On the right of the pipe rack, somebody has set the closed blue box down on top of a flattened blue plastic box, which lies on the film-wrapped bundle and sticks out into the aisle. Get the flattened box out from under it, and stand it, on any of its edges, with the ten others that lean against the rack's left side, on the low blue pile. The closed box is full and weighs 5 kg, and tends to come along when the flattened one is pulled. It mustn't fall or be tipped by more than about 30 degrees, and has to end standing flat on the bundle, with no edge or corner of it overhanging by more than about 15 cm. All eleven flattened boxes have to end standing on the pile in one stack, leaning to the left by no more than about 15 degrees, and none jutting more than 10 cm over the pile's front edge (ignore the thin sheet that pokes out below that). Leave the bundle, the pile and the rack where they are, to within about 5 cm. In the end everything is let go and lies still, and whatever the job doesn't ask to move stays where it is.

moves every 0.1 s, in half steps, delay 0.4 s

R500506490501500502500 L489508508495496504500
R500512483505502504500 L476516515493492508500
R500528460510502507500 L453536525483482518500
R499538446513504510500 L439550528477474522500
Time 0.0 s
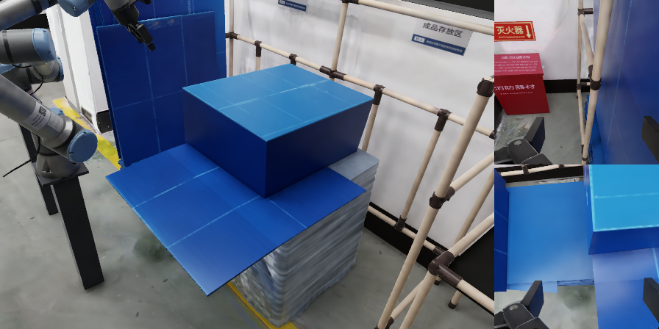C535 R413619586537588530560502420088 L307620732568554549560497420087

R499548431517506512500 L432566519472466526500
R498550430518506514500 L434570505473464525500
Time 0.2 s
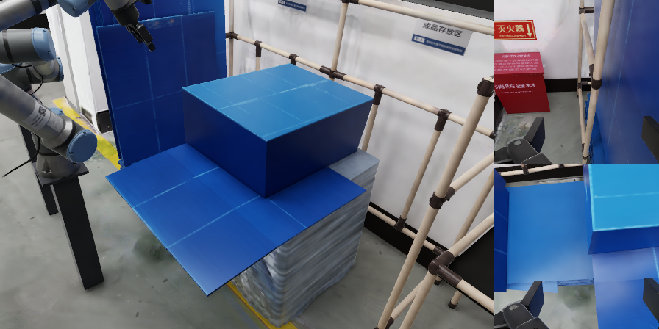C535 R414620585536588531560503420088 L305621734566557549562497421087

R496556424520508513500 L444574482475462526500
R493560420520508513500 L449574468476460525500
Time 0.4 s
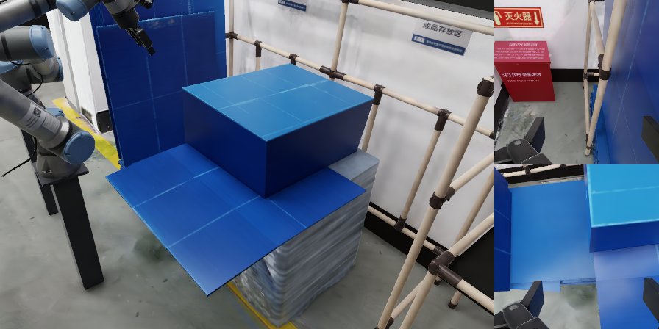C535 R414624580534588534559508420088 L300626736558564550568496426087

R492568416521508512500 L463572447482458523500
R493568413522508513500 L468570437487458520500
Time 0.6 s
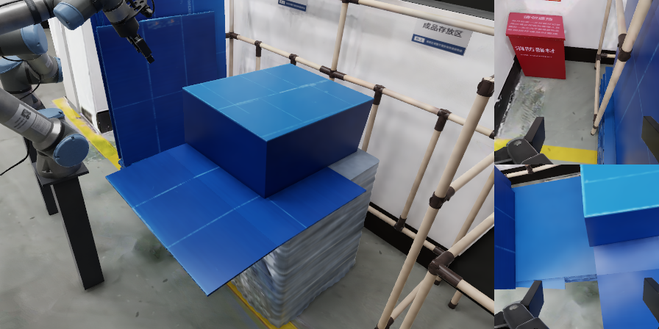C535 R413628574531587538557515419088 L293632737547573550576496435087

R494574408522510513500 L484566425495462516500
R492574406524510515500 L490564420498468514500
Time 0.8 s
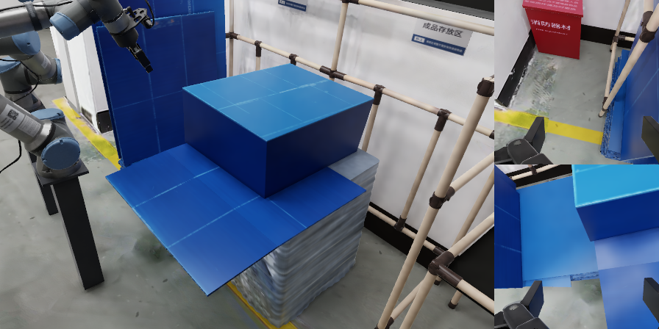C535 R413634566528586543554523419088 L289639734534580549584498445087

R490578400527512513500 L507560415504478509500
R492578399527512513500 L514556415508484504500
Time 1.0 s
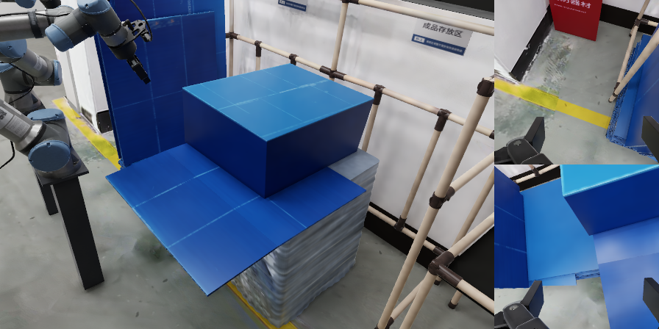C535 R412638560527584547552528419088 L286644730525584549589501454087

R490580396528514511493 L532552416512496499485
R490578396528514511493 L542550416510504497485
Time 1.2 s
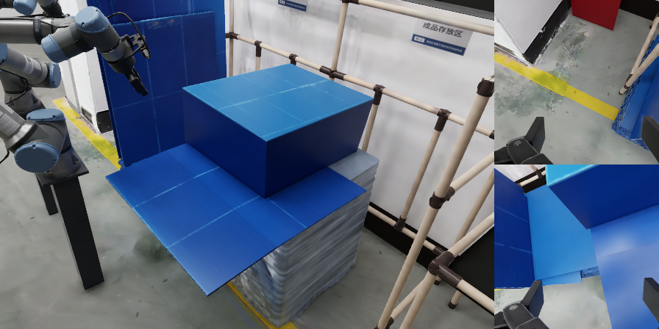C535 R412645552525582552548536420088 L284650723514586550594505465087

R488580394530516510486 L562548416510516493472
R488580394532516509492 L574548412508522491486
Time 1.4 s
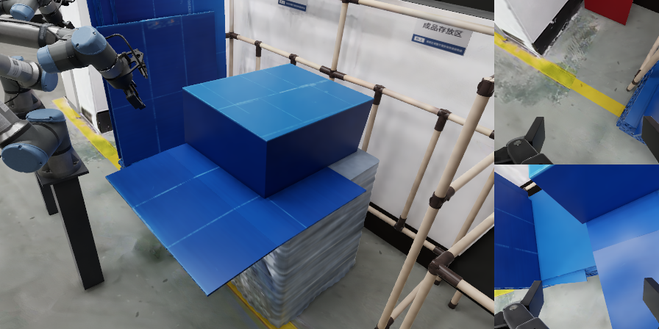C535 R411652543523578558543545422088 L285655715508585552596508472087

R488580394533514508485 L591542408504532489472
R488578397533514508492 L600538403503538490486
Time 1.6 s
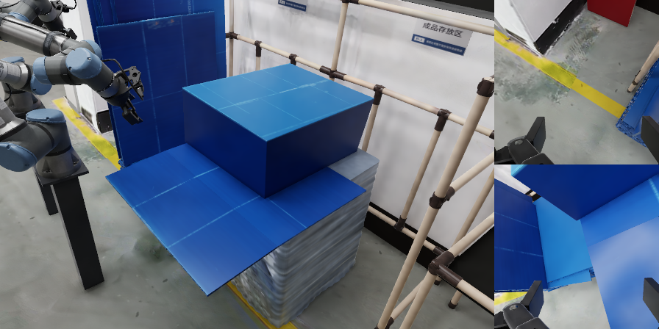C535 R410661531523572565537555425081 L289661706509583556596508473072

R490574406530514507485 L607532403500542490472
R489570411529514506492 L609530402500542490486
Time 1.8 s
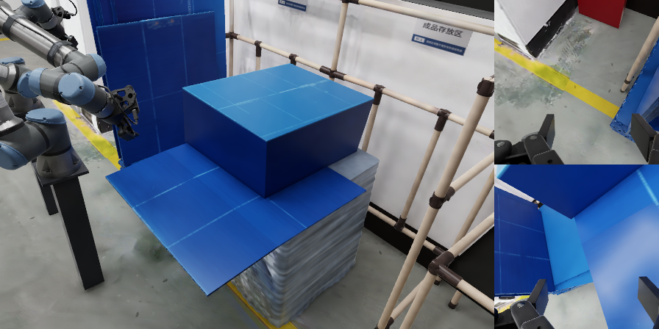C535 R409667523524568569532561428077 L294664700513581557595507469064

R492566422526512505486 L607526403498540491471
R492564426526510505492 L609524402498540491484
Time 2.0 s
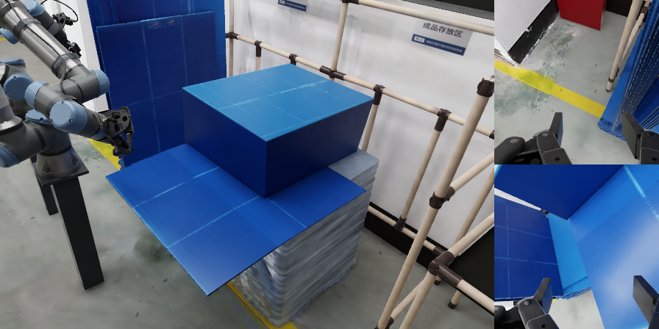C535 R407676511526559576526571435067 L305669689524579556590504456043

R495562434526508505486 L612522402500540493472
R497560435525508504492 L613518404500540490485
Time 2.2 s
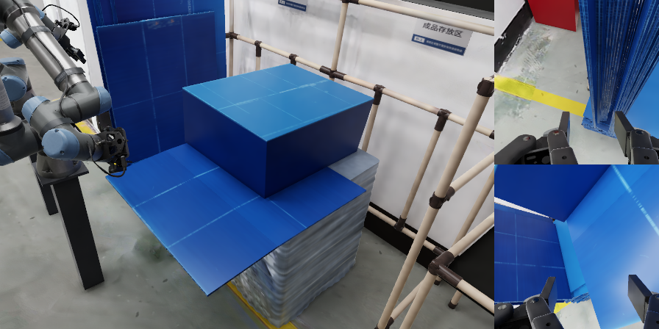C535 R406682503528553580522578441059 L315671680534578552583501444030

R500558440522508503493 L614520405500538490485
R503556443522508503500 L615520407502538489500
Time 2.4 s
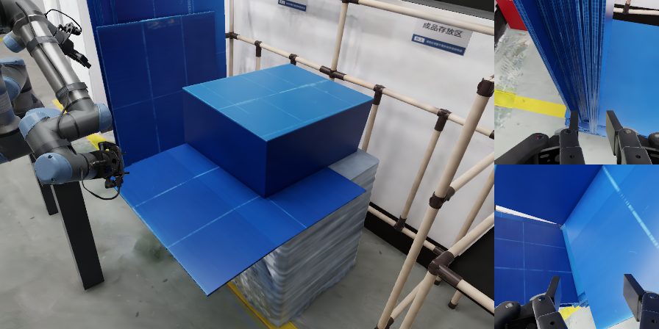C535 R406688496530547583518583447052 L324674671542578547575499434014

R506556448522508503500 L618524407502536489500
R507556450522508503500 L618526410503536488500
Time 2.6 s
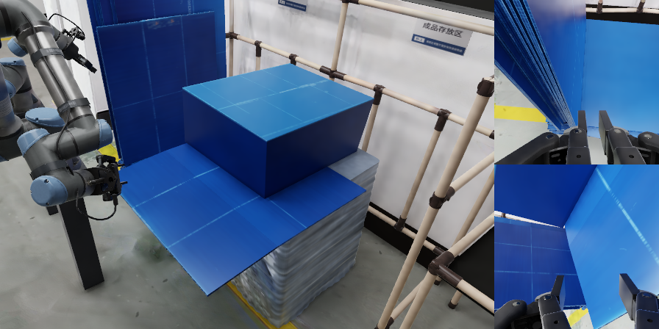C535 R405694490531540586516587454045 L335676663550576541566497425002

R510554453521508502500 L618530415502534486500
R511554454521508502500 L620532416504534485500
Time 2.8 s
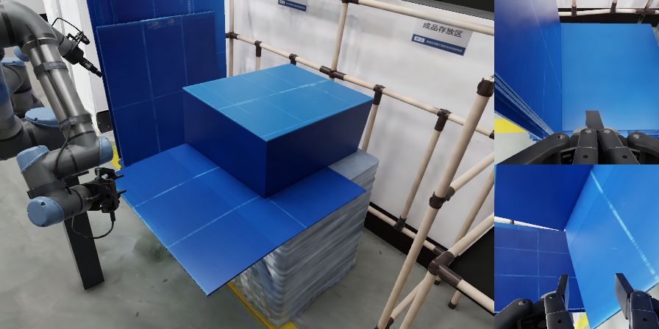C535 R405698487533536587514590458044 L343677656556575536559495420000

R515552459521508502500 L619536419504534485500
R517552460521506504500 L619540422505532484500
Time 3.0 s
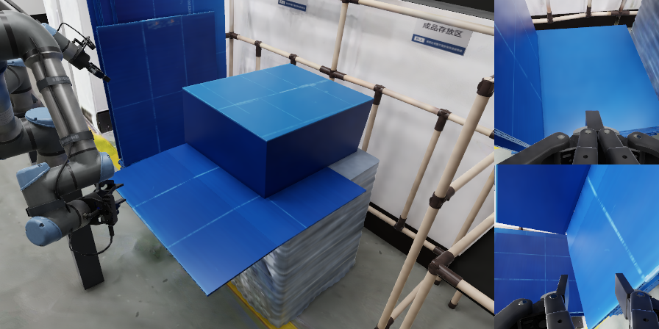C535 R406703482535530589512593464044 L353679648562572530549494413000

R521552462520506503500 L620544426507532482500
R525552464520506503500 L621548428508532481500
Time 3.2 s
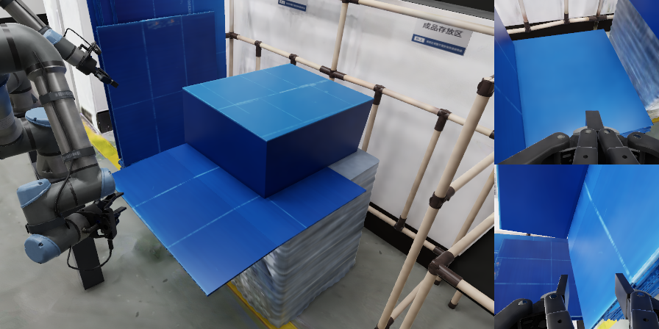C535 R406708478537524590511595470044 L364682640568569524539492408000

R529550469521508502500 L620552431507532480500
R533550471522508503500 L621554432507532480500
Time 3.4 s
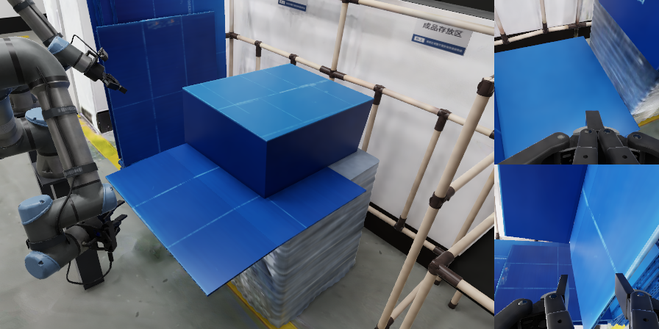C535 R408714473539517591509597478044 L378686631575564515526492404000

R535548477521508502500 L620554433507530480500
R537546480520508503500 L615552434508530481500
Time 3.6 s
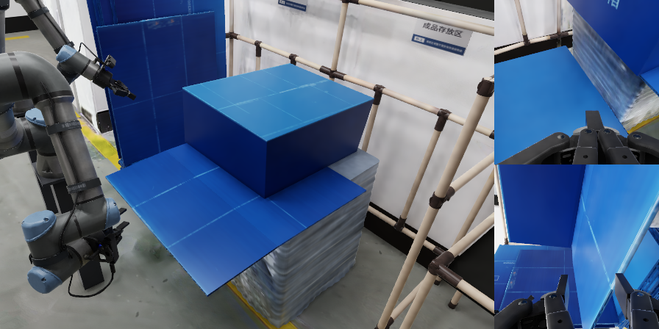C535 R410719470540512591508598484044 L389690625580559509516493402000

R536538488516506501500 L597542443505526484500
R533532491514506502500 L582534449503524488500
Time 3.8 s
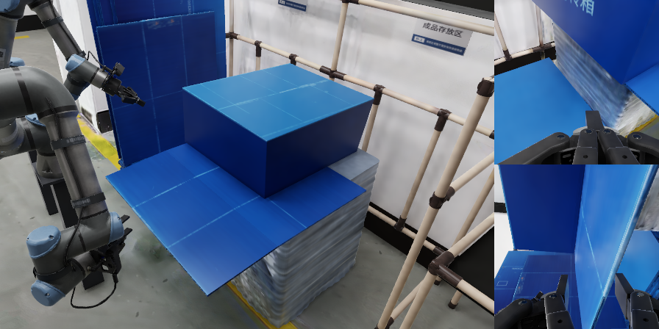C535 R412722468542507591507599489044 L397694620584555504508494401000

R523520498510504500500 L555520467502516493500
R516514498507502500500 L538516477502510496500
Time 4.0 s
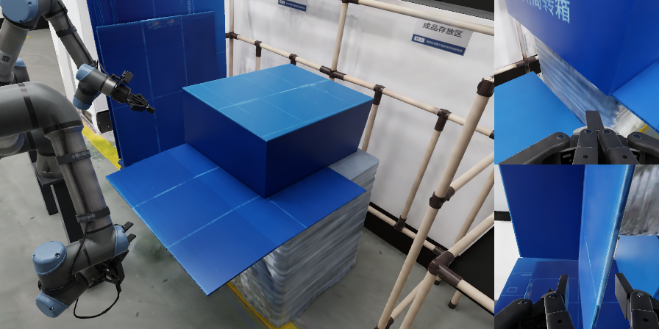C535 R415726465544501590506600496044 L408698614587549497498497400000

R507508500 L516506491
R504504499 L506506495
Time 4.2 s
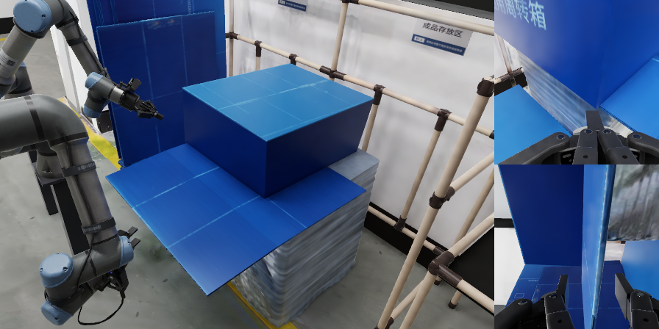C535 R419730464546496589506600501044 L419703608589544489488499401000

hold
hold
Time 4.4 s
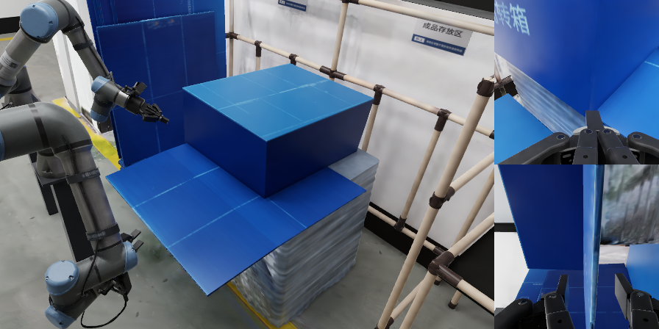C535 R421731464547494588505600504044 L423704606589543486484500401000

hold
R504502505 L503514498498502494500
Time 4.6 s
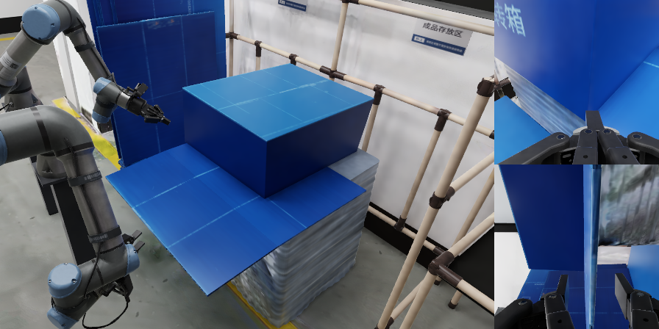C535 R421732464547493588506600504044 L423705605589543485484500401000

R506502511 L507524500497500490500
R513500525 L518556501490500477500
R519498536 L525576504486498468500
R527496543 L531600505483498460500
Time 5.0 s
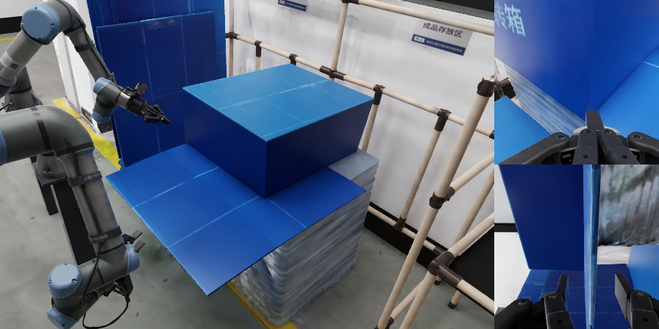C535 R421732464547493588506600504044 L423705605590542485484500401000

R528498544 L531600505483496460500
R528498544498500501494 L540592503483496463500
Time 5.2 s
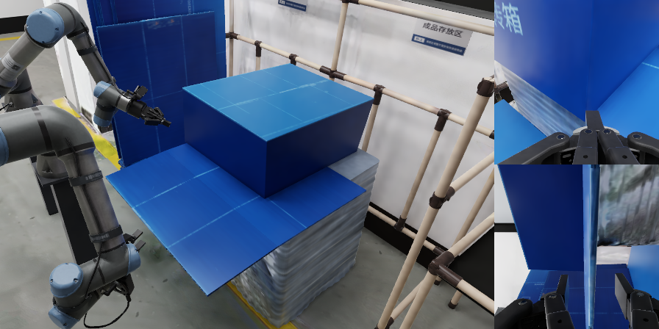C535 R422732466547493588506600505044 L425708605592536484484499401000

R526496545498500501494 L547580500485498466500
R525496544500500500493 L550544497492498479500
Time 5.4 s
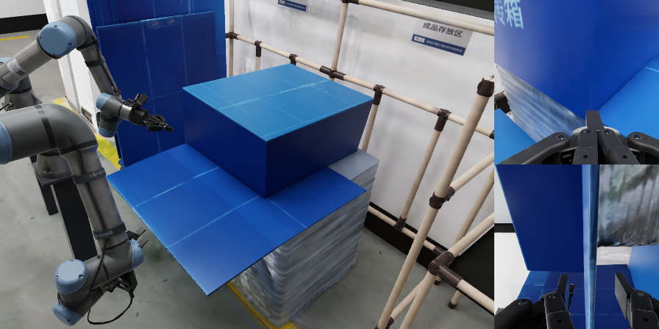C535 R424732469547493588505600505044 L427715605595527483484496401000

R524496542 L549518496496500491500
R521498534 L539498496
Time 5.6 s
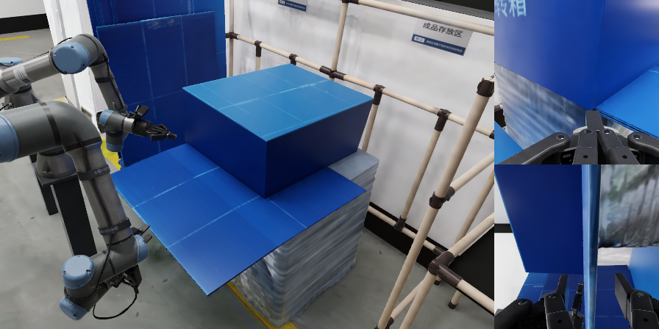C535 R427732474547493588505600505044 L431726605598510483484492402000

R517498530 L534498495
R512498519 L520498497
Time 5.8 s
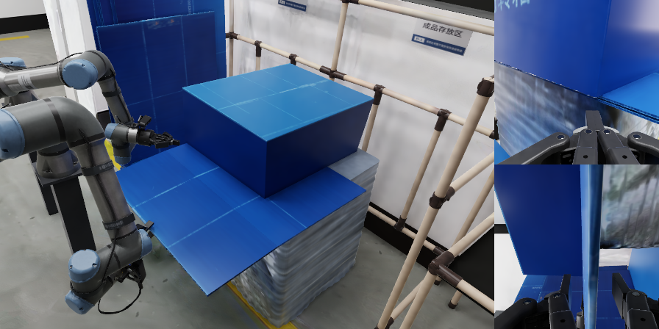C535 R429732477547494588505600504039 L434730605599503483484490402000

R508496514 L516498498
R504498505500500500463 L507498500
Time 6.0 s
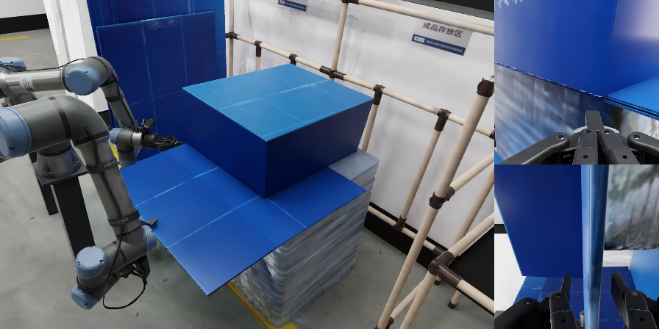C535 R431732481547493588505600505037 L439731605599500484484490402000

R502496503500500500463 L503494500
R502498499500500500464 L500486500
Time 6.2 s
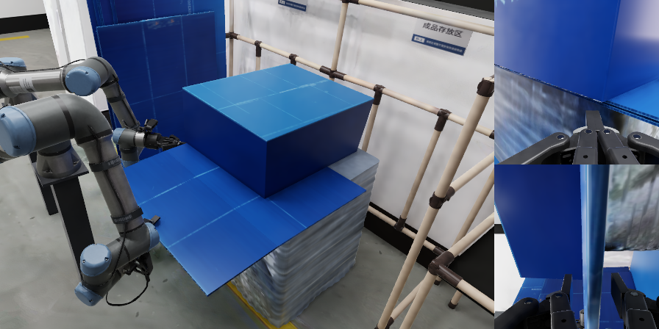C535 R432732484547493588505600505037 L442731604599500483483489402000

R500498500500500500478 L500476500
R502498499500500500492 L503468500
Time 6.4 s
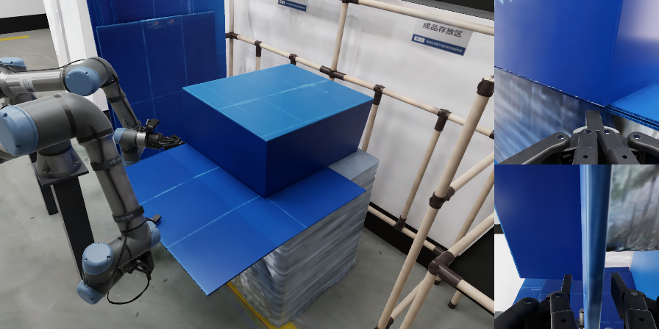C535 R433732484547493588505600505037 L442730604599500483483489402000

R502498499500500500492 L501466502
R502498499500500500492 L503460500
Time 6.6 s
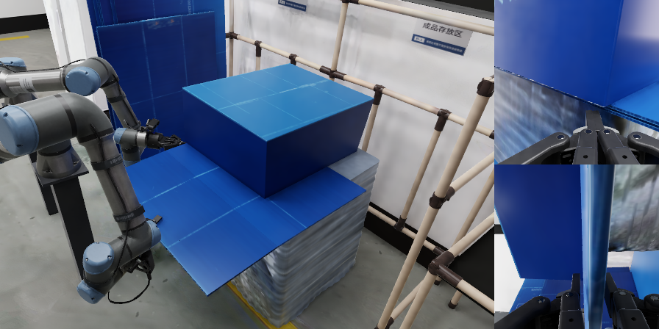C535 R433732484547493588505600505016 L443730604599500483483489402000

L503456500
L504456502
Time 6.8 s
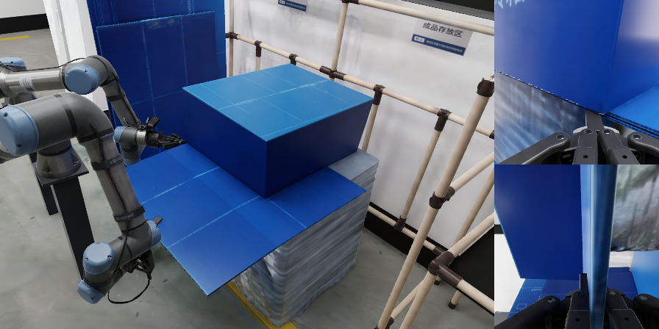C535 R433732484547493588505600505009 L442728604599501483483489402000

L504446502
L504450502
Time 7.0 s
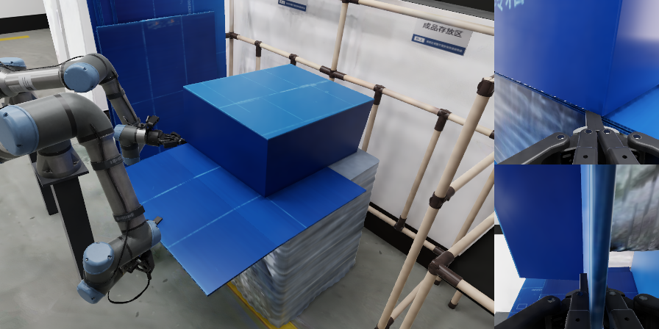C535 R433732484547493588505600505009 L442726604599501483484489402000

L504450502
L504458502
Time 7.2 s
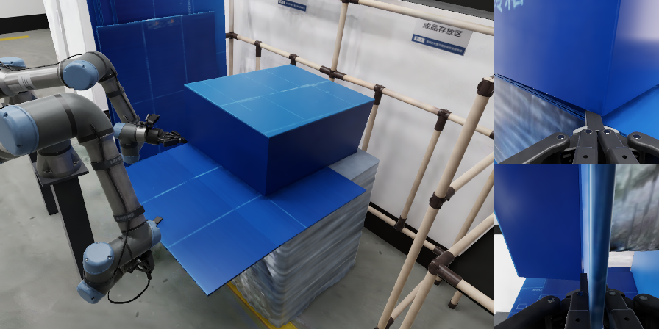C535 R433732484547493588505600505009 L442724604599502483484489402000

L504464502
L504476502
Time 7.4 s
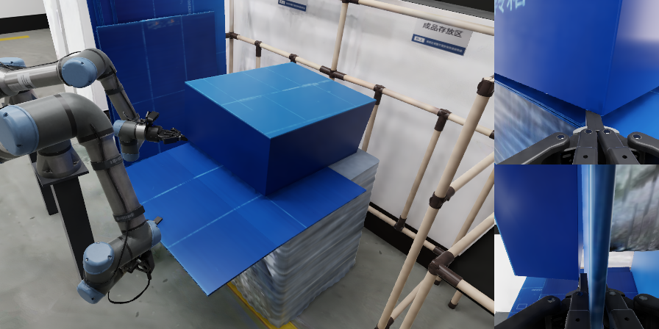C535 R433732484547493588505600505009 L443721604599502483484489402000

L502480503
L502482503
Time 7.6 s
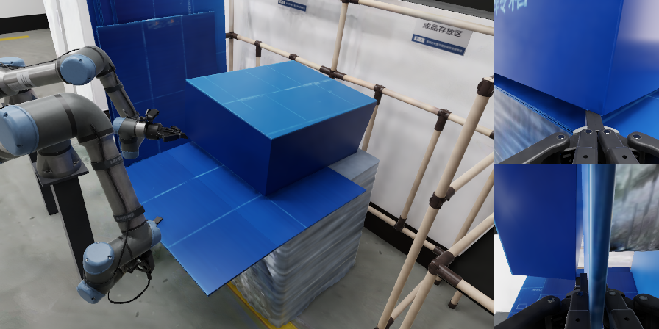C535 R433732484547493588505600505009 L443718604599502483484489402000

L502482503
L503482500
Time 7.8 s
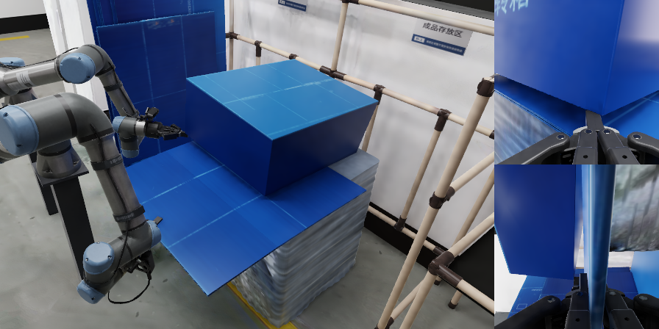C535 R433732484547493588505600505009 L443717604599502483484489402000

L503482500
L503486500
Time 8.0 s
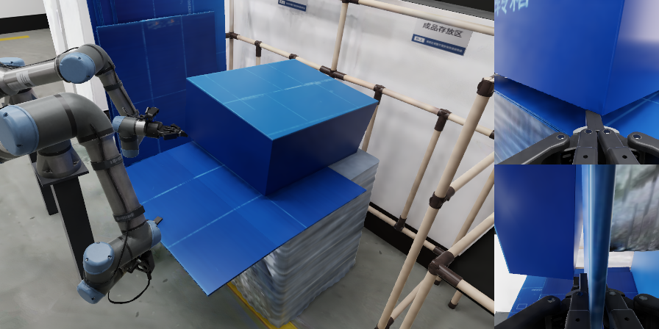C535 R433731484547493588505600505009 L443717604599502483484489402000

L503486500
L503486500
L501490502
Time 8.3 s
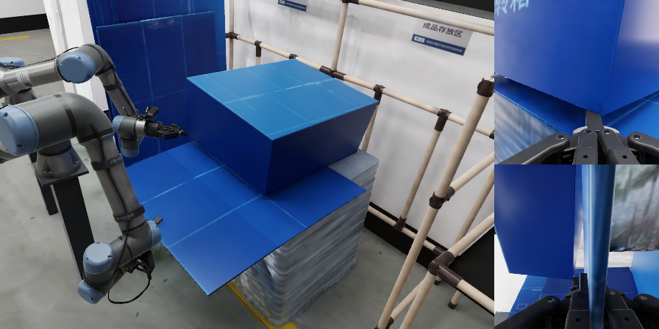C535 R433731484547493588505600505009 L443717604599502483484489402000

L501492502
L501492502
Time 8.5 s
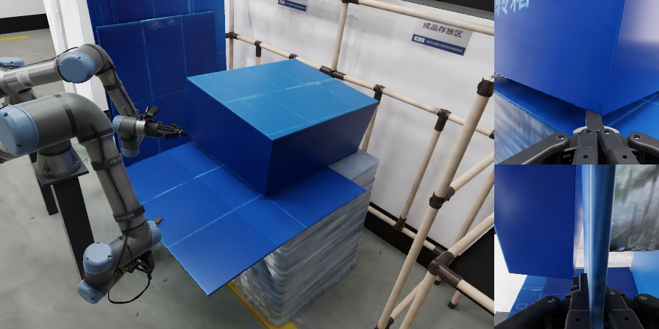C535 R433731484547493588505600505009 L443716604599502483483489402000

L501492502
L500496500
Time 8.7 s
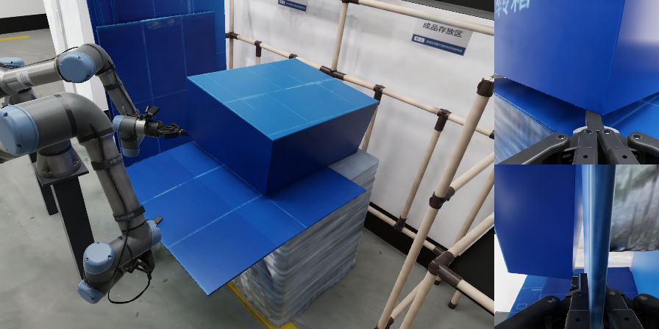C535 R433731484547493588505600505009 L443716604599501483483489402000

hold
hold
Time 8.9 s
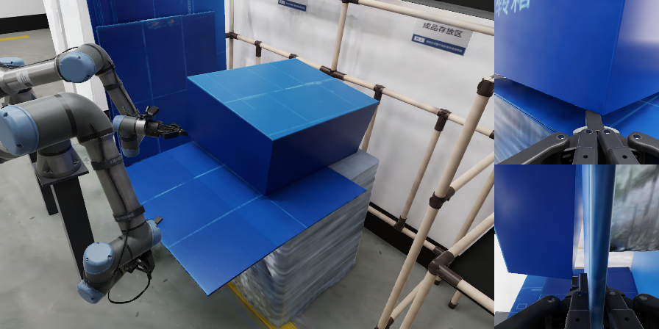C535 R433731484547493588505600505009 L443715604599501483483489402000

hold
hold
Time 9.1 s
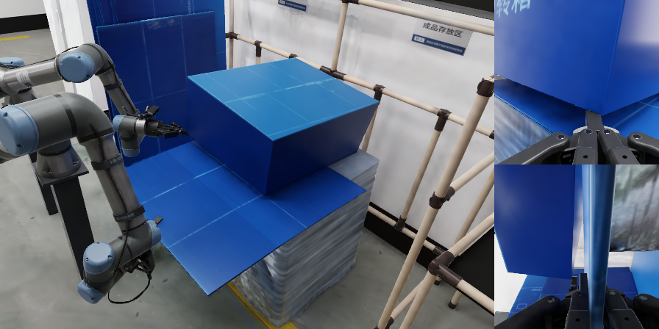C535 R433731484547493588505600505009 L443715604599501483483489402000

R495496484497500502492
R490490470495498504492
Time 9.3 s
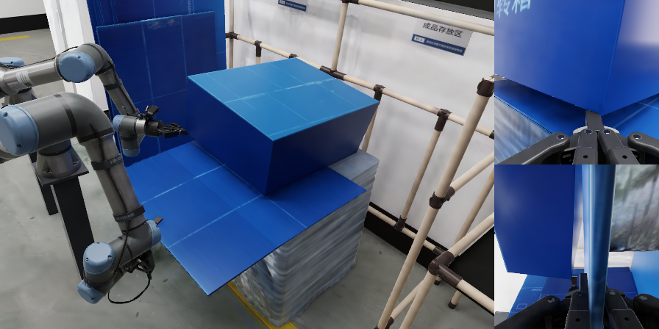C535 R433731484547493588505600505009 L443715604599500483483489402000

R478476430490494510492
R466466403488490514492
R459454378485490516492
R457448378485490516492
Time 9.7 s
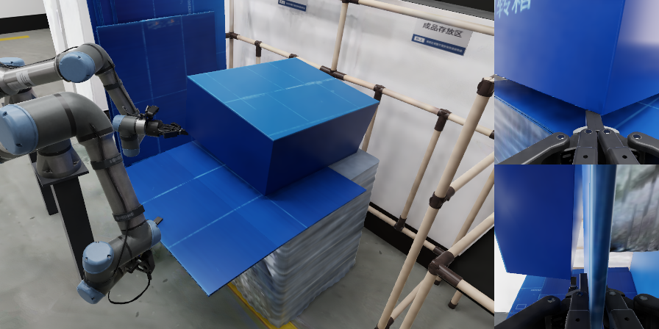C535 R433731483547495588504600504009 L443715604599500483483489402000

R453434383485492516492
R450422393485494516492
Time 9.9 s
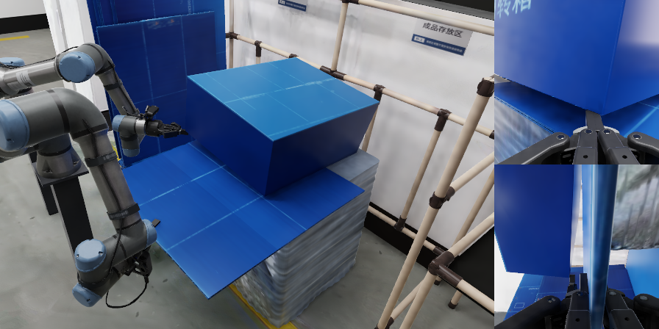C535 R431729476545499589501600501009 L443715604599500483483489402000

R446406408486496515492
R447398415486498515492
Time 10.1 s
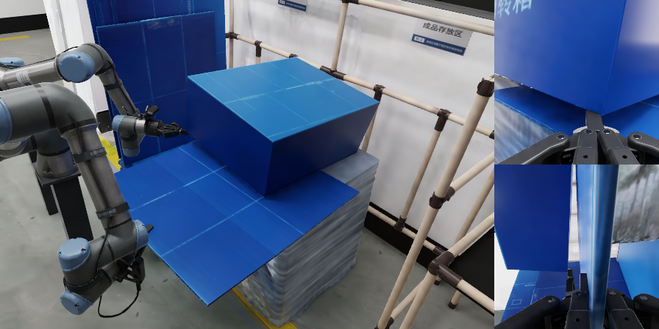C535 R428724465542505591496600496009 L443715604599500483483489402000

R500500500500500500492
R500500500500500500492
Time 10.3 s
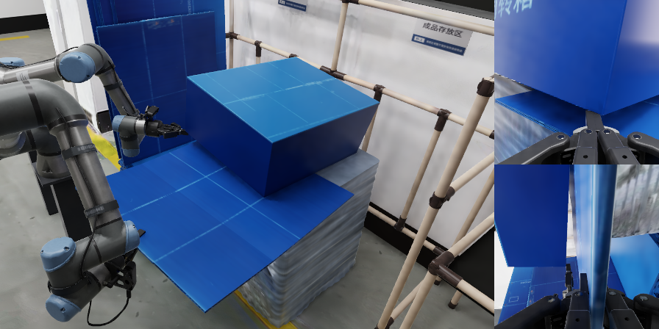C535 R424718455540512591491599491009 L443715604599500483484489402000

R536566558511500492492
R505498494
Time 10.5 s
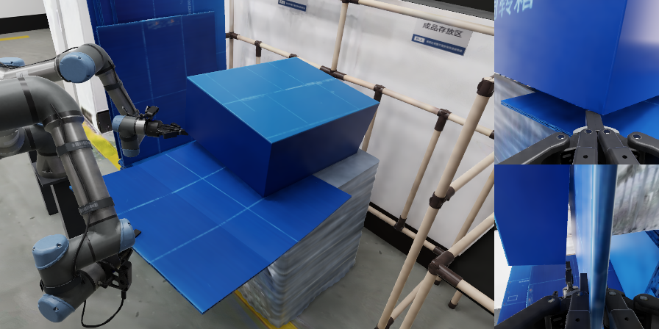C535 R423715451539514591489599489009 L443715605599500483484489402000

R518524521
R502510506
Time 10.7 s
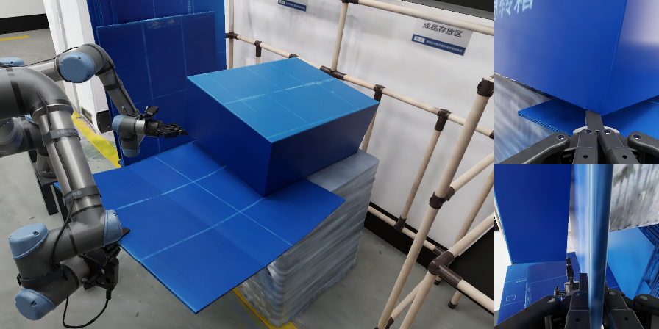C535 R423716453538514591490599489009 L443715605599500483484489402000

R501514512
R503516510
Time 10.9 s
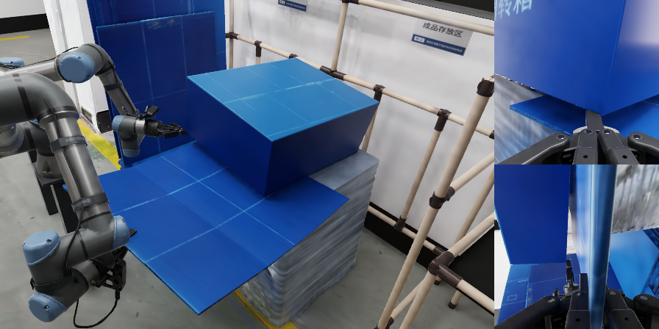C535 R423714451538514591490599489009 L443715605599500483484489402000

R503512510
R500506503
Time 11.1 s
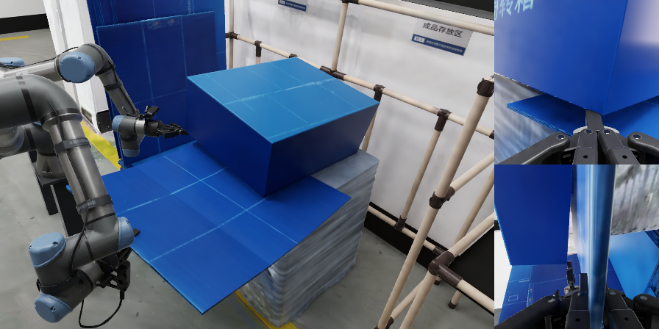C535 R423714450539514591490599489009 L443715605599500483484489402000

R498504501
R498504501
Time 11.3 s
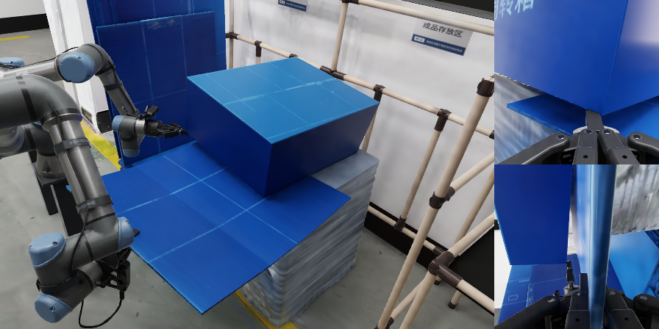C535 R423714451539514591490599489009 L443715605599500483484489402000

R495496496500500503492
R492486489
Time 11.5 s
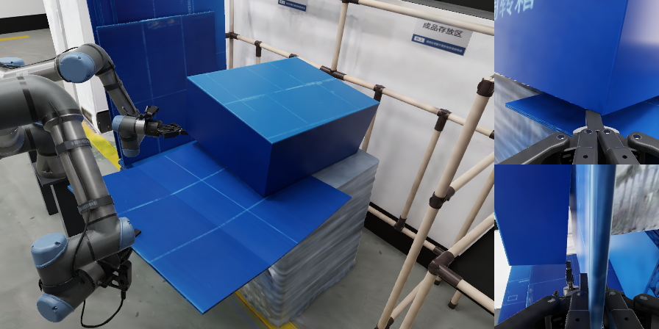C535 R423715452539514591490599489009 L443715605599500483484489402000

R480462473495500506492
R469444458493500508492
R462430449490500510492
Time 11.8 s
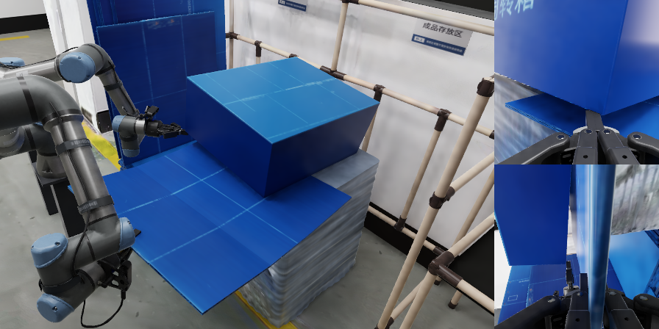C535 R423715452539514591490599489009 L443715605599500483484489402000

R500500500500500500492
R500500500
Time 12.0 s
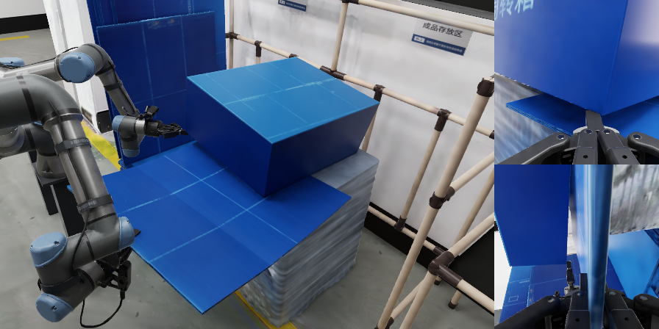C535 R422713450538515591488599489009 L443715605599500483484489402000

R498494497
R498506504
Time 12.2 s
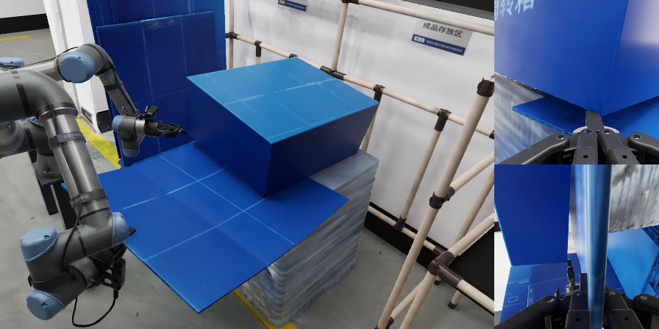C535 R421711449538517591487598487009 L443715605599500483484489402000

hold
hold
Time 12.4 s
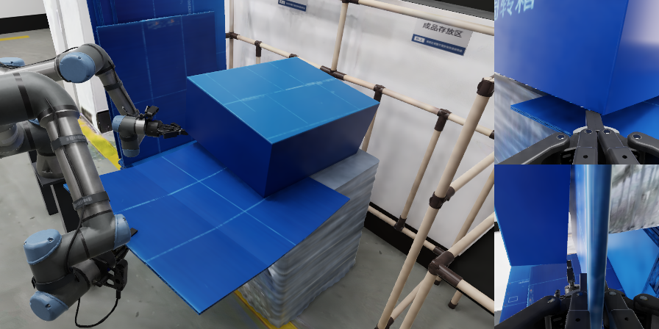C535 R422710448538517591486598487009 L443715604599500483484489402000

hold
hold
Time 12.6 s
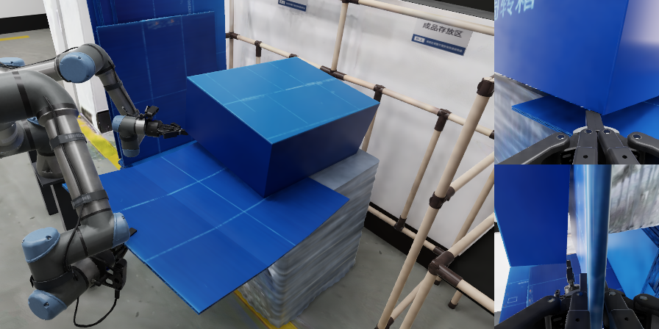C535 R421711449538517591486598487009 L443715605599500483484489402000

R500492500
R501486502
R502470503
R505458504
R505450504
R507448502
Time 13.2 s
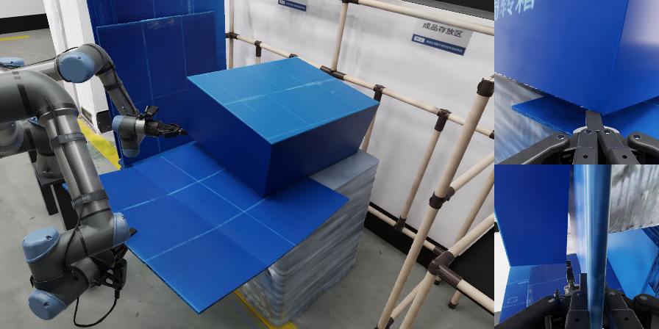C535 R421710449538517591486598487009 L443715605599500483484489402000

R507446502
R508446504498500501492
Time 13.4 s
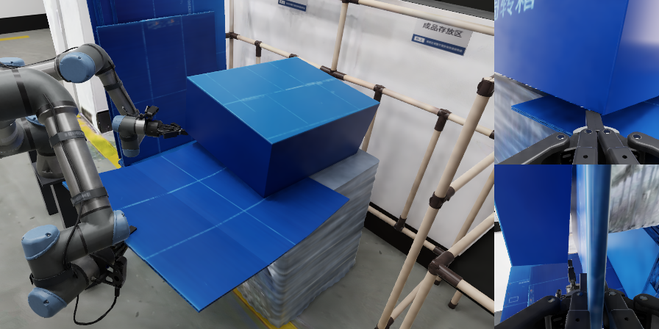C535 R422707449538517591486598487009 L443715605599500483484489402000

R508450504497500502492
R506452505495500504492
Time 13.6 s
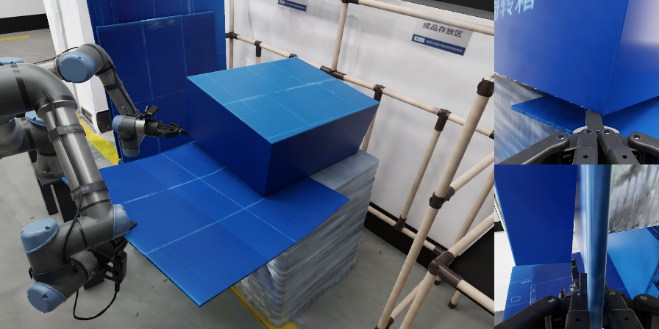C535 R422703450538517591486598487009 L443715605599500483484489402000

R506456505
R506456505495500504492
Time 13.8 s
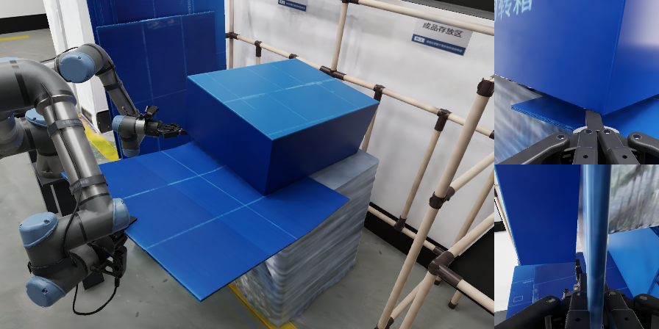C535 R423699450538517591486598487009 L443715605599500483484489402000

R505468504
R505476504
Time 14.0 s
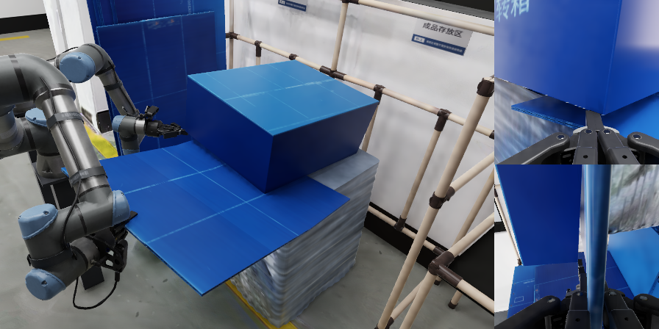C535 R424694450538519591485598486009 L443715605599500483484489402000

R500490503
R500494503
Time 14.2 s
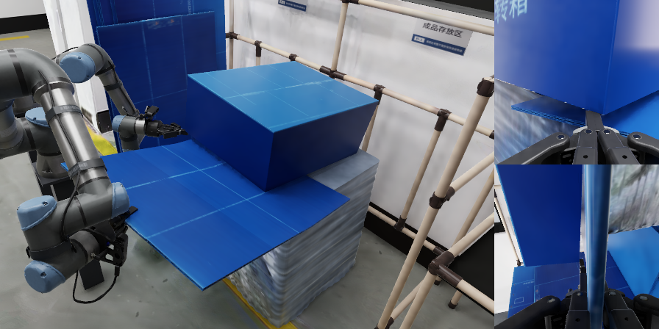C535 R424690451538520590484598485009 L443715605599500483484489402000

hold
hold
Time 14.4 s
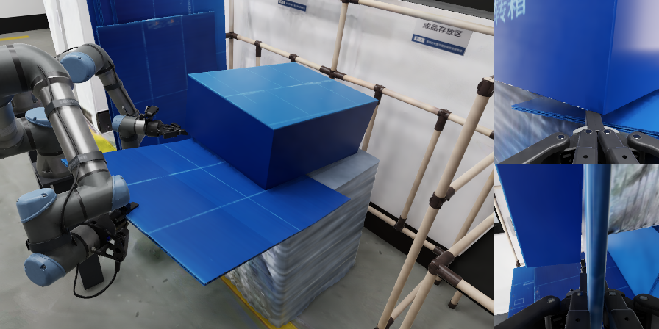C535 R425688451537521590483597484009 L443715605599500483484489402000

hold
hold
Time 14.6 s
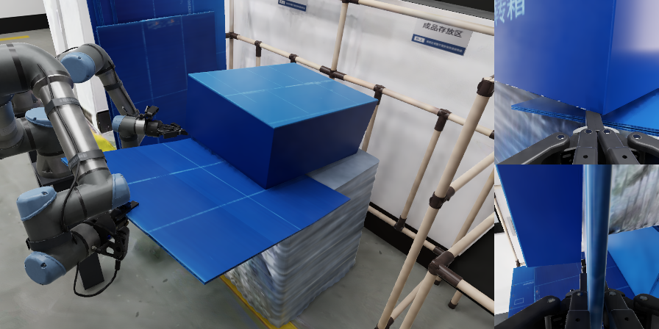C535 R425687451537521590483597484009 L443715605599500483484489402000

R496490495498500501492
R494482492
R487464482495500504492
R479450476495500504492
R472438466495500506492
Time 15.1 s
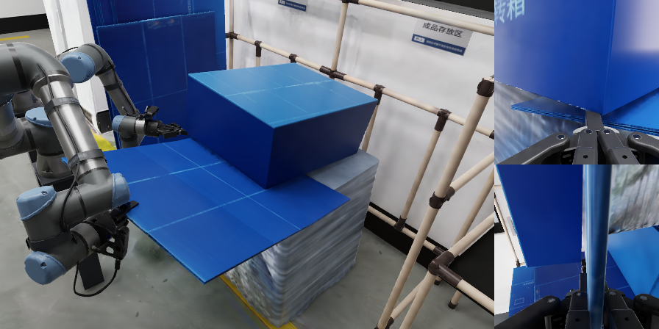C535 R425687451537522590483597484009 L443715605599500483484489402000

R470436463495500506492
R463430453495502506492
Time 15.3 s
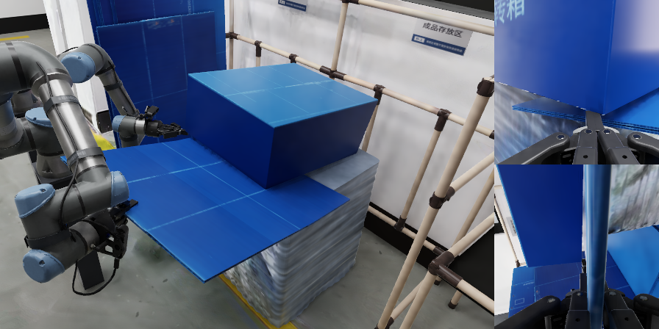C535 R424684450537522590483597483009 L443715605599500483484489402000

R455424446494502505492
R449420441494504505492
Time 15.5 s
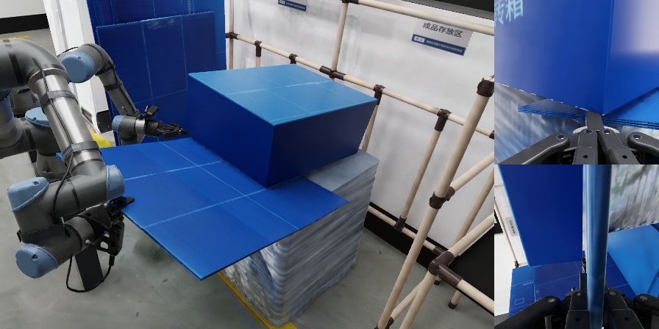C535 R422679448537525590481596481009 L443715605599500483484489402000

R449420441492504506491
R448414444493506508491
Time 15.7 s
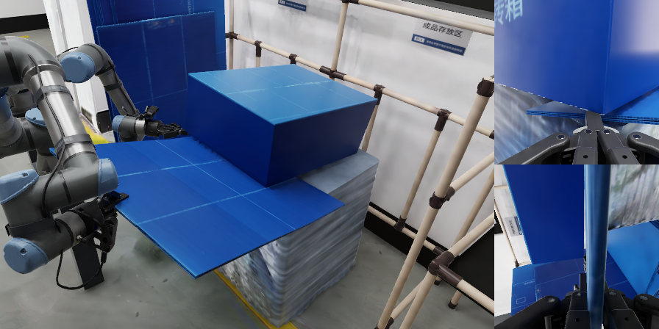C535 R419673444536527589479596480009 L443715605599500483484489402000

R448408444493506508491
R450398453493508508491
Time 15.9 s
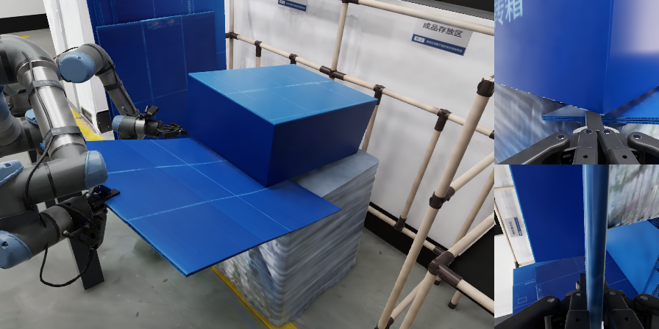C535 R416667440537528588478595479009 L443715605599500483484489402000

R455394459492508509491
R463392477492510509491
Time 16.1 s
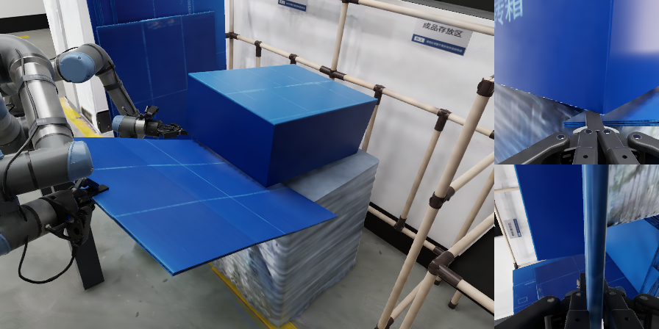C535 R411660435538531587475594477009 L443715605599500483484489402000

R470392487492510509491
R480404500492512509491
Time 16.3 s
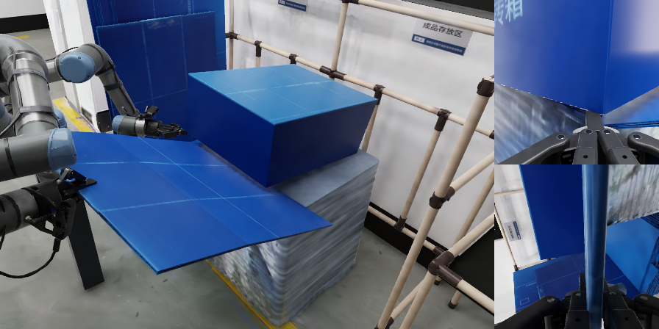C535 R405649429539534585472593475010 L443715605599500483484489402000

R487414502493510510491
R492440506495508506491
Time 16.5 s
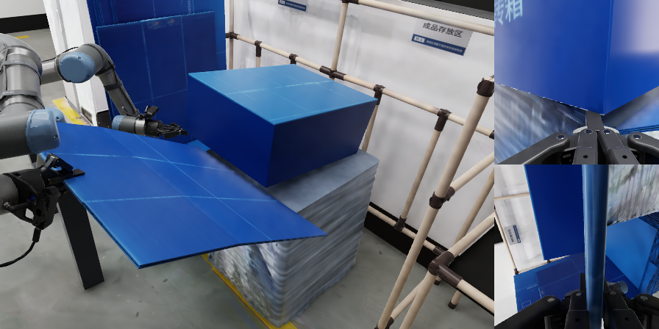C535 R403642426540537584469592474010 L443715605599500483484489402000

R494456502498504504491
R496482501
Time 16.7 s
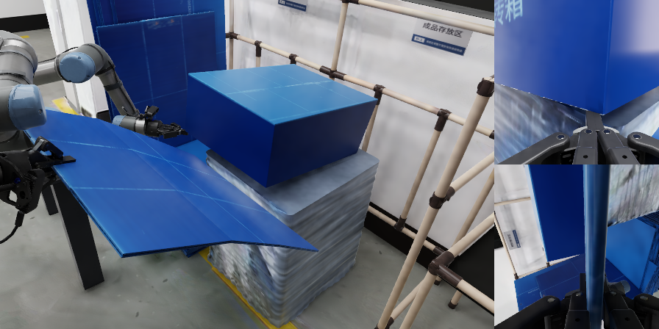C535 R400630426542541581465590473010 L443715605599500483484489402000

R497492500
R499504498
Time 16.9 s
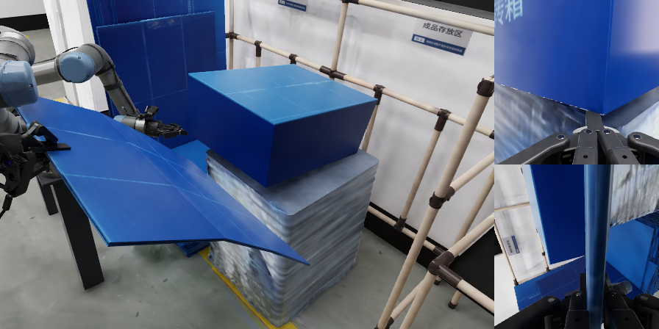C535 R399623426543544579461588472010 L443715605599500483484489402000

hold
hold
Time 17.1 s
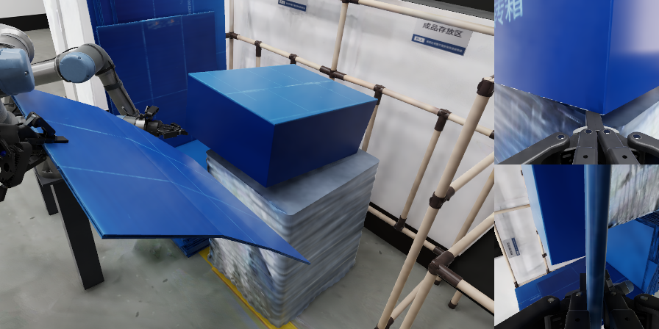C535 R399621427544544578461588472010 L443715605599500483484489402000

hold
R502498506495502504491 L502504499
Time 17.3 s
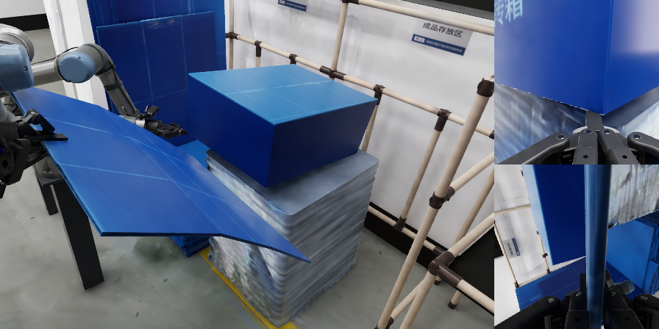C535 R399621427544544578461588472010 L443715605599500483484489402000

R508498514493502508491 L502508499
R513494525490502513491 L502524499
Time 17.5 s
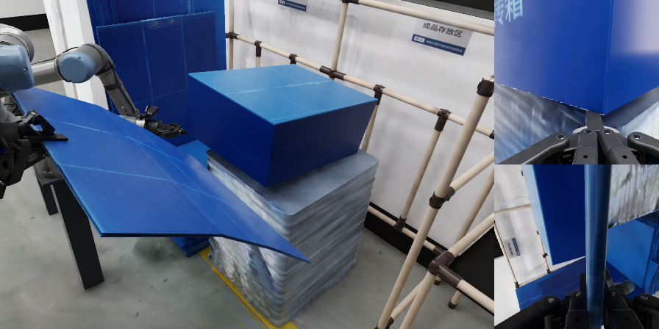C535 R399621427544544578461588472010 L443715605599500483484489402000

R517492530491502514491 L499536498
R521488539487502520491 L496546498
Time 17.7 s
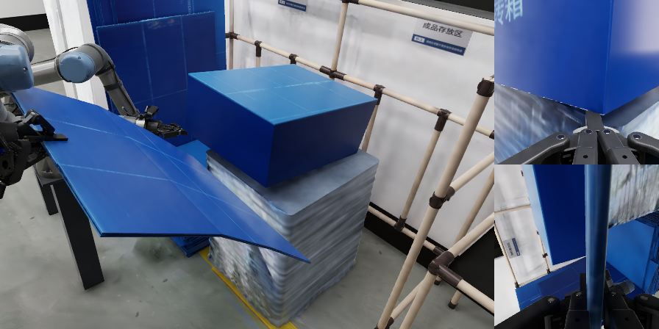C535 R399621426544545578460587472010 L443715605599500483484489402000

R523488545487504522491 L496544498
R528488551483504525491 L496546498
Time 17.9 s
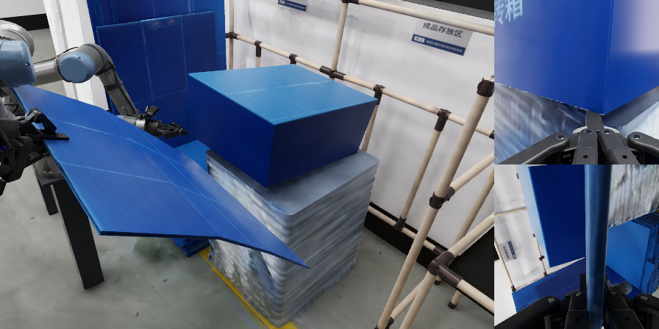C535 R400621428543549576457585470010 L443716604599500483484489402000

R528488554483504525491 L498546497
R534490559481504524491 L496548498
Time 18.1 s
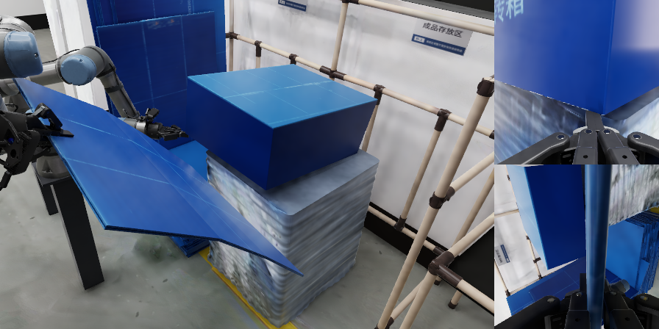C535 R402620431541553574452582468010 L443720604599500483484489402000

R535492564482504526491 L498548497
R539494569481506524491 L496548498
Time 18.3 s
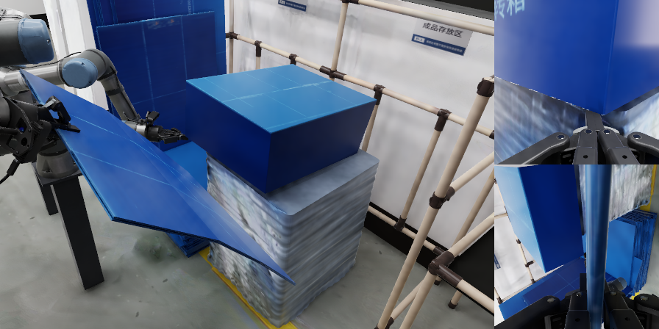C535 R404619436537560571445576465010 L443723604599500483484489402000

R540494570483506525491 L494550499
R541496572482506523491 L481556502
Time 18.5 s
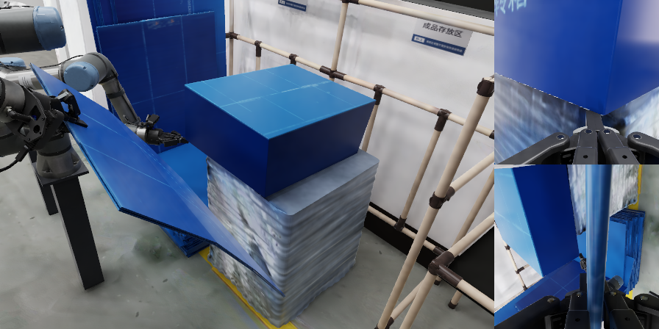C535 R407618441533567567439569461010 L443727604599500483484489402000

R542496573485504524491 L470566503
R539498576484506522491 L437550509
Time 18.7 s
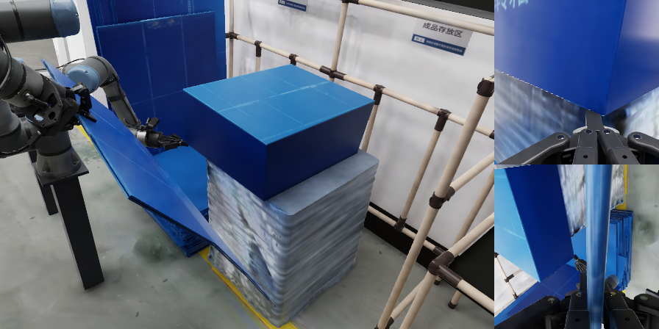C535 R410618445529572563434563459010 L443730604599500483483489402000

R537500577484506522491 L412536513
R537502590482508523491 L390498527500494513500
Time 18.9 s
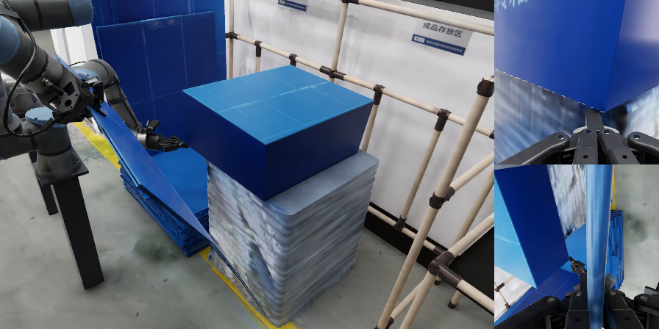C535 R414617452525577559429556457010 L442733604599499483483489402000

R540502600483508525491 L391464534500490520500
R532502611486510525491 L391434544500484530514
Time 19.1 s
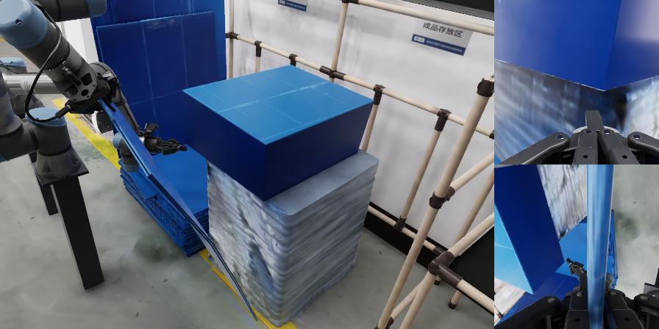C535 R418617460518582553423546455010 L438737605599498483483489402000

R525504611487510522491 L395424543499482536500
R515506614488510521491 L399418545497478540505
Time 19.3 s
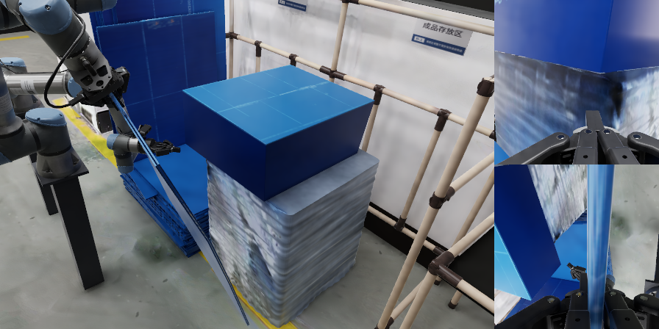C535 R422617468513586548419538455009 L428738606599500484484489402000

R510506614489510518492 L399418545497478540493
R503506615490512517492 L399420545497480537500
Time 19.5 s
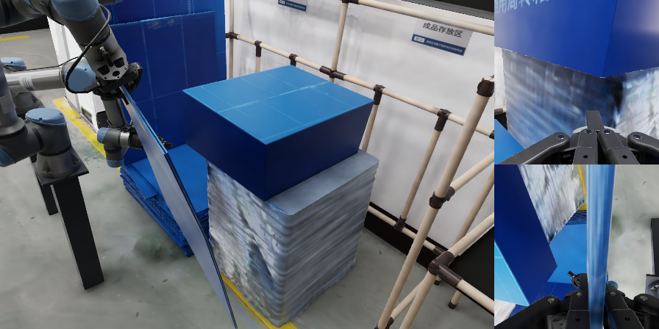C535 R425617478508590544415529456009 L418732611599508489490488401001

R500506617492512516492 L397418546497480537500
R493508622494512515492 L396420548499480538506
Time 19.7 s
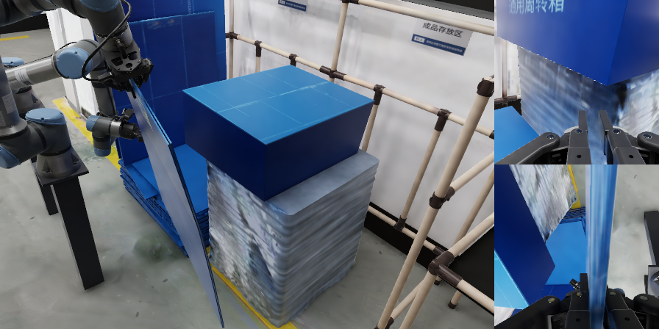C535 R427618488503591540412521458009 L409723615598519496498486401013

R488508628494512512492 L396418548499480538506
R477508634496514508492 L395418546499480538508
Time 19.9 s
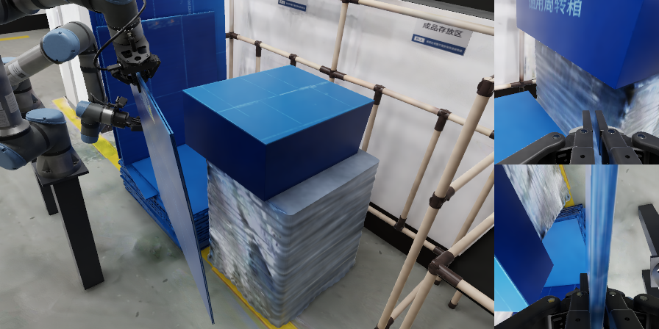C535 R427618496500592538410516460009 L402716618596527500505486401006

R473508637498516507492 L395418546496480538500
R468510641499518506492 L394418549497478537505
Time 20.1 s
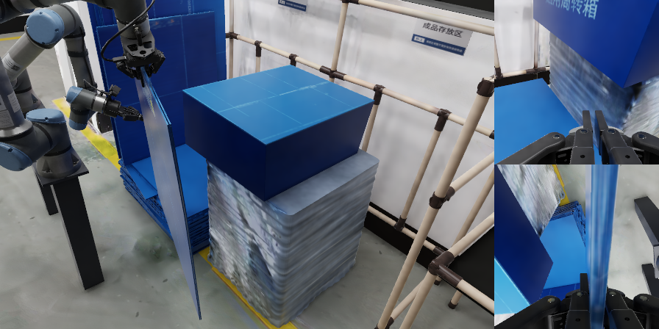C535 R427619507496593536408510463009 L393708622592538506512486402006

R466510642498518504492 L394422552497478537500
R463510642500516503492 L389444565497472530519
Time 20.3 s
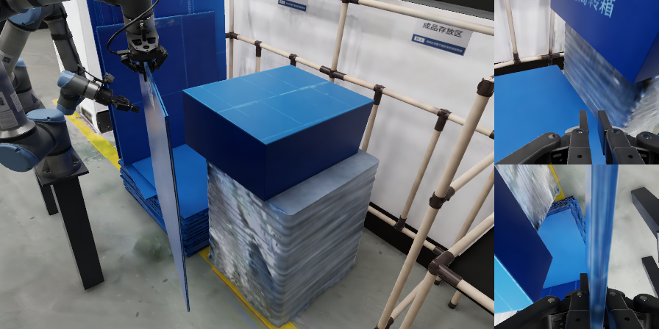C535 R426620519494594535406506467009 L384699627587548512520487403012

R463508642500516503492 L383466577497468522517
R465510641500516503492 L378486588498464517532
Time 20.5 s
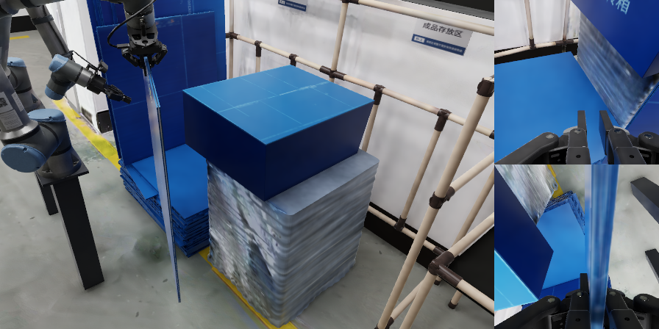C535 R423621535494594534404503473009 L372689632578560518530489405015

R468510641498518501492 L380486589498466517519
R475508641498518501492 L380486589498466517532
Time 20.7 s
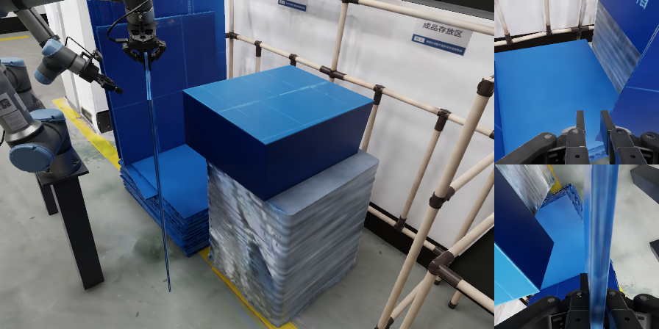C535 R420621544495594534403503478009 L365683636572566522536491407018

R479508643500520500492 L380486589499464516520
R489506646501522502492 L381488591499462516527
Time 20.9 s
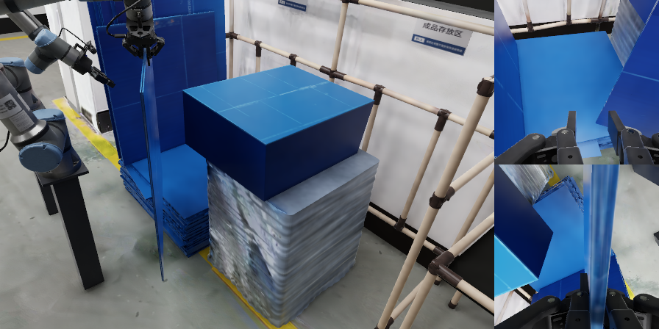C535 R416622561495594535401501484009 L352678645564570530549492413035

R493506645500524500492 L383490594500462513514
R501504646500524500492 L388492594500462513519
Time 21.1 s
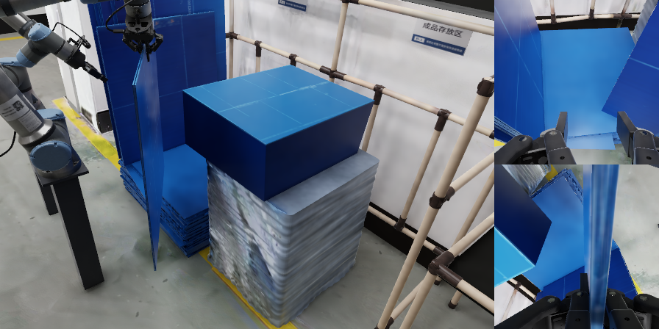C535 R413623574497594534401501490009 L342676653558573536558494419051

R506504645500524500492 L389494592500462513508
R510504647500526500492 L406494578500466513508
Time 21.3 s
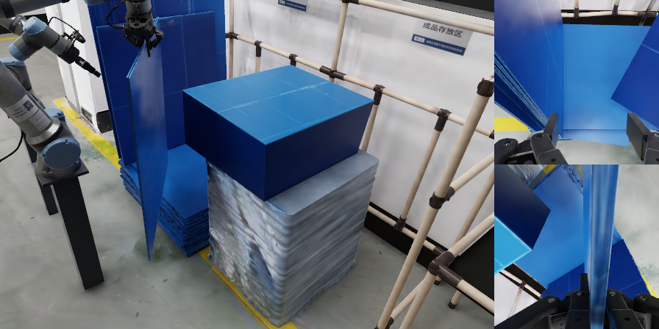C535 R412624584498594535400500495009 L334674659552575541565496424066

R510504647500526500492 L419496565500472510500
R509504646500526500492 L448500541499482508500
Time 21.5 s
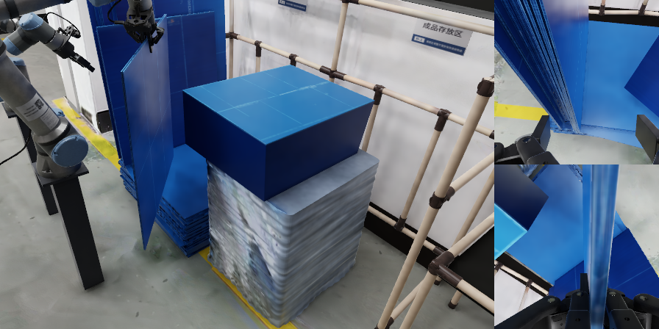C535 R411624600502594534400500504009 L321672670543577548576498435079

R509502646500526500492 L463502530499486506500
R507502647500526500492 L483508510496494505500
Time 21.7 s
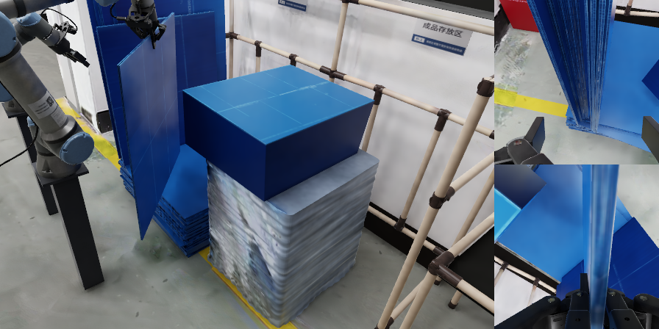C535 R412625614504594534401500512009 L312670679534578553583500445087

R508502648500526497492 L490508503
R508504648500526497492 L498510497
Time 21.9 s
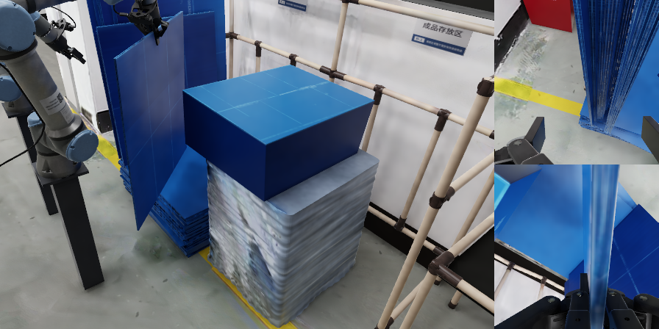C535 R413625623506594534402500518009 L308669682530578555586502450087

R507506647499526498492 L498510497
R506508645500526500492 L499510498
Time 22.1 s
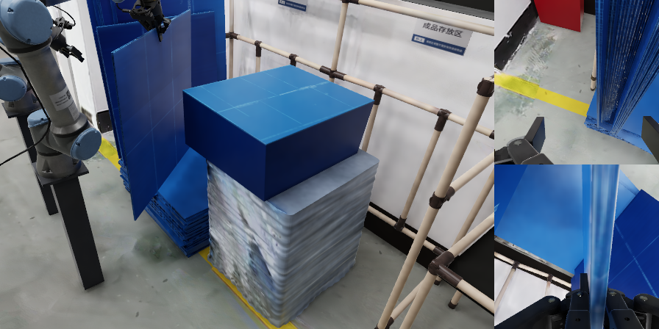C535 R414626640509594533404499529009 L305669685527578556588502453087

R504510646499526498492 L497510500
R504512646500528497492 L497508500
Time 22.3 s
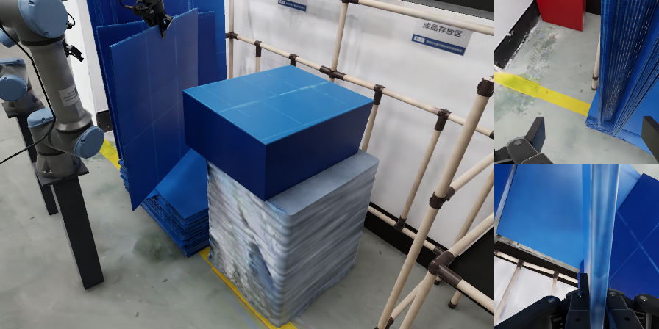C535 R414626654513594532407500537009 L305669685527579555588502453087

R503512648499528498492 L497506500
R500514644499528498492
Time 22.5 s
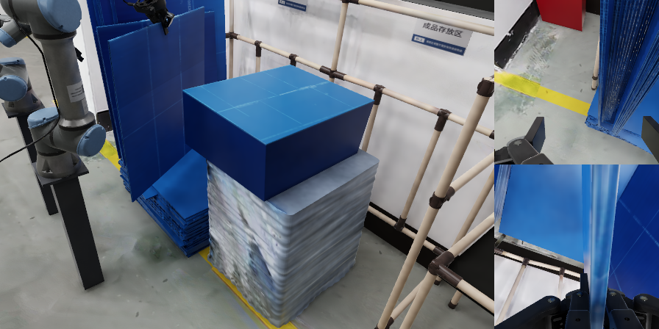C535 R415626664515594531409500542009 L305669685527579555588502453087

R499514646498528497492
R492520643498526497492
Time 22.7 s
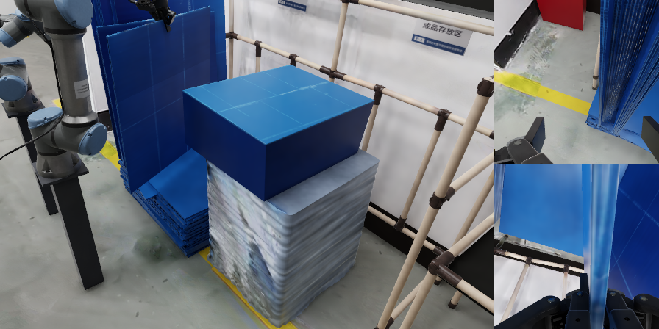C535 R415627677517594529413501550009 L305669685527579555588503453087

R488522641498524497492
R480528617498516497492
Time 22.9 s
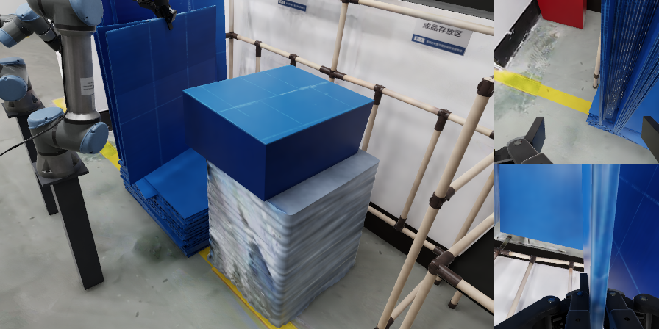C535 R415629693521594527419501559009 L304670685526579555588503453087

R479526596499512496492
R474530579499508498492
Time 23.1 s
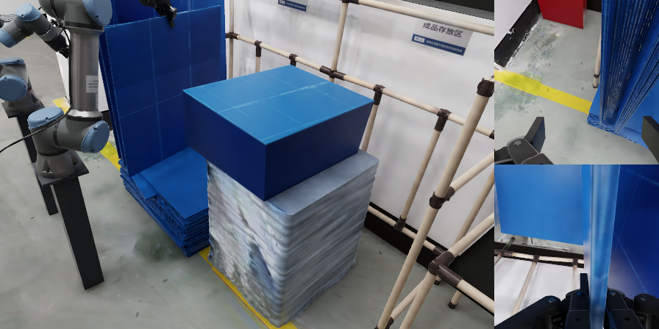C535 R415630703523594525424502564009 L304670685526579555588503453087

R474530579499508498492
R475532563
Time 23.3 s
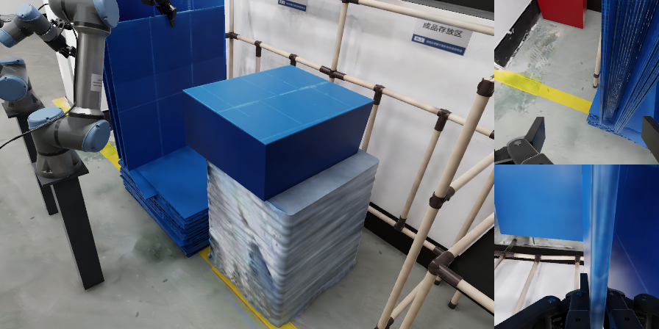C535 R413632719526594522429503571009 L304670685526579555588503453087

R480528550500504497492
R485526531
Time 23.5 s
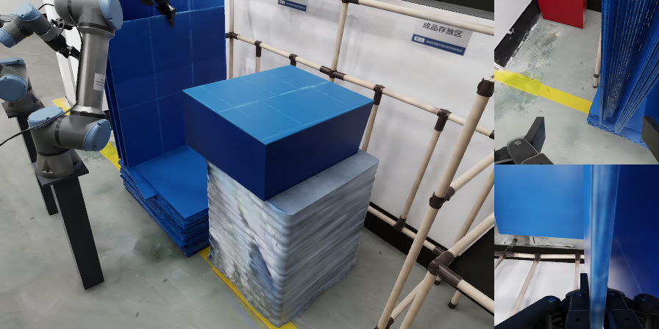C535 R411635726528594521431504573009 L304670685526579555588503453087

R490524523
R494518512
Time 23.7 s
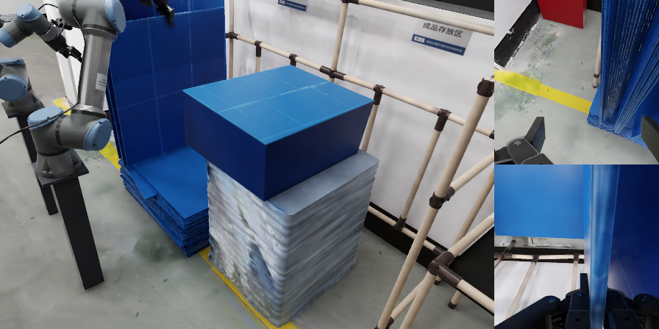C535 R408638732528594520433505574009 L304670685526579555588503453087

R498516507
R498508504
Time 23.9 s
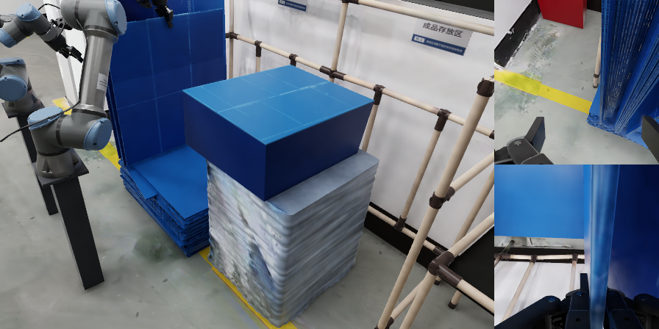C535 R407640735529594519433505575009 L304670685526579555588503453087

R500506503
hold
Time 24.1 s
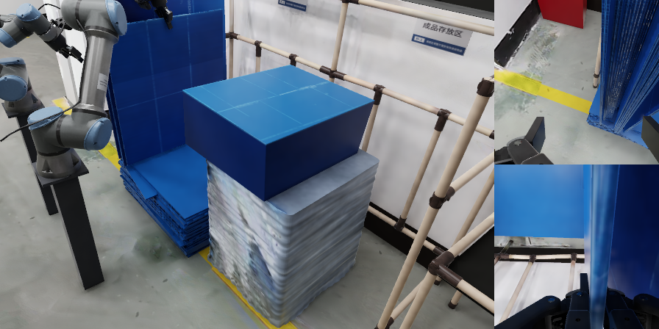C535 R406642736529594520433505575009 L304670685526579555588503453087

hold
hold
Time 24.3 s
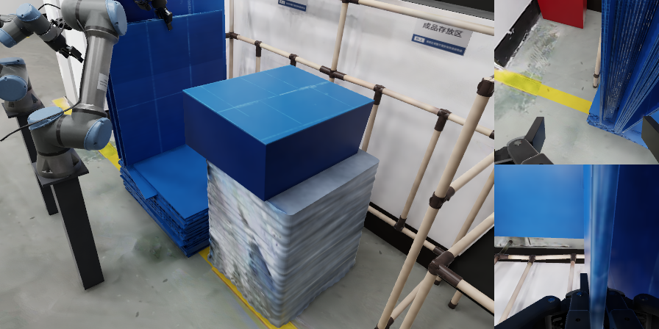C535 R406642737529594520433505575009 L304670685526579555588503453087

hold
hold
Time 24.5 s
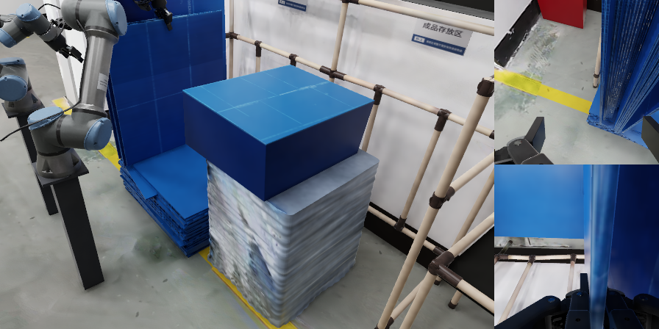C535 R406643737529594520434505575009 L304670685526579555588503453087

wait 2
R499498498498500501515
R499496498498500501515
R495486496500500500515
R494480495500500500507
R486456488
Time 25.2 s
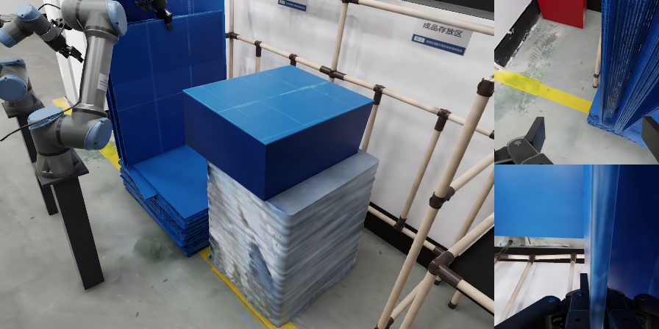C535 R406643737529594519434505575009 L304670685526579555588503453087

R481434482
R477422472
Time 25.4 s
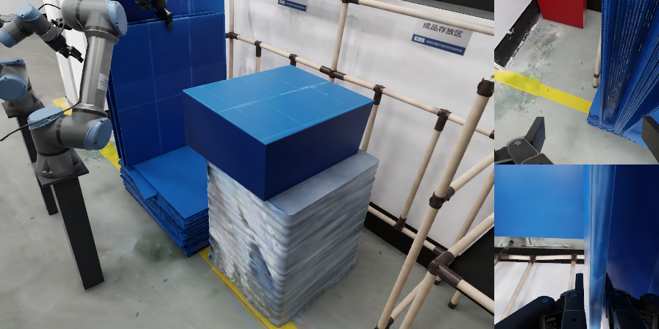C535 R406642737529594519434505575024 L304670685526579555588503453087

R481418467
R491424437502500499533
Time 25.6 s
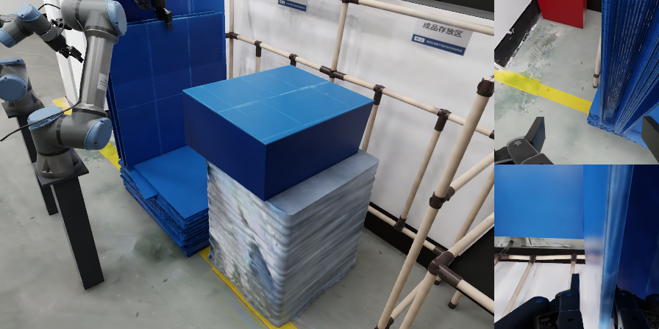C535 R405640736529594519434506575024 L304670685526579555588503453087

R496432411502500499533
R504448398500500500540
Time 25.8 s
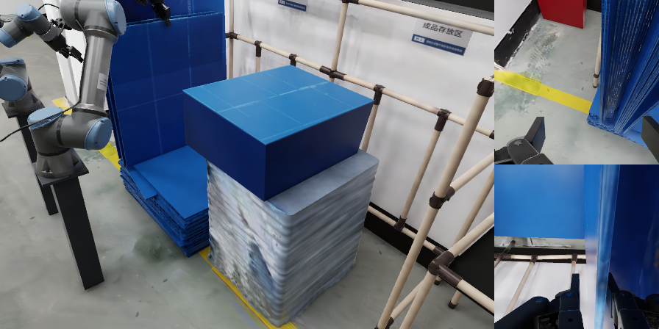C535 R403634734529594519434506574024 L304670685526579555588503453087

R510458406501500502540
R507474432501500502540
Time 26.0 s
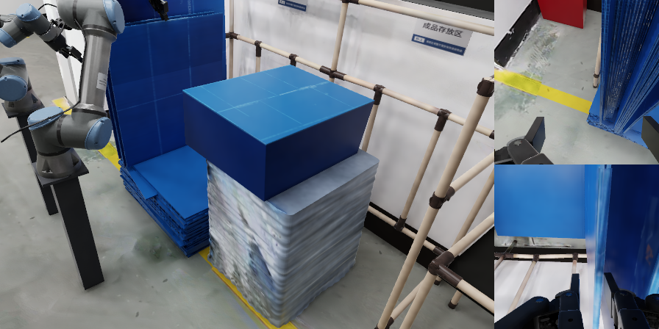C535 R402627730529594519434506574024 L304670685526579555588503453087

R503482453501500502528
R500490480500500500516
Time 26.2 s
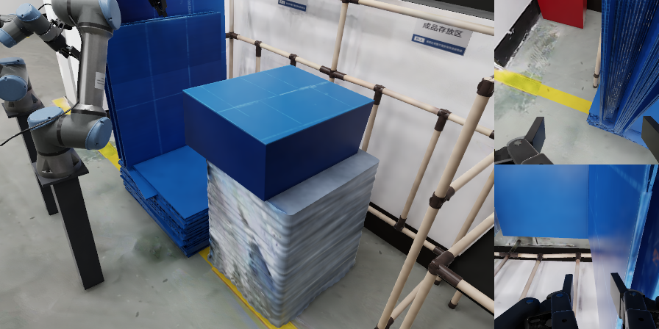C535 R401623723529594519433506574042 L304670685526579555588503453087

R502494489
R499496496
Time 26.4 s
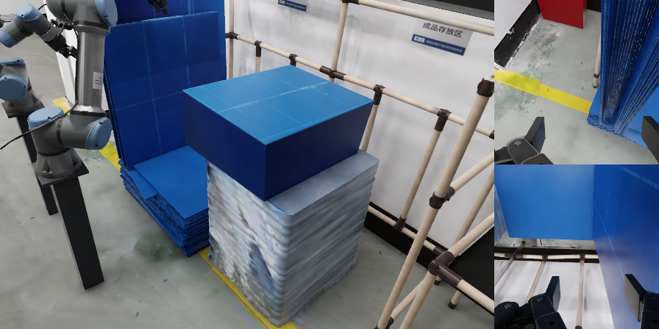C535 R403619713529594519434505575072 L304670685526579555588503453087

R500496497
R500496497
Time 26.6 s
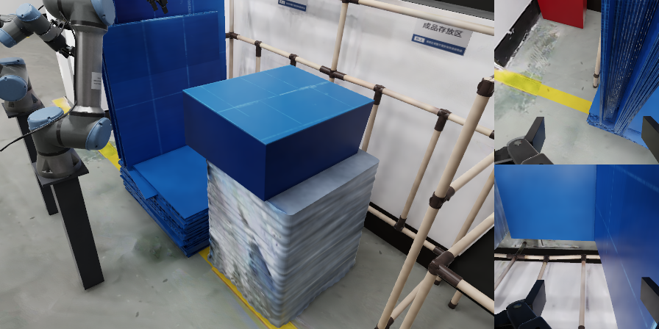C535 R403618711529594519434505575088 L304670685526579555588503453087

hold
hold
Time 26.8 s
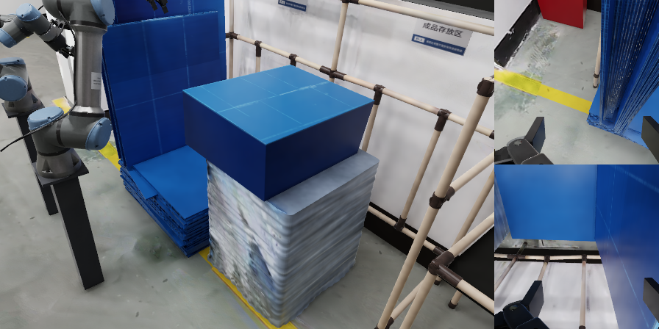C535 R403618711529594519434505574088 L304670685526579555588503453087

hold
hold
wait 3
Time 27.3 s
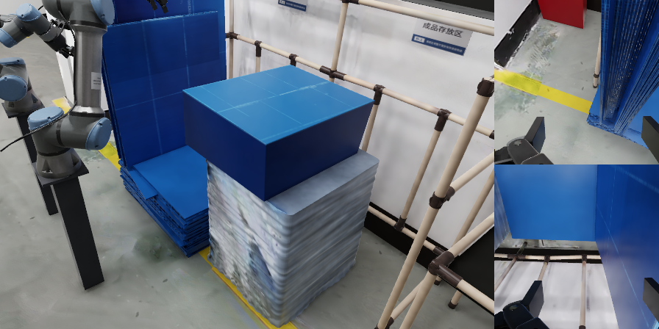C535 R403618711529594519434505574088 L304670685526579555588503453087

hold
hold
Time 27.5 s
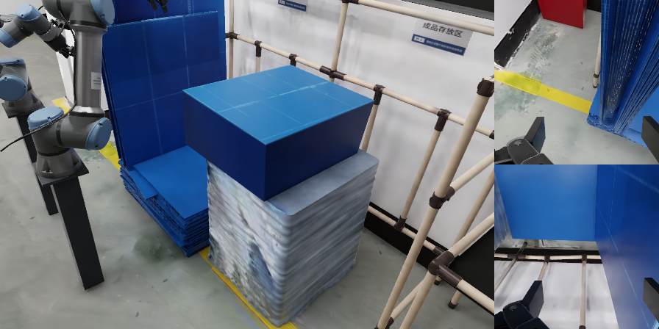C535 R403618711529594519434505575088 L304670685526579555588503453087

hold
hold
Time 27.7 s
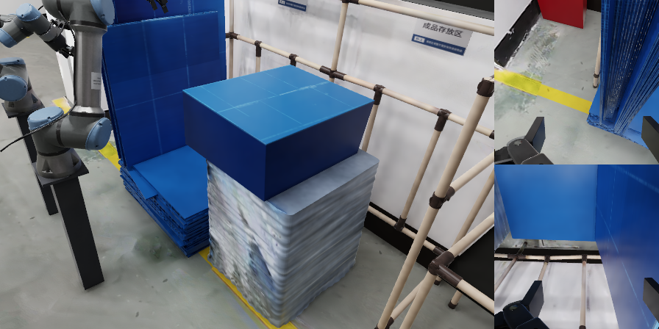C535 R403618711529594519434505575088 L304670685526579555588503453087

hold
hold
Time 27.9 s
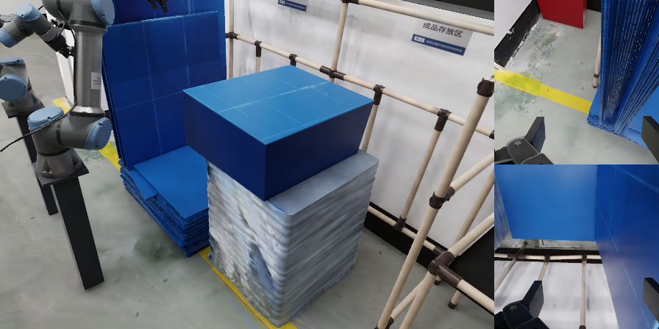C535 R403618711529594519434505575088 L304670685526579555588503453087

hold
hold
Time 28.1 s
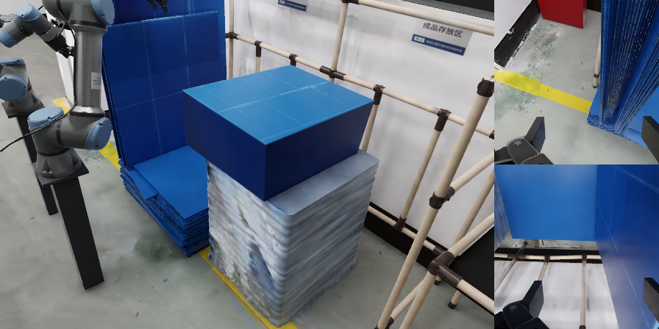C535 R403618711529594519434505575088 L304670685526579555588503453087

done
